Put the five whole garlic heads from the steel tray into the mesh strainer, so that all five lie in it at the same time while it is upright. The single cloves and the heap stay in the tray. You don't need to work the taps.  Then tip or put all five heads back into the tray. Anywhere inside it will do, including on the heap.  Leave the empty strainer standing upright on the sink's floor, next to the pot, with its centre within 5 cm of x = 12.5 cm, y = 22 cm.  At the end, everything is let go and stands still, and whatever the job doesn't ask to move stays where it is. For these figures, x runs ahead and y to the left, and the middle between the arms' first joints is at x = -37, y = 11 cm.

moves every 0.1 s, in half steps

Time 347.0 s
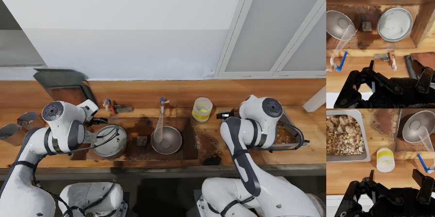C551 R590669374498586551400500497088e575628224 L412674367499589546400500497088e425629219

R515516504495506502465 L511520505499498497460
R530530511487512505465 L522538509495498496460
R545542517482516507467 L532554516494496493460
R548540520482516507477 L533554519494496493464
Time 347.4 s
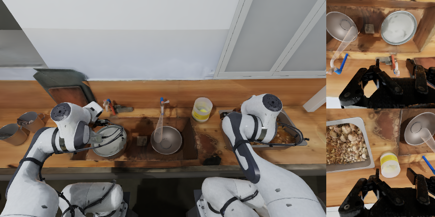C551 R596676377499591542400495507062e574622231 L417682369501591542400503495060e424626222

R548542516482516507486 L534556517494496493474
R546542515482518507500 L534558517494496493485
R548542516482518507500 L533556519494496493495
R547542518482516507500 L533556519494496493500
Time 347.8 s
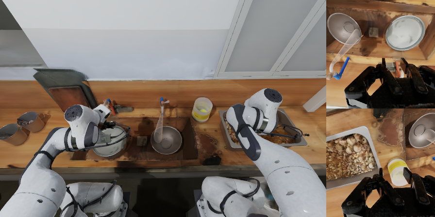C551 R606685379498595530402491520053e575612245 L423694372504592538401508492040e423620229

R548542516482516507500 L534556517494496493500
R545542517482518507500 L534556517494494493500
R545542517482518507500 L534556517494494493500
R545542517482516507500 L534556517494496493500
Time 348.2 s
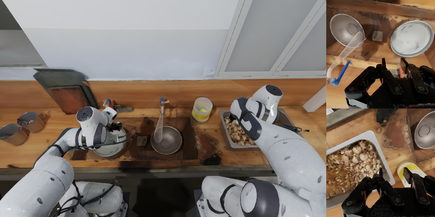C551 R615695383496598517407490534053e577605261 L430706375508594534401512488040e422613239

R545540517483516508500 L534556517495496491500
R545540517483518510500 L534556517495496491500
R545542517481518509500 L534556517494496493500
R544542519481516509500 L533556519494496493500
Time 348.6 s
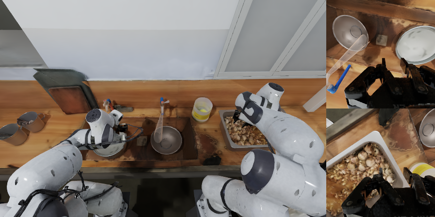C551 R625704385491599505413490548053e582602278 L437718378511595530403517484040e421606253

R543542521482516507500 L533556519494496493500
R545540517483516508500 L533556519495496491500
R545540517482516507500 L533556519495496491500
R545542517481518509500 L533556519495496491500
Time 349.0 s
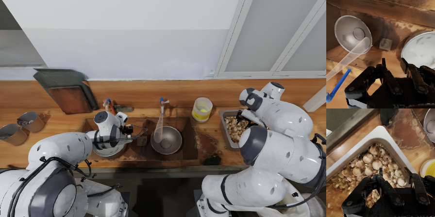C551 R634713388485599493420492559053e587603297 L444730381516595526404521480040e422602271

R546542520481518509500 L533558519494496493500
R546540520483516510500 L533556519494496493500
R542540518483516508500 L533556519494496493500
R540544517483516508500 L533556519495496491500
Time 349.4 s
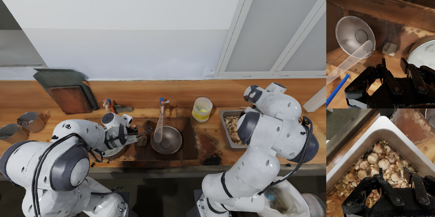C551 R643723392478596483429496570053e593609314 L451742384520596522406525476040e426602288

R533552514483514508500 L533558519495496491500
R528556510486514507500 L533558519494496493500
R514558504491510505500 L533556520494496493500
R502558496494506504500 L533556519492496492500
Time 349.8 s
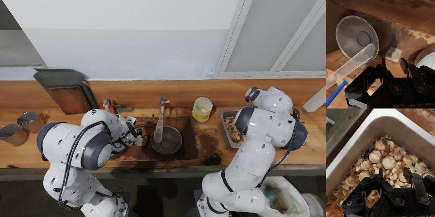C551 R648735392472593476435500576053e598616326 L457754387524595518408528472040e438606304

R491562490 L533556519495496491500
R487564490 L533558519494496493500
R490536493 L532558518496498494500
R496508498 L530560517496498494500
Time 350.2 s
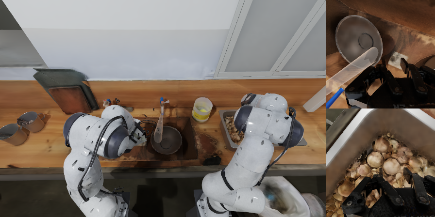C551 R646745391472593476435500576053e599618330 L464766390528595514410531468040e448613316

R501492503 L529560514498496495500
L529560514498498495500
L529560514497498497500
L526562515
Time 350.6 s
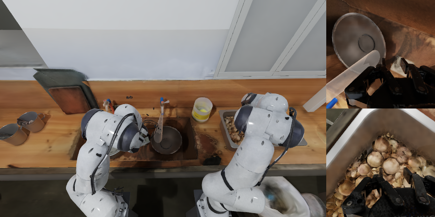C551 R646744391472593476436500576053e599618329 L469778392530594513412533466040e455621326

L523558512499500497500
L521548511
L516538509
L508520506
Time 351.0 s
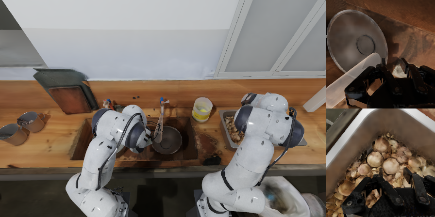C551 R646744391472593476435500576053e599618329 L473787394531594512412533466040e459629332

L507518503
L507518505
L507524503
L507520503
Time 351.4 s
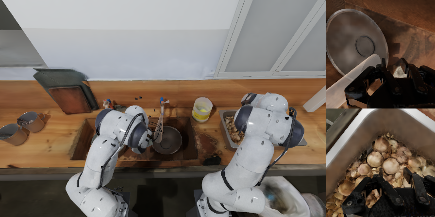C551 R646744391471593476435500576053e599618329 L474791394531594512412534466040e460632334

L505514504500498500500
L505512504
L506518502
L505514504
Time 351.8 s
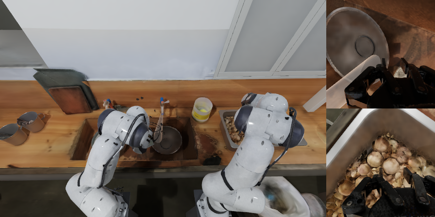C551 R646744391471593476435500576053e599618329 L475793394531594512413534465040e461634336

L503508503
hold
hold
hold
R491520496500502500500 L515520506
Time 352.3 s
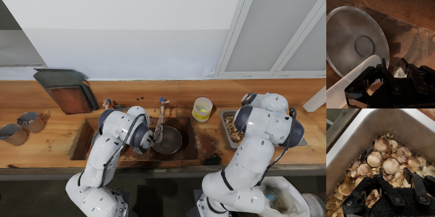C551 R645745391471593476436500577053e599618329 L476794395531594512413534465040e462635336

R481540490 L528538512
R481548488 L529552513
R489538491 L519550510
R493518495 L512536507
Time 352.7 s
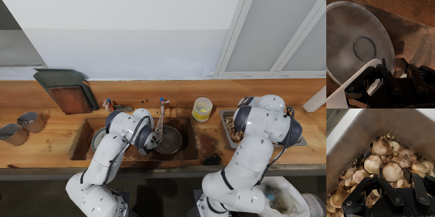C551 R642753389471593476436500577053e599619331 L481804397531594512413533465040e465643340

R495514496 L508528506
R496510498 L505516504500500500460
R498510499 L503510503500500500460
R498508499 L502504501500500500462
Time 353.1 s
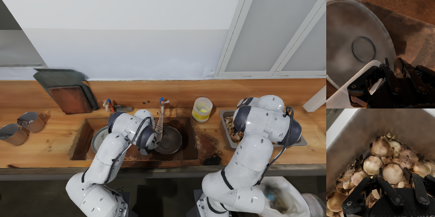C551 R642754388471593476436500577053e599620331 L482807397531594512413534465022e466646342

R496508498 L502502501500500500473
R497508497 L502502501500500500483
R497510497 L500502500500500500493
R497510497500500500460 L498502499500500500495
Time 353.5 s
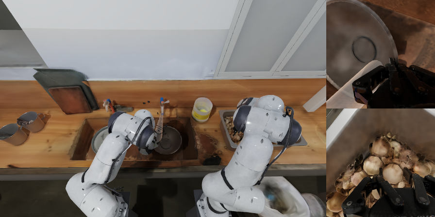C551 R642755388471593476436500577051e599620331 L482807397531594512413534465005e467646342

R497510497500500500460 L498502499500500500495
R497510497500500500460 L499494497500500500495
R497508497498500499460 L500486496
R499500497498500499460 L499470491
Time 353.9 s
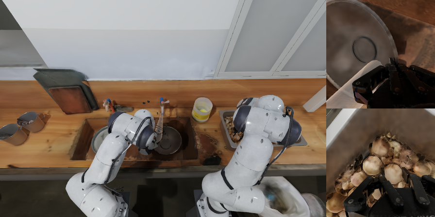C551 R642755388471593476436500577045e599620331 L482806397531594512413533465005e466645341

R501492498498500499460 L502454490
R501480498 L504436486
R501468498 L505424483
R501468498 L503434484
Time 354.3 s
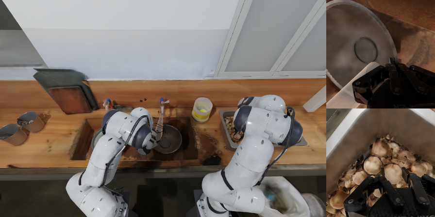C551 R642751388470593476436500577045e598618329 L482794394531594513413533465005e463635335

R502446496 L504418480
R502424496 L504402476
R500394496 L504380469
R501390494 L504382469
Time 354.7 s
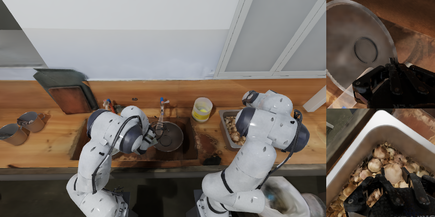C551 R642734388471593476436499577045e596614323 L482775390531594513413534465005e457621324

R501440494 L499436482
R502484496 L500480496
R501512498 L502506501
R502504501 L505500504
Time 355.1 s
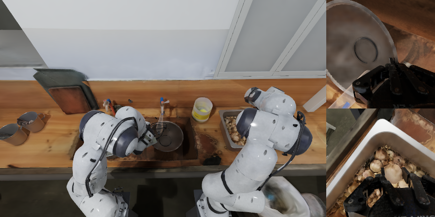C551 R642729388471592476436500577045e595612321 L482771388530594512412533465005e454617319

R500496500 L507490505
L504492502
L503494499
hold
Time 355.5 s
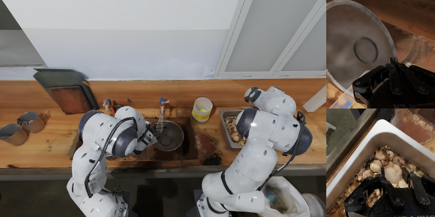C551 R642729388471592476436500577045e595612320 L482770388531594513413534465005e454616319

hold
hold
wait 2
R485486496503498499490 L511472496500506500495
R466474492506494501490 L519444491501510498495
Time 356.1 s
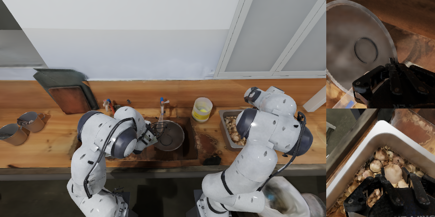C551 R640728387471593476435499576045e594611319 L484766388532594512412534467005e453615317

R469476491504494500490 L515448489499508497495
R473486491504494502490 L516456487498506499495
R471492492504494502490 L524458489499508502495
R457484493506494502490 L539438486502510501495
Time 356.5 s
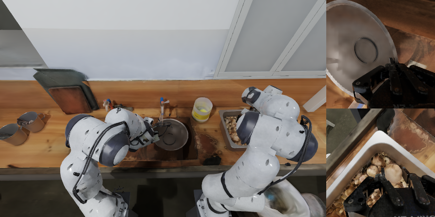C551 R633724386472593478432497573045e591608312 L489756386533594510410535473005e448610309

R448482489506492501490 L539438480501510498495
R447490486506490501490 L539452480500508500495
R461498490504494500490 L533472490
R459498489504494500490 L535476489500504500495
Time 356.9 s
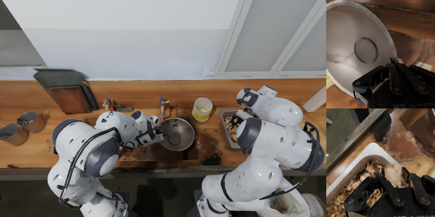C551 R624722383472594480428494569045e588604303 L497747382535593508409536478005e444606301

R450500485504492502490 L539476486
R431502484506490501490 L560468482500504500495
R433500484508490501490 L564472482503504499495
R437500484508490501490 L559486484
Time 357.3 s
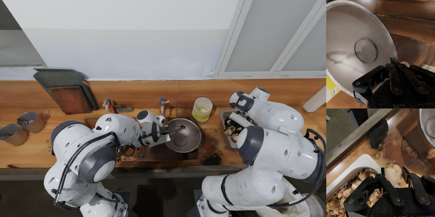C551 R611722380473595482423490563045e585602295 L508741378535593507409536480005e444605299

R435500485508490501490 L560490487
R435500485508490501490 L565494486
R435500485507492503490 L565498484
R435500485506492502490 L565500486
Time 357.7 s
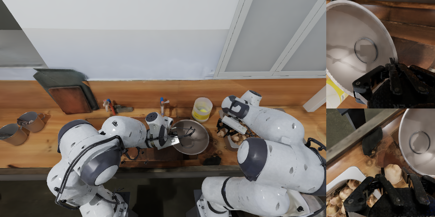C551 R597722376473595485419486556045e582602286 L521740373535593507409536481005e447606299

R435500485506490501490 L565500486
R433502484508490501490 L565498486
R435504485508492501490 L565498486
R439516485507490503490 L565498486
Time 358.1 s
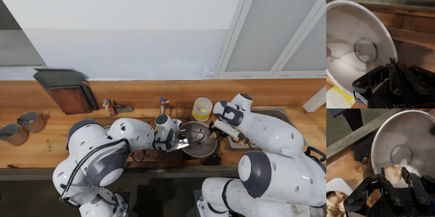C551 R584722373474596487414483549045e580602278 L534740369535593507409536481005e452608299

R440524487508488501490 L565500486
R448540489510488502490 L565500486
R454546491510488502490 L567500485
R467556495507490503490 L542498494
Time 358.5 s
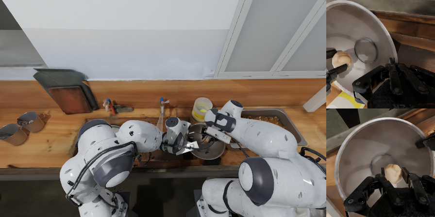C551 R574731370474596491411479540045e580602277 L546740365535593507409536481005e457610300

R477562499507490503490 L514500502
R482568501507490503490 L495500507
R483568499508490501490 L498498504
R487560501506492501490 L504498502
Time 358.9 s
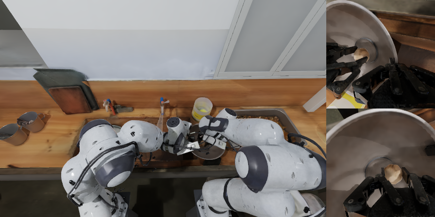C551 R570744369474596493408477532045e580601286 L547740366535593507409536480005e458610300

R487554501506492502490 L504498502
R492528503504496502518
R498506504502500501518
R503476503500500500518
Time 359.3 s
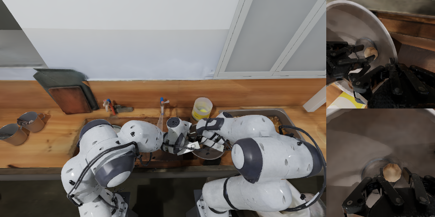C551 R569749370473596495407476529055e579602291 L547740366535593508409536481005e458610300

R506462501499500502512
R510442502
R511432500
R511432500
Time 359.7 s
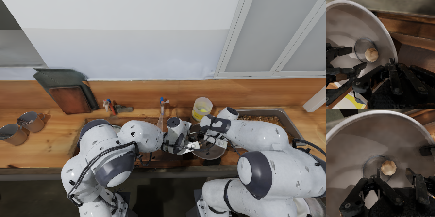C551 R570737370472596495408475529063e580602280 L547740366535593508409536481005e458610300

R511432500498500499486
R513432501498500499486
R512432503498500499489
R509450499
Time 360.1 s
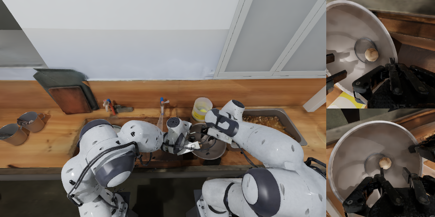C551 R572723371472596495408475529048e580603269 L547740366535593508409536481005e458610300

R506462501
R506468501
R506466501
R504474500
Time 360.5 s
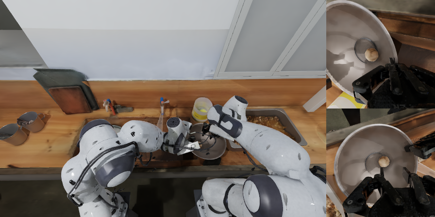C551 R573717371473596495408475529048e580604265 L547740366535593508409536481005e458610300

R504480500
R504484500
R504484500
R504484500
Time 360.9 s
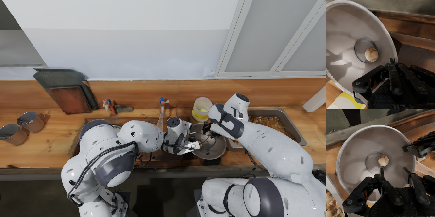C551 R573714371473596495408475529048e580604264 L547740366535593508409536481005e458610300

R504484500
R504484500
R502492501
hold
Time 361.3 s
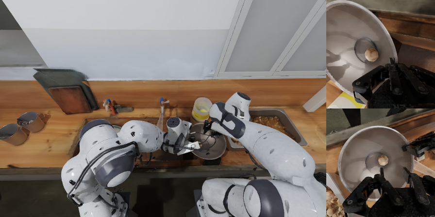C551 R574712371473596495408475529048e580604263 L547740366535593508409536481005e458610300

hold
hold
R511504509501500498500e496498509
R543514531508504497500e492492529
R589530562515508496500e491488557
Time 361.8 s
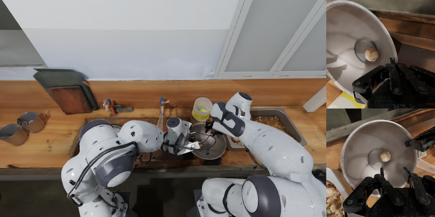C551 R580713375475597499408476530048e579604267 L547740366535593508409536481005e458610300

R635546577521510492500e494484585
R671558578523510488500e505486605
R703566560523512482500e518494610
R722572536521512476500e536502609
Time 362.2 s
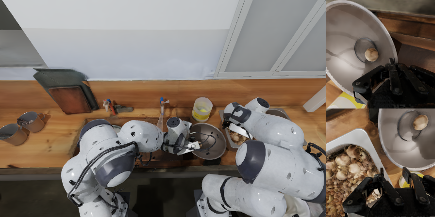C551 R618726388487598516408482535048e581602286 L547740366535593508409536481005e458610300

R723572506516512472500e551510600
R708568480512510472500e557516585
R681558462507508475500e556520567
R637544460502506479500e547518548
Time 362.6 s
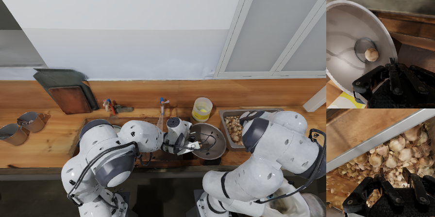C551 R660739383507597523409497541048e592605302 L547740366535593508409536481005e458610300

R576526476501502487500e530512526
R525508493e512504507
hold
R497498503
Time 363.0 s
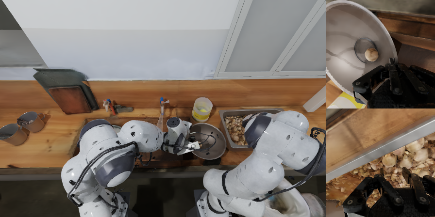C551 R666742381511597523409500541048e595606306 L547740366535593508409536481005e458610300

hold
hold
R502526505
R505552509
R510560513
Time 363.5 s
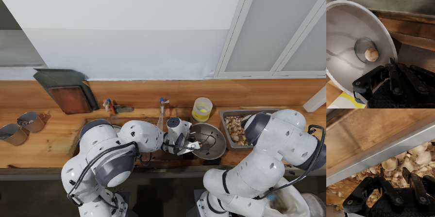C551 R666748381511597523409500541048e597608309 L547740366535593508409536481005e458610300

R509544515
R504518511
R503512503
R504512502
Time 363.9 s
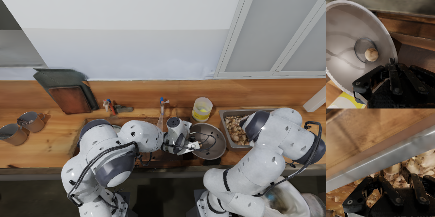C551 R667753383511597524409500541048e601610314 L547740366535593508409536481005e458610300

R503512503
R502510505
R503510503
R504508502
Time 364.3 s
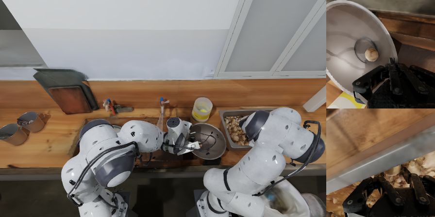C551 R667754384511597524409500541048e602611315 L547740366535593508409536481005e458610300

R504508502
R504506500500500500460
R503506499500500500460
R503504499500500500460
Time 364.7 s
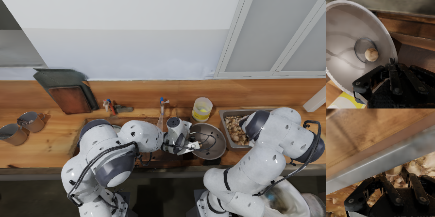C551 R667754384511596524409500541042e602611315 L547740366535593508409536481005e458610300

R503506499500500500460
R503498497500500500460
R502488496498500499460
R502472501
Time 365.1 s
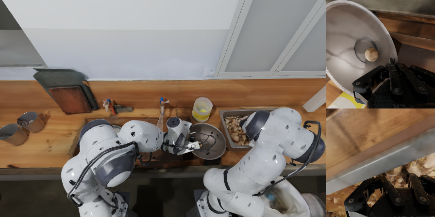C551 R668753383511597524409500541042e601611314 L547740366535593508409536481005e458610300

R498458504
R495434507
R498416506
R496396509
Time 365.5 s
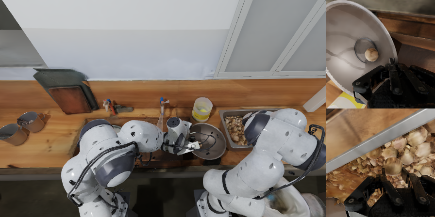C551 R668739385511596524409501541042e596607307 L547740366535593508409536481005e458610300

R496390509
R498436506
R496482500
R499510497
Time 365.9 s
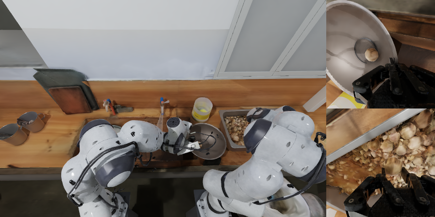C551 R667729386511597523409500541042e591604300 L547740366535593508409536481005e458610300

R501500503
R499492502
R497496501
hold
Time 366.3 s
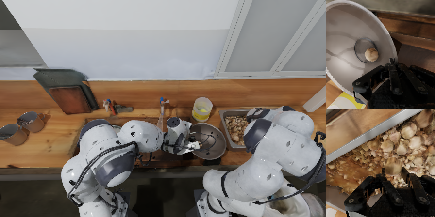C551 R668728386511597523409500541042e591604300 L547740366535593508409536481005e458610300

hold
hold
R481488498498502504490
R461476499498506506490
R442470499495506507490
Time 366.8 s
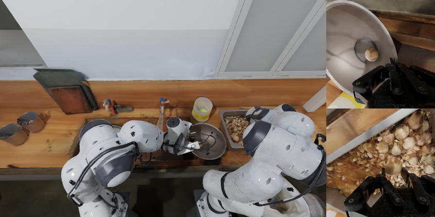C551 R662725386509597522410498543042e589603297 L547740366535593508409536481005e458610300

R438476497493506506490
R435486498493508506490
R437490499495508507490
R434496498495506507490
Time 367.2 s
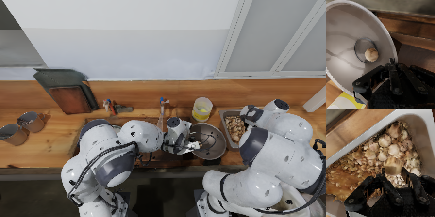C551 R649722386505598518412496548042e584602291 L547740366535593508409536481005e458610300

R435500498493506506490
R434500498493506506490
R434500498496508505490
R435498498496508505490
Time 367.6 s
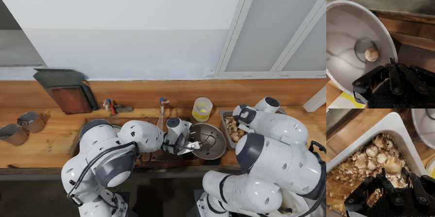C551 R635722386501599513415494553042e581602287 L547740366535593508409536481005e458610300

R433500500495506507490
R433500500494506508490
R435500500495508507490
R433500500495508507490
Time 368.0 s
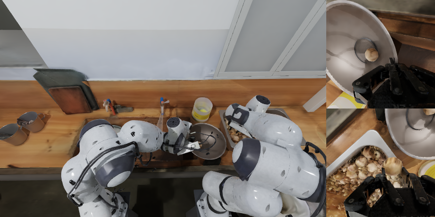C551 R621722385497600509418492557042e578601285 L547740366535593508409536481005e458610300

R433500500495506507490
R435500498495506507490
R435498500495508507490
R430500501495508507490
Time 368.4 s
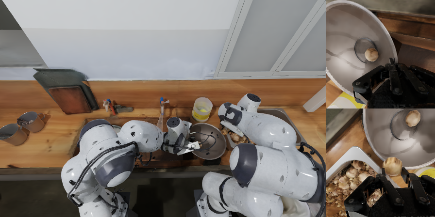C551 R607722385492600505422491562042e575601283 L547740366535593508409536481005e458610300

R433500500495506507490
R433502500495506507490
R435502500495508507490
R435510500495508507490
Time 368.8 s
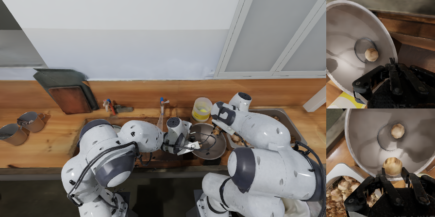C551 R593723385488599502426490566042e574602282 L547740366535593508409536481005e458610300

R437518499494508508490
R444532500494508508490
R449542502494508508490
R461554505494508508490
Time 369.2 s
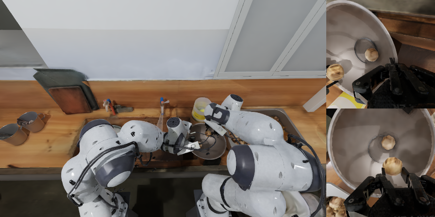C551 R582729384482598498430489571042e574602287 L547740366535593508409536481005e458610300

R468560504494508508490
R479564504495508507490
R481566505497508507490
R483560504498506506490
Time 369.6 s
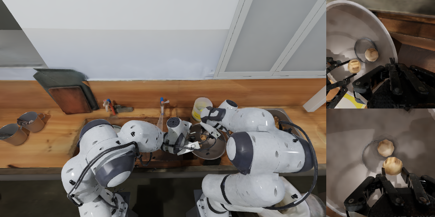C551 R577742384477597495435488575042e577602297 L547740366535593508409536481005e458610300

R487554505498504506490
R491526505498502504520
R496506505501502503520
R506472502497504497520
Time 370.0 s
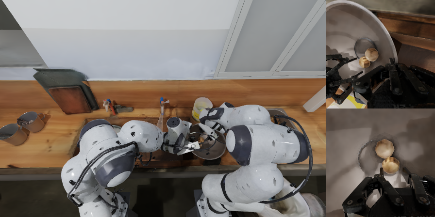C551 R576747385475597495437488577053e578603302 L547740366535593508409536481005e458610300

R511452500492506492513
R523422503488508486505
R529410504486512483500
R545426502484512482500
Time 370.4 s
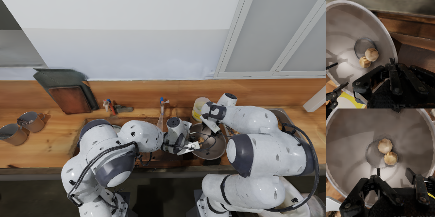C551 R581731385484598488442500581062e577602295 L547740366535593508409536481005e458610300

R555446504486512483500
R566476504487510486500
R567488505488508486500
R569500506489508489490
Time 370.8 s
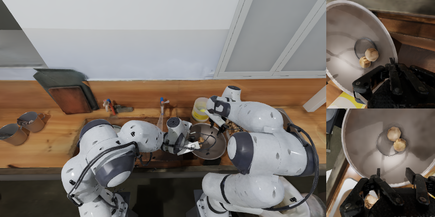C551 R594725386493598480449513585061e578602296 L547740366535593508409536481005e458610300

R571504506489508489490
R569504506489508489493
R569504508489508489500
R569502506489508489500
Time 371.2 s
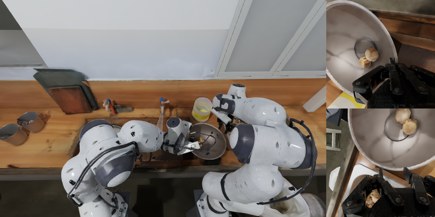C551 R608726386499596473456523587053e582604303 L547740366535593508409536481005e458610300

R572504505489508489500
R569504506489508489500
R567504507489508489500
R569504508489508489500
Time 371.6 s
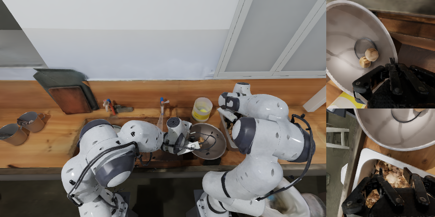C551 R623726387505594466464533587053e587606309 L547740366535593508409536481005e458610300

R569504506489508489500
R570508504489508489500
R567510505491508490500
R561524500491506490500
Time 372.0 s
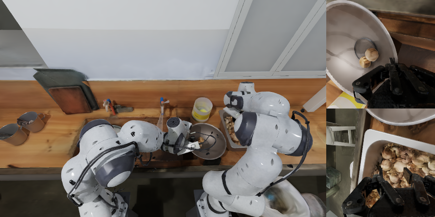C551 R637728387510591459472542587053e592609316 L547740366535593508409536481005e458610300

R556536491493506491500
R537548485496504494500
R523546488
R511540489498500499500
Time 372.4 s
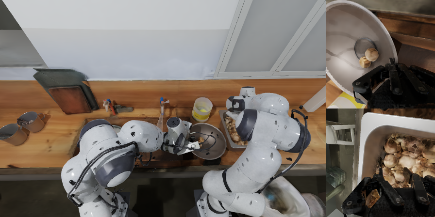C551 R644737384512589456476545586053e595612321 L547740366535593508409536481005e458610300

R506522496
R505520498
R504518495
R503524493
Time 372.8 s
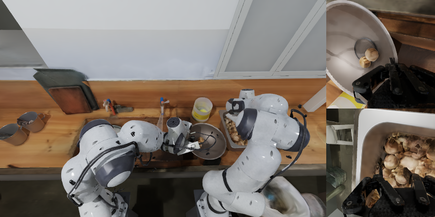C551 R645740383512589456476546585053e596613322 L547740366535593508409536481005e458610300

R502522494
R503518497
R503516497
R503518497
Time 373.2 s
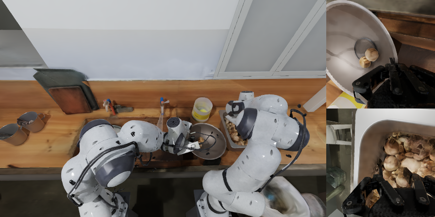C551 R645743382512589456476546585053e597614323 L547740366535593508409536481005e458610300

R502518496
R501512498
R502506501
hold
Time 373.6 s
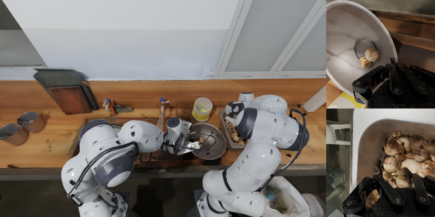C551 R645745381512589456476546585053e597614324 L547740366535593508409536481005e458610300

hold
R503526493
R506548485
R508556482
R507544483
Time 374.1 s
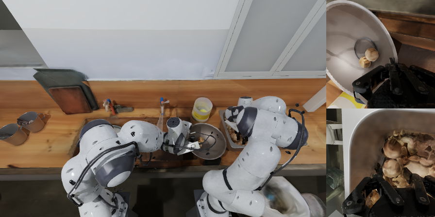C551 R646753378512589456476546585053e599616326 L547740366535593508409536481005e458610300

R505524489
R503520493
R501514498
R501508498
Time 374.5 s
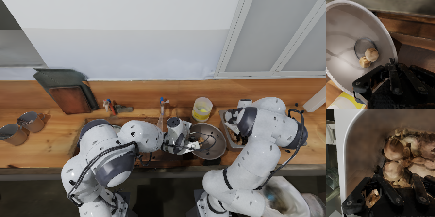C551 R647756377512589456476546585053e600617327 L547740366535593508409536481005e458610300

R500504500502500501460
R500502500502500501460
R500502500500500500460
R497504501500500500460
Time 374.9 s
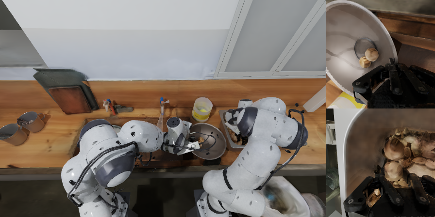C551 R647756376512589456476546586045e600617326 L547740366535593508409536481005e458610300

R499500502500500500460
R498494504500500500460
R497480507
R496464509
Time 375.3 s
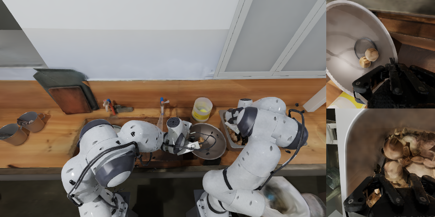C551 R647754377513589456476546586045e599616325 L547740366535593508409536481005e458610300

R494434513
R494416519
R492400523
R492398525
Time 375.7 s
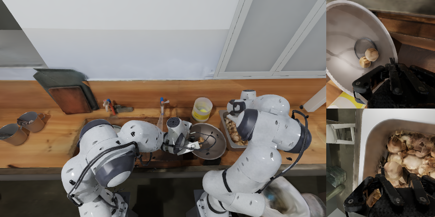C551 R646737382513589456476546586045e595612320 L547740366535593508409536481005e458610300

R494440513
R497482503
R499512497
R502506501
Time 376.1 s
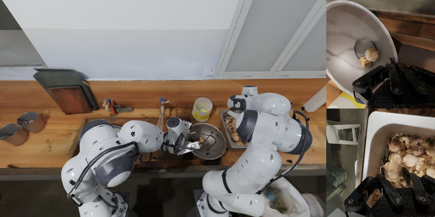C551 R645732383512589456476546586045e594611319 L547740366535593508409536481005e458610300

R502496501
hold
hold
hold
R485484496503496503490
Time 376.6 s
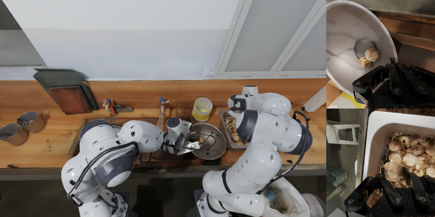C551 R645731383512589456475546586045e593610317 L547740366535593508409536481005e458610300

R469466491506494507490
R450454485509494508490
R442458482511492511490
R438476482511492511490
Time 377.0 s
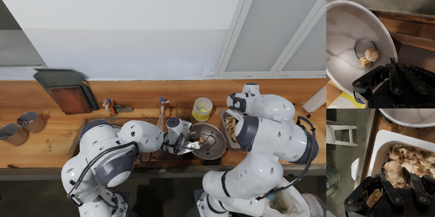C551 R635723380508592462468538587045e588606308 L547740366535593508409536481005e458610300

R438484482511494509490
R434496481509494508490
R432500480509492508490
R432502482509492510490
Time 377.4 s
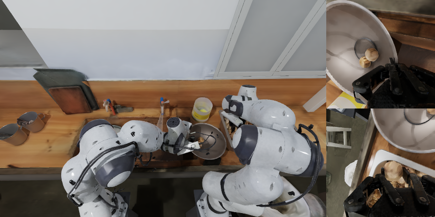C551 R622722376504595469461530587045e582603297 L547740366535593508409536481005e458610300

R434502482509494510490
R434500481509494508490
R434502481509492508490
R432502480509492508490
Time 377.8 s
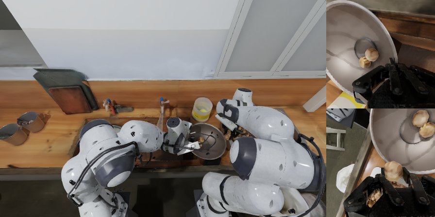C551 R608722372499597474454523586045e577602287 L547740366535593508409536481005e458610300

R434502482509494508490
R435502483511494509490
R434502482511494511490
R434510481511492511490
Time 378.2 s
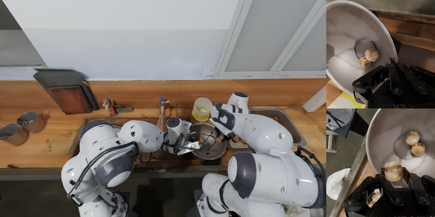C551 R595722368494598481449513585045e573602278 L547740366535593508409536481005e458610300

R435518483511492511490
R444534485511492511490
R449544487512492512490
R460556492512492512490
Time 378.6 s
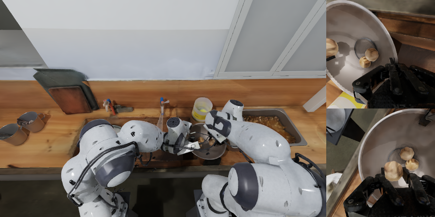C551 R583729365487598487443503582045e572602273 L547740366535593508409536481005e458610300

R468560493511492509490
R479564498509492508490
R482568501509494510490
R485564500509494510490
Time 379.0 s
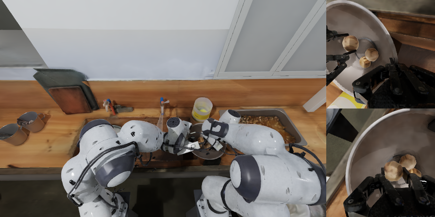C551 R579742363481598493438494579045e575602279 L547740366535593508409536481005e458610300

R487556499509494508490
R490528502505498504518
R497506503502500501518
R505472504499498502518
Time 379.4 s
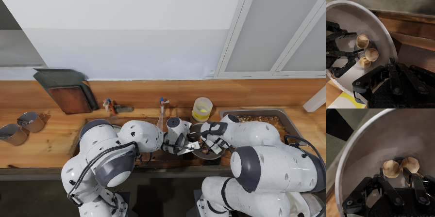C551 R577747364478597495437490577055e576601283 L547740366535593508409536481005e458610300

R509452499497496501512
R519426502495492502500
R524412506493490501500
R535422515491488501500
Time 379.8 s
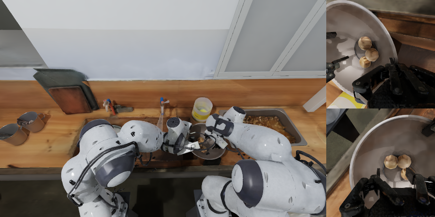C551 R581732365477597491432491573063e575602275 L547740366535593508409536481005e458610300

R543438523491488501500
R549468534493490501500
R553482540493492501500
R554494541493492501476
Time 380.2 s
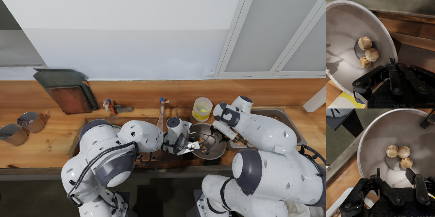C551 R591725371477596485427494568061e577602281 L547740366535593508409536481005e458610300

R552498542495492502476
R554502542496492500479
R554504542496492500488
R553502544493492501500
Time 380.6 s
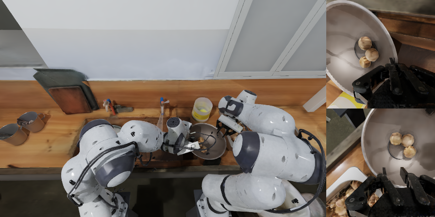C551 R601726380478596481423495564038e581602294 L547740366535593508409536481005e458610300

R554500542495492502500
R554500542496492500500
R552502542496492500500
R552502542493492501500
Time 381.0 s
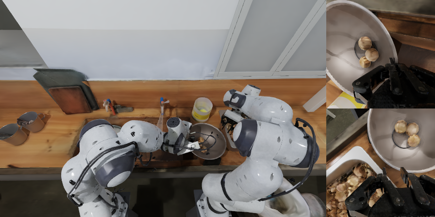C551 R612726389478595476420497560038e586605307 L547740366535593508409536481005e458610300

R553502544493492501500
R553502544496492500500
R554500542496492500500
R554502541495494502500
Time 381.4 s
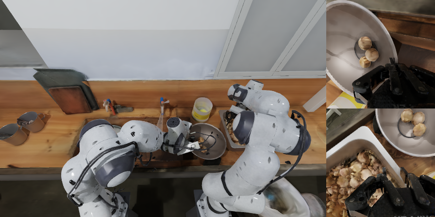C551 R623726397479594472417498555038e591610318 L547740366535593508409536481005e458610300

R554502542493494501500
R553502544495492502500
R551502544496492500500
R554500542496492500500
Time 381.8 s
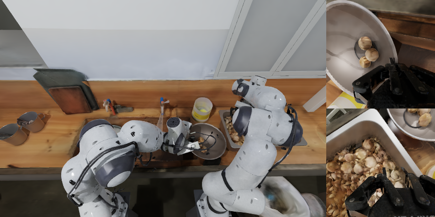C551 R633727406480593468414499551038e597618329 L547740366535593508409536481005e458610300

R554502542494492499500
R552510542493492501500
R553516540495492502500
R534512523
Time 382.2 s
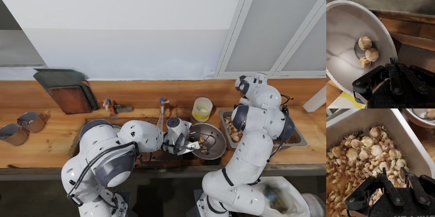C551 R644729414481591464411499546038e602627339 L547740366535593508409536481005e458610300

R518522508497498501500
R507532499498496499500
R513542501
R510526502
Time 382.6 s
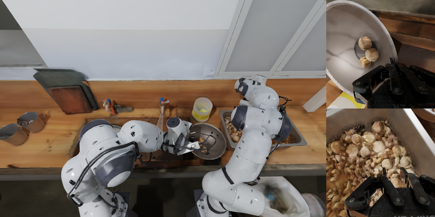C551 R646735414481591462410500545038e604631341 L547740366535593508409536481005e458610300

R503514497
R498514495
R497522492
R498520495
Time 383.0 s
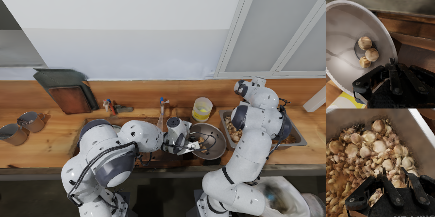C551 R645739413481591462410500545038e604631342 L547740366535593508409536481005e458610300

R497514497
R498514495
R498514495
R497512497
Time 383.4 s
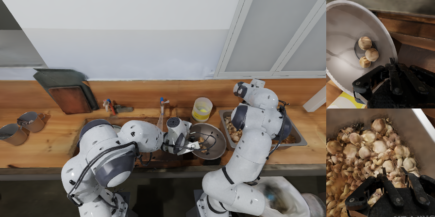C551 R645741412481591462410500545038e604631341 L547740366535593508409536481005e458610300

R498506499
hold
hold
hold
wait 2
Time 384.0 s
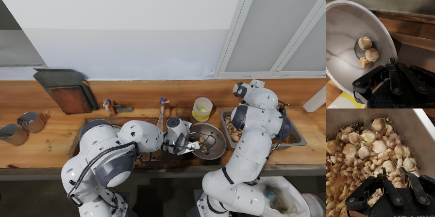C551 R645742412481591463410500544038e604631341 L547740366535593508409536481005e458610300

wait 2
R497526488
R493552475
R493556475
R496540485
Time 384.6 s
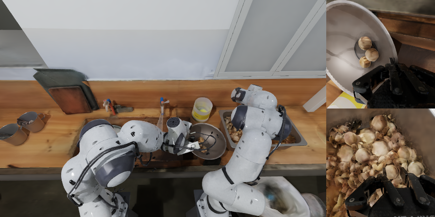C551 R643750408481591463411500545038e604631341 L547740366535593508409536481005e458610300

R499518493
R498514495
R499510497
R499508497
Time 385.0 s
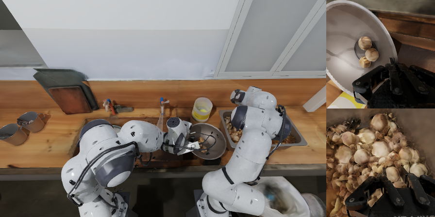C551 R643753406481591463411500545038e604631341 L547740366535593508409536481005e458610300

R499508497
R499508497
R500508500
R500508500
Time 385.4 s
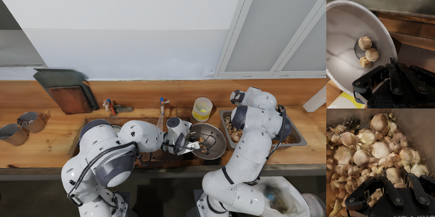C551 R643754406481591462410500545038e604631341 L547740366535593508409536481005e458610300

R500508500500500500462
R500508500500500500462
R500508500500500500465
R500508500499500502467
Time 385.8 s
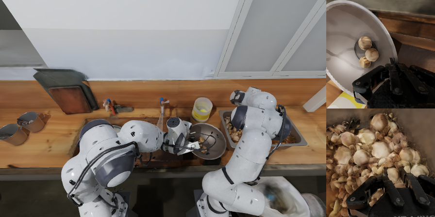C551 R643754406481591463410500545034e604631341 L547740366535593508409536481005e458610300

R501498503499500502467
R502490505500500500467
R502474505
R502460501
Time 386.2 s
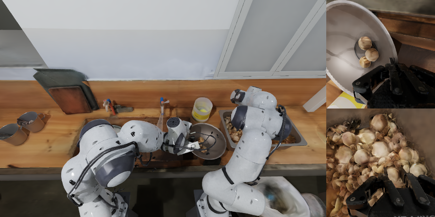C551 R643751406481591463410500545034e603630341 L547740366535593508409536481005e458610300

R501432498
R501414498
R501396498
R501390498
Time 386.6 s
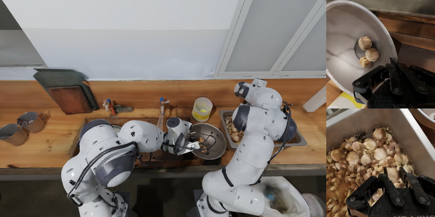C551 R643733407481591463410500545034e601624336 L547740366535593508409536481005e458610300

R503434499
R503480499
R503512499
R502504501
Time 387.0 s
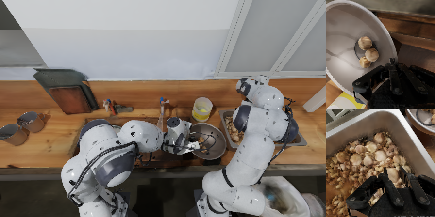C551 R643729406481591463411500545034e601623335 L547740366535593508409536481005e458610300

R500492500
R501494498
hold
hold
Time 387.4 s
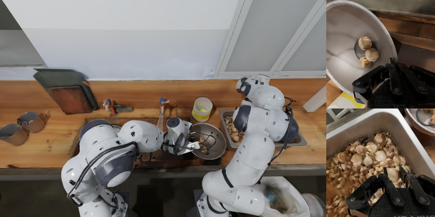C551 R643728406481591463410500545034e600622334 L547740366535593508409536481005e458610300

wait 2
R482488492500502500490
R463478484503506499490
R445472476507508499490
R439476474510508498490
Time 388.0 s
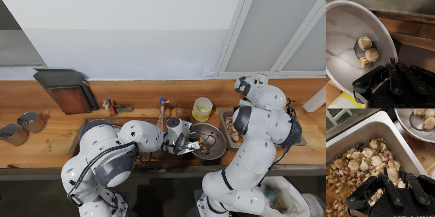C551 R636723403481592465412500548034e596617328 L547740366535593508409536481005e458610300

R438488471507508499490
R436494472507508499490
R436500472509510499490
R436502471510510498490
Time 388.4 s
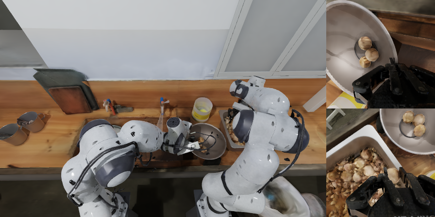C551 R623722398480594471415498553034e591610318 L547740366535593508409536481005e458610300

R436502471507508499490
R436502472507508499490
R437502473507508499490
R438502471508508497490
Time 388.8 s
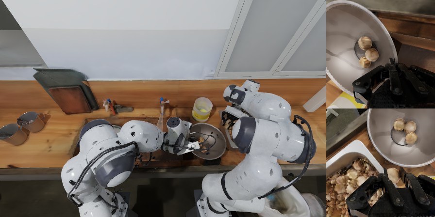C551 R610722392480595476418497558034e586605307 L547740366535593508409536481005e458610300

R436500472508510497490
R436502472509510499490
R438508471509508499490
R440514472510508498490
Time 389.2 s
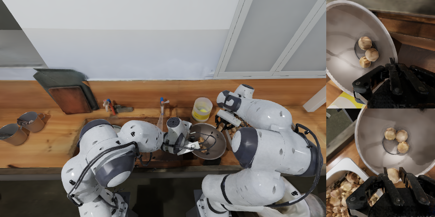C551 R597723386480596482422495562034e581602296 L547740366535593508409536481005e458610300

R443528476508510497490
R447536477510512498490
R460550483510510498490
R465556485510510498490
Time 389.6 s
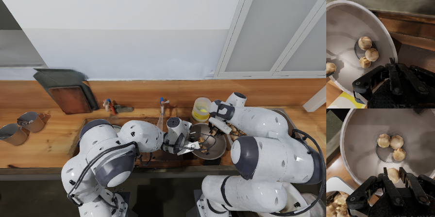C551 R588731382481598489427493567034e579602291 L547740366535593508409536481005e458610300

R474562489507510499490
R479566493507510499490
R485562496507508499490
R486556496507506499490
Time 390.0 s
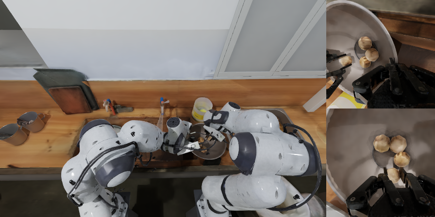C551 R584744380481598495431491571034e579602295 L547740366535593508409536481005e458610300

R492528499504504500529
R497506501502502501529
R506470502503504499529
R511450500504506500521
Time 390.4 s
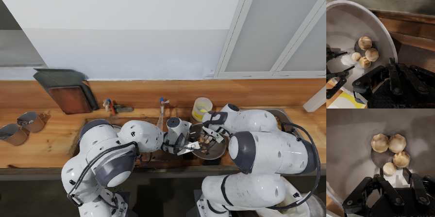C551 R584743381481598497433489573055e578602294 L547740366535593508409536481005e458610300

R523424503507510499512
R530414506509512499500
R540430517509512499500
R546450524507512499500
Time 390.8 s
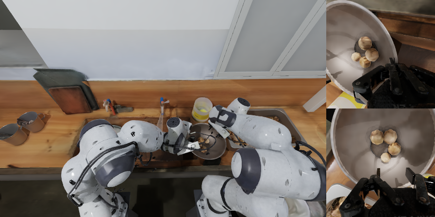C551 R590727384482598506439484578063e577601282 L547740366535593508409536481005e458610300

R555480534505512498500
R555488539506510501500
R556498541506508501482
R555500545506508501482
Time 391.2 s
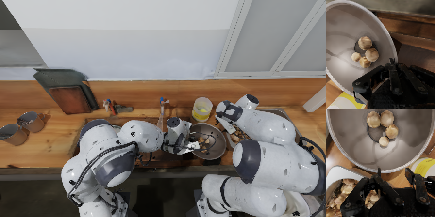C551 R602724392483598511445481581055e579601287 L547740366535593508409536481005e458610300

R553500544507508499485
R553500544507508499495
R554500542506510501500
R553500544506510501500
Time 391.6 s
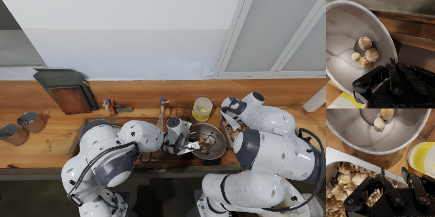C551 R613724401484597517450478584044e582602295 L547740366535593508409536481005e458610300

R555500545506508501500
R554500542507508499500
R553500544506508501500
R555502545506508501500
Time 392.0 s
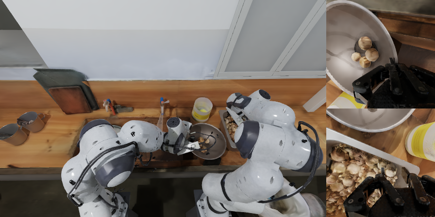C551 R624724410486597522455474586044e586604304 L547740366535593508409536481005e458610300

R552510546506508501500
R548520546507508499500
R531534539506506501500
R519538532
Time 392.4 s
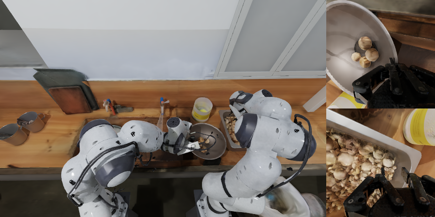C551 R633729418487596526459471587044e590607313 L547740366535593508409536481005e458610300

R512534523502502501500
R505516513
R499514508
R497516507
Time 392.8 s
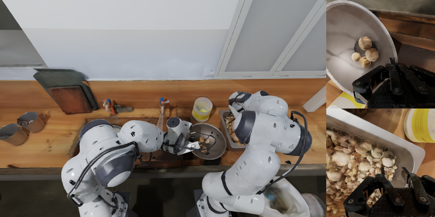C551 R633733421487596526460471587044e592610317 L547740366535593508409536481005e458610300

R499522508
R501520507
R499512506
R499512506
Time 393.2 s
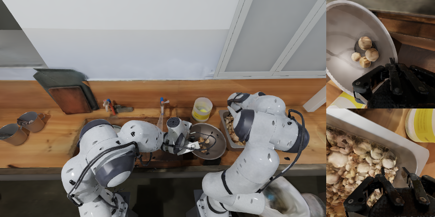C551 R633737422487596526460471587044e592611320 L547740366535593508409536481005e458610300

R499514506
R500514504
R498508504
R499502502
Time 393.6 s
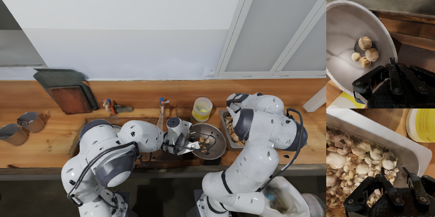C551 R633739423487596526460471587044e593612321 L547740366535593508409536481005e458610300

hold
hold
hold
hold
hold
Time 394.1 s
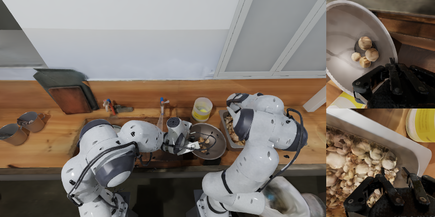C551 R633739423487596526460471587044e593612322 L547740366535593508409536481005e458610300

R496528509
R493556517
R496548515
R499530513
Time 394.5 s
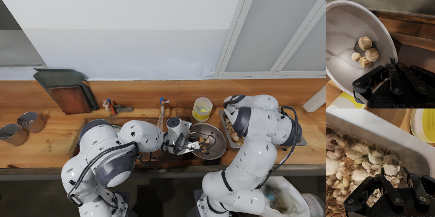C551 R632748425488596526460471587044e595616328 L547740366535593508409536481005e458610300

R496514509
R495522507
R499520506
R500508504
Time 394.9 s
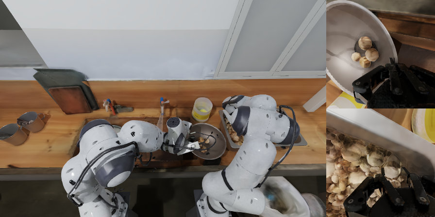C551 R632751426487596526460471587044e595617330 L547740366535593508409536481005e458610300

R498504504
R498508504
R498508504
R498510504
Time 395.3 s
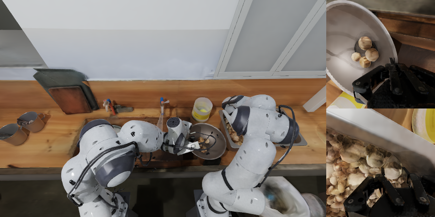C551 R631752426487596526460471587044e596618330 L547740366535593508409536481005e458610300

R501506503
R501504503502500501460
R501504503502500501460
R502504501501500498460
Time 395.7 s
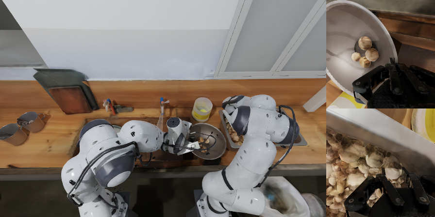C551 R631753427487595527460470587042e596618330 L547740366535593508409536481005e458610300

R502504501499500497460
R503496499498500499460
R503486497
R504472495
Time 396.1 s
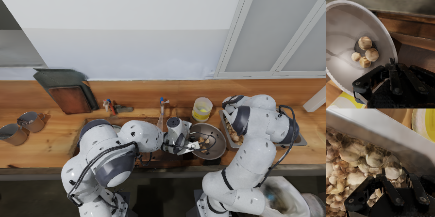C551 R632752427487595527460470587042e595617329 L547740366535593508409536481005e458610300

R503458493
R504434486
R509414484
R509396480
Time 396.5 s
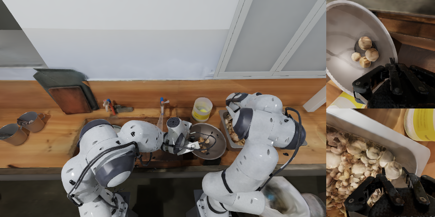C551 R633737425487595527460470587042e593612322 L547740366535593508409536481005e458610300

R509394478
R504438486
R501482494
R498512499
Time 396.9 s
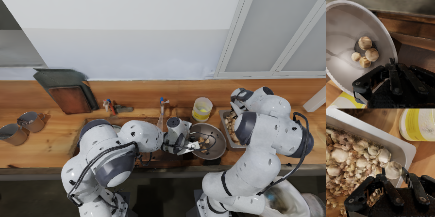C551 R634727423487596527460470587042e591609315 L547740366535593508409536481005e458610300

hold
R498492499
R499494497
hold
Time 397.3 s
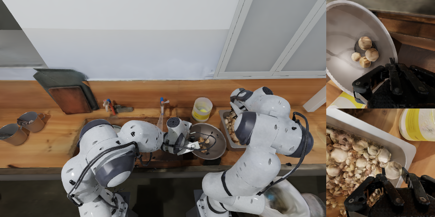C551 R634727423487595527460470587042e591608315 L547740366535593508409536481005e458610300

hold
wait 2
R486490483498498499490
R470482468496496498490
R458478451496494498490
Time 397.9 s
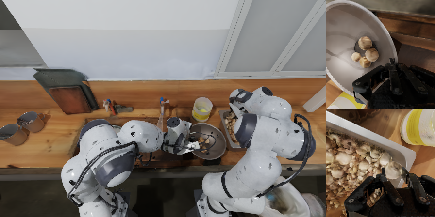C551 R630724419487596525458472586042e589607311 L547740366535593508409536481005e458610300

R455482448494494499490
R456492446494494499490
R454494450494494499490
R453498447494496499490
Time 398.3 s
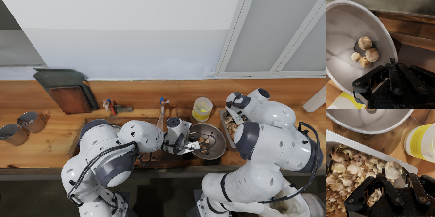C551 R621723408486597520454476585042e585603300 L547740366535593508409536481005e458610300

R455500448494496499490
R454498450494494498490
R454500450496494498490
R453500447494494499490
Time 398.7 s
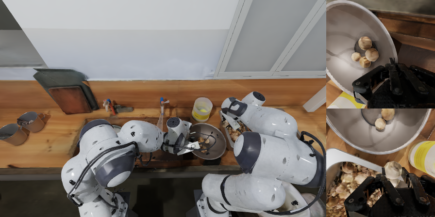C551 R611723397486598515450480584042e581602291 L547740366535593508409536481005e458610300

R455500448494494499490
R455498448494494499490
R454498450496494498490
R455502448494494498490
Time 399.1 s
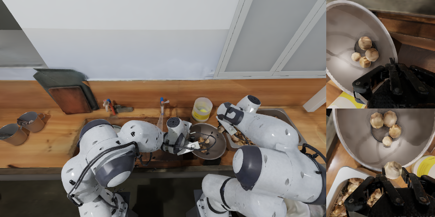C551 R601723386486598510446483583042e577602281 L547740366535593508409536481005e458610300

R454506450494494499490
R456518451494494499490
R459528454494494499490
R466544462494494499490
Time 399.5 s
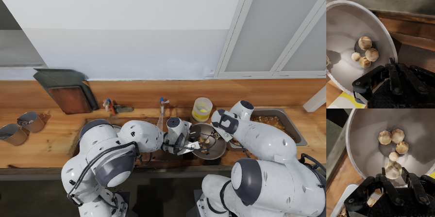C551 R592727375486599504442488581042e574602274 L547740366535593508409536481005e458610300

R471552470494492499490
R480560481494494499490
R481564488494494499490
R488562493496494498490
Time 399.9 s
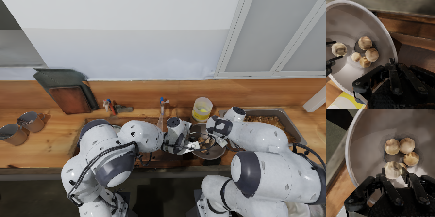C551 R588739370486599498438493578042e576602280 L547740366535593508409536481005e458610300

R488556493498494499490
R493530497500498500521
R497506503500500500521
R506472507500500500521
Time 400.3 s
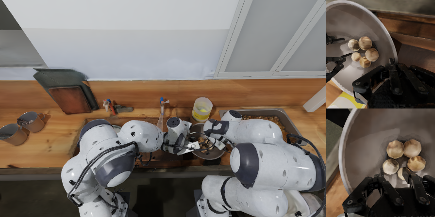C551 R587744370487599497436494577053e576601285 L547740366535593508409536481005e458610300

R510454502499500502513
R519426502500500500505
R523412503
R524400504
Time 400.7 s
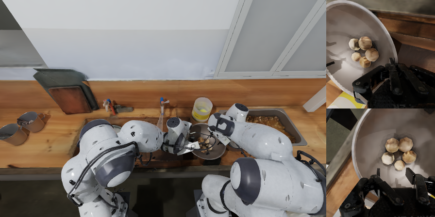C551 R590729371487599498436493577063e574602274 L547740366535593508409536481005e458610300

R524398504
R516440503
R506482501
R500512500
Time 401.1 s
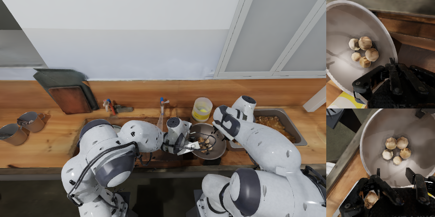C551 R593718371486599497437494577063e572603268 L547740366535593508409536481005e458610300

R501504503
hold
hold
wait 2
R522476505500494500500 L499476497494500498495
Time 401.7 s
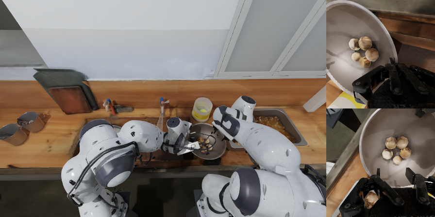C551 R593718371487599497436494576063e572603268 L547739366535593508409536480005e457609299

R544452510501488498500 L499452493492498494495
R564426512501484498500 L499416487483494488495
R567420511502480496500 L503404484480490485495
R569418512502480496500 L522404483475490483495
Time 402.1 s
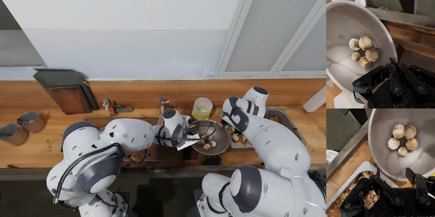C551 R606703374490599498426494567063e572603268 L548722363543590499414541471005e448606295

R571418513502480496500 L541410489474488480495
R561432511501484498500 L549440497477492483495
R552444511499486497500 L542466503481496488495
R545450511499486497500 L538480503482496490495
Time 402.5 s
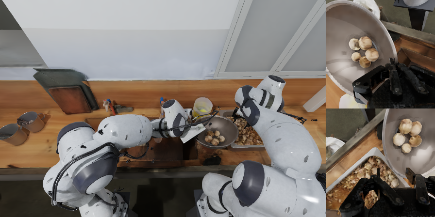C551 R618689376492600498419495558063e574603270 L557710363553584489420545459005e447605295

R529468508500492500500 L526486505490498493495
R530468506500492500500 L529484504492498494495
R537462509501488498500 L533488503487496494495
R549442512501488498500 L547484507484496491495
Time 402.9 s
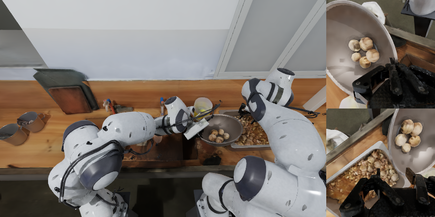C551 R625681378494600498414496552063e575602272 L563707363557580484424545454005e450606297

R533466505500492500500 L530492506490498493495
R530470506501492498500 L527492503490498493495
R535462509502488496500 L533490503488498493495
R549442512501486498500 L549486508484498491495
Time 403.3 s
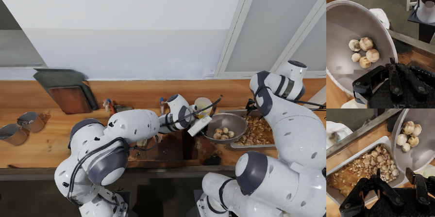C551 R633672379496600499411497545063e577602275 L570705364562576479427545448005e453608300

R530466506497492501500 L532494507490498493495
R531470509500492500500 L528494505490498493495
R537460509502488496500 L533488503488496493495
R550442510502488496500 L547486507484496491495
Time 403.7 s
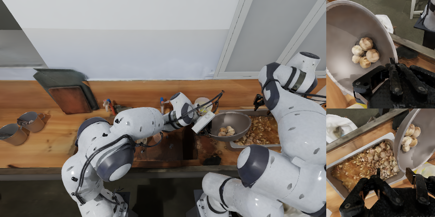C551 R640663381497600499407498538063e579602279 L577703365566571475430544443005e457611304

R530468506498492499500 L533494505490498493495
R530470511500492500500 L528494505490498493495
R539460510501488498500 L534488506486498492495
R551440509501486498500 L549486508482498490495
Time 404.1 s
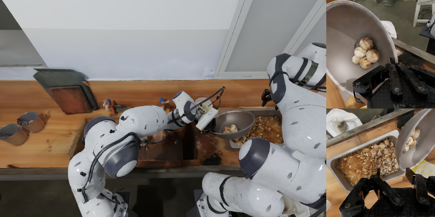C551 R648655382499600500405499531063e582602284 L584701367569566470434542438005e460613307

R530468506500492500500 L532496507488498493495
R528470510500492500500 L534494508488498493495
R535460510501488498500 L543488507482498490495
R540454508501490498500 L548488510482498490495
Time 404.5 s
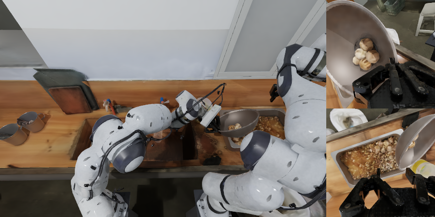C551 R655647384500600500403500524063e585602289 L592699368573559466437539433005e465618312

R520480504 L553494514479496489495
R503500503 L558488512473496486495
R497504503 L571484517470498483495
R498502504 L571490522470496485495
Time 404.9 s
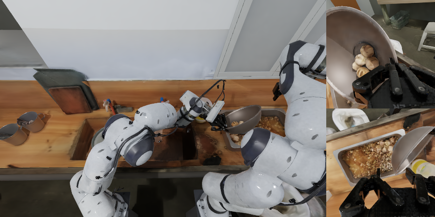C551 R656645384500600500403500522063e586602291 L604697371579545459443531424005e471627320

L569490516468496482495
L567490516468498482495
L556496517467498480495
L546500520468498478495
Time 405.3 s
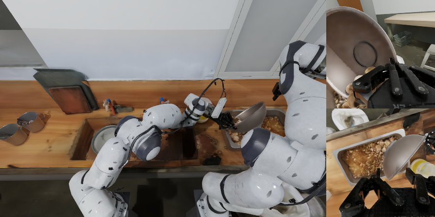C551 R656646384500600500403500522063e586602291 L616696374585525453448519416005e477640328

L535502515467500475495
L531504513470500474495
L527508514468500473495
L520508513470500474495
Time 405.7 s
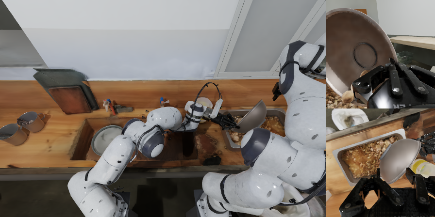C551 R656646385500600500403500522063e586602291 L622698377587499451452508413005e480654335

L510502507482502481495
L508502508485500485495
L508498506483500484495
L508506506480500481495
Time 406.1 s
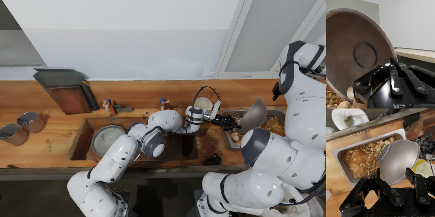C551 R656646385500600500403500522063e586602291 L625699378587484453452503412005e481664338

L503510508488500488495
L501502507488500488495
L504498506485502485495
L504512506480502481495
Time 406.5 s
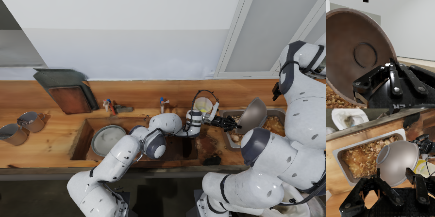C551 R656646385500600500403500522063e586602291 L626700379585472455452498412005e483672339

L501518507487500486495
L501502503494500493495
L500490500
L497496501
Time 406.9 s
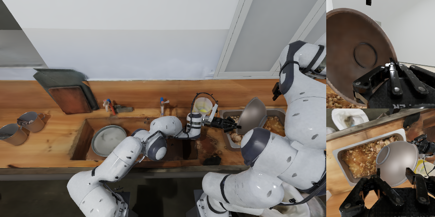C551 R656646385500600500403500522063e586602291 L626701379583467456452497412005e483678339

L497506501
L496504500
hold
hold
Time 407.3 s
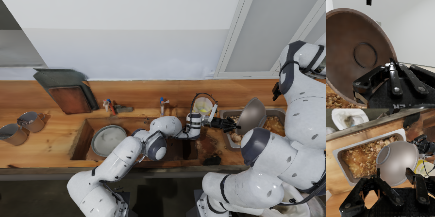C551 R656646385500600500403500522063e586602291 L626701379583466456452497412005e483678339

hold
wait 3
L492492494511500509495
L481484488521500518495
L471476486528500525495
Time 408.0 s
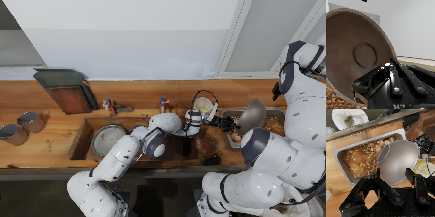C551 R656646385500600500403500522063e586602291 L624699378585477453452502412005e481668339

L466478483531500524495
L465492481530500526495
L464490482530498526495
L461488483531498524495
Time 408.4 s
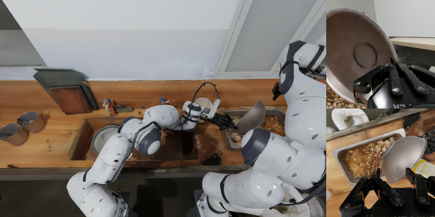C551 R656646385500600500403500522063e586602291 L616696374587504450450513414005e476647334

L460488483531500524495
L453498482531500524495
L448500484531498524495
L441502481531498524495
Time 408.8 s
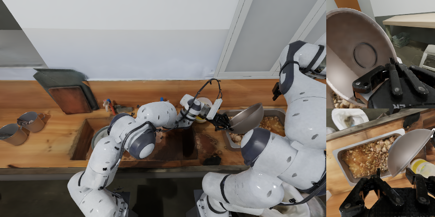C551 R656646385500600500403500522063e586602291 L607695370583529453446524419005e470631325

L436508481531500524495
L433514484527500523495
L434518487526500520495
L432520486525500517495
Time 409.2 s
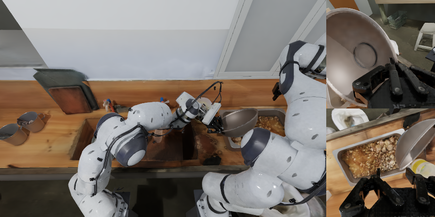C551 R656646385500600500403500522063e586602291 L593698365576550459440531426005e464619315

L432518486525500517495
L432516486525498517495
L433516489527498518495
L432518491525498517495
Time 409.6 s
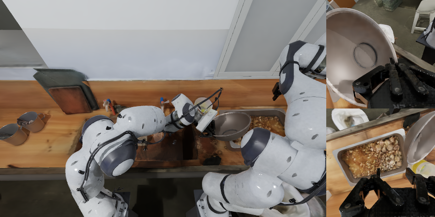C551 R656646385500600500403500522063e586602291 L580702361568566469435536433005e457612306

L431520494523500517495
L431520499522500516495
L435518500520500513495
L434520502519498512495
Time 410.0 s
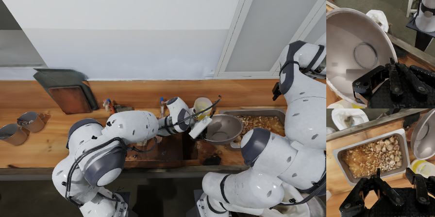C551 R656646385500600500403500522063e586602291 L566708359560577478430538440005e450607299

L433520504517498512495
L433522508516500509495
L434522511516500509495
L435524514514500508495
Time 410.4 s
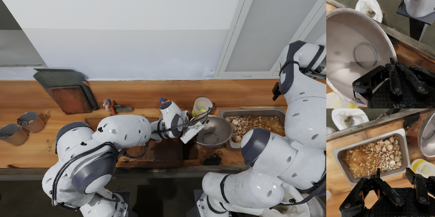C551 R656646385500600500403500522063e586602291 L552714359553583486426538445005e445605294

L436524516512498507495
L438524519511500505495
L437526521511500505495
L438526519509500504495
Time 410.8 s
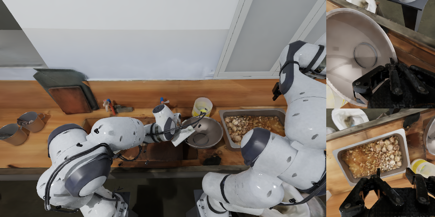C551 R656646385500600500403500522063e586602291 L539721361549587490423538449005e442604292

L439522520509498504495
L439524520509498504495
L439524520509500504495
L439526520508500506495
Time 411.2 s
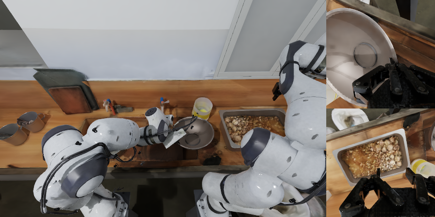C551 R656646385500600500403500522063e586602291 L527727364546589494421538452005e439603291

L439526522508500506495
L439524522511500505495
L437524521509500504495
L438526519509500504495
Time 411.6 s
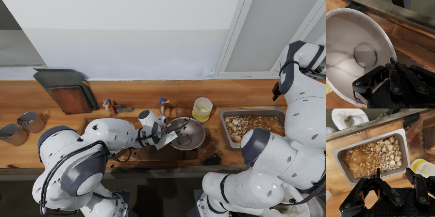C551 R656646385500600500403500522063e586602291 L514734367542591498418536455005e438603292

L439526520509500504495
L442528523509498504495
L443530521507498503495
L442534523506500502495
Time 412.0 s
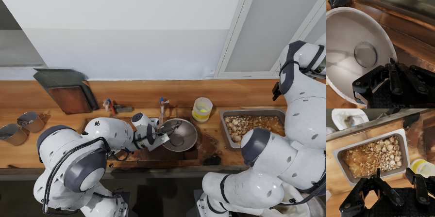C551 R656646385500600500403500522063e586602291 L502741369538592502417536458005e438603294

L444534524506500501495
L443534526506500501495
L444536524506498502495
L447536523
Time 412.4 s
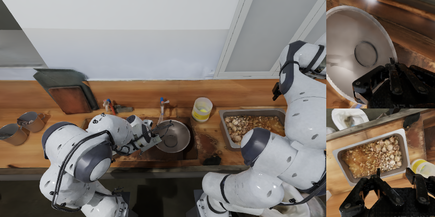C551 R656646385500600500403500522063e586602291 L490749372537593504416535459005e440605299

L446538525504500502495
L447538527
L447540527
L451542527
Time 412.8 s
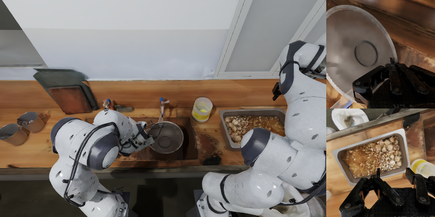C551 R656646385500600500403500522063e586602291 L479758376536593504415535461005e442607307

L452542525
L450542526
L448542526503500499495
L450542526
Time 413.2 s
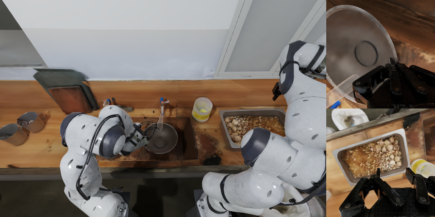C551 R656646385500600500403500522063e586602291 L469768379537593504415535461005e444612316

L450542526
L450542526
L448542526
L449546522503500499495
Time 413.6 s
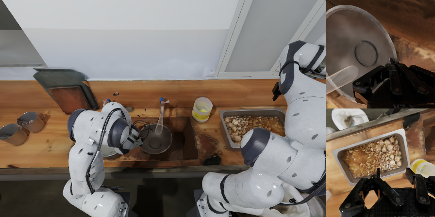C551 R656646385500600500403500522063e586602291 L459777383537593504415536462005e444618326

L454550522
L459554519
L464558519
L470562515
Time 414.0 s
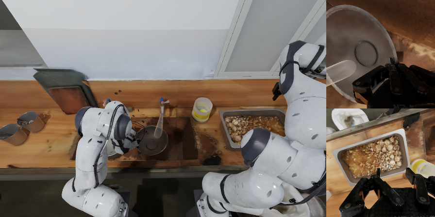C551 R656646385500600500403500522063e586602291 L452790385537593504415536462005e444627336

L472564514
L477558512
L480552511
L490536509
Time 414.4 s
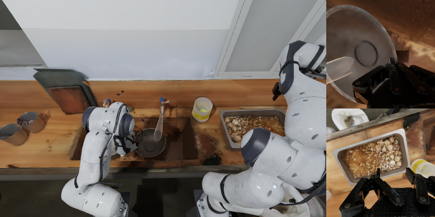C551 R656646385500600500403500522063e586602291 L448802386537593504415536462005e444636345

L495526507
L495514507
L493512506
L491510505
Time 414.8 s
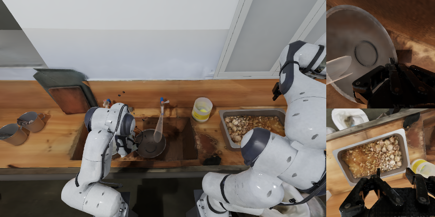C551 R656646385500600500403500522063e586602291 L448805386538593505415536462005e444640347

L493508506
L493502506499500502526
L492502503499500502526
L492500503499498502525
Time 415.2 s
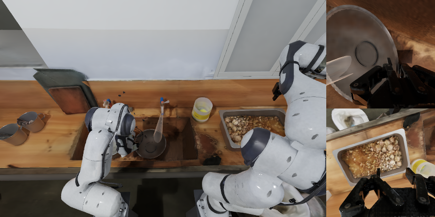C551 R656646385500600500403500522063e586602291 L449806387538592504415537463021e444640347

L491500501499498502515
L485488500501498503505
L480476500
L473448497
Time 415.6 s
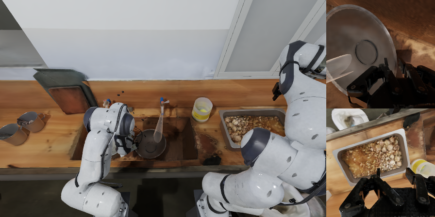C551 R656646385500600500403500522063e586602291 L447803387537593505415536463031e443637345

L469430496
L468404493
L471392492
L477384492
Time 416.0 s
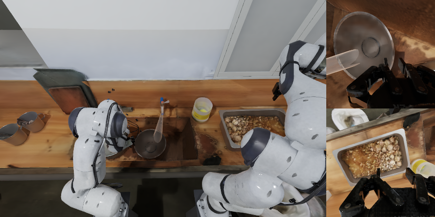C551 R656646385500600500403500522063e586602291 L441783387537593506415537463031e439623334

L482386492
L490434493
L493484495
L494514498
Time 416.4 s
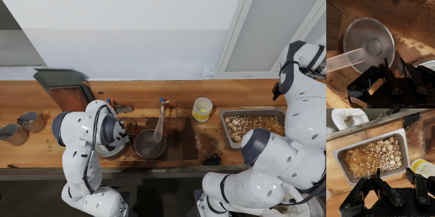C551 R656646385500600500403500522063e586602291 L440772385537593505415536463031e436614323

L498506506
L497496503
L496498500
hold
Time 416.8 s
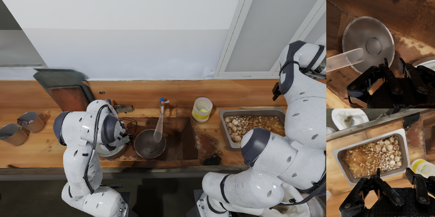C551 R656646385500600500403500522063e586602291 L440772386537593505415536463031e436615324

hold
hold
hold
hold
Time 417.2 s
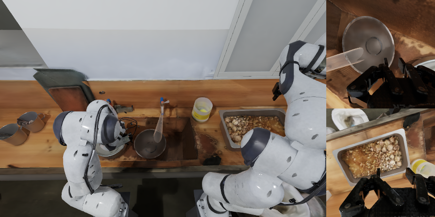C551 R656646385500600500403500522063e586602291 L440772386537593505415536462031e436615324

hold
hold
hold
hold
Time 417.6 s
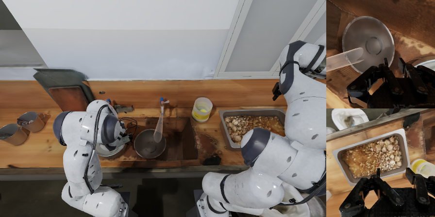C551 R656646385500600500403500522063e586602291 L440772386537593505415536462031e436615324

hold
hold
hold
hold
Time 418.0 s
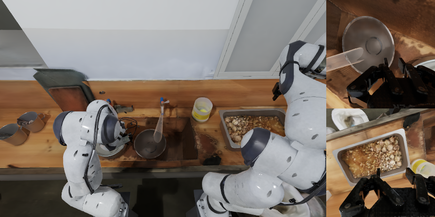C551 R656646385500600500403500522063e586602291 L440772386537593505415536462031e436615324

done
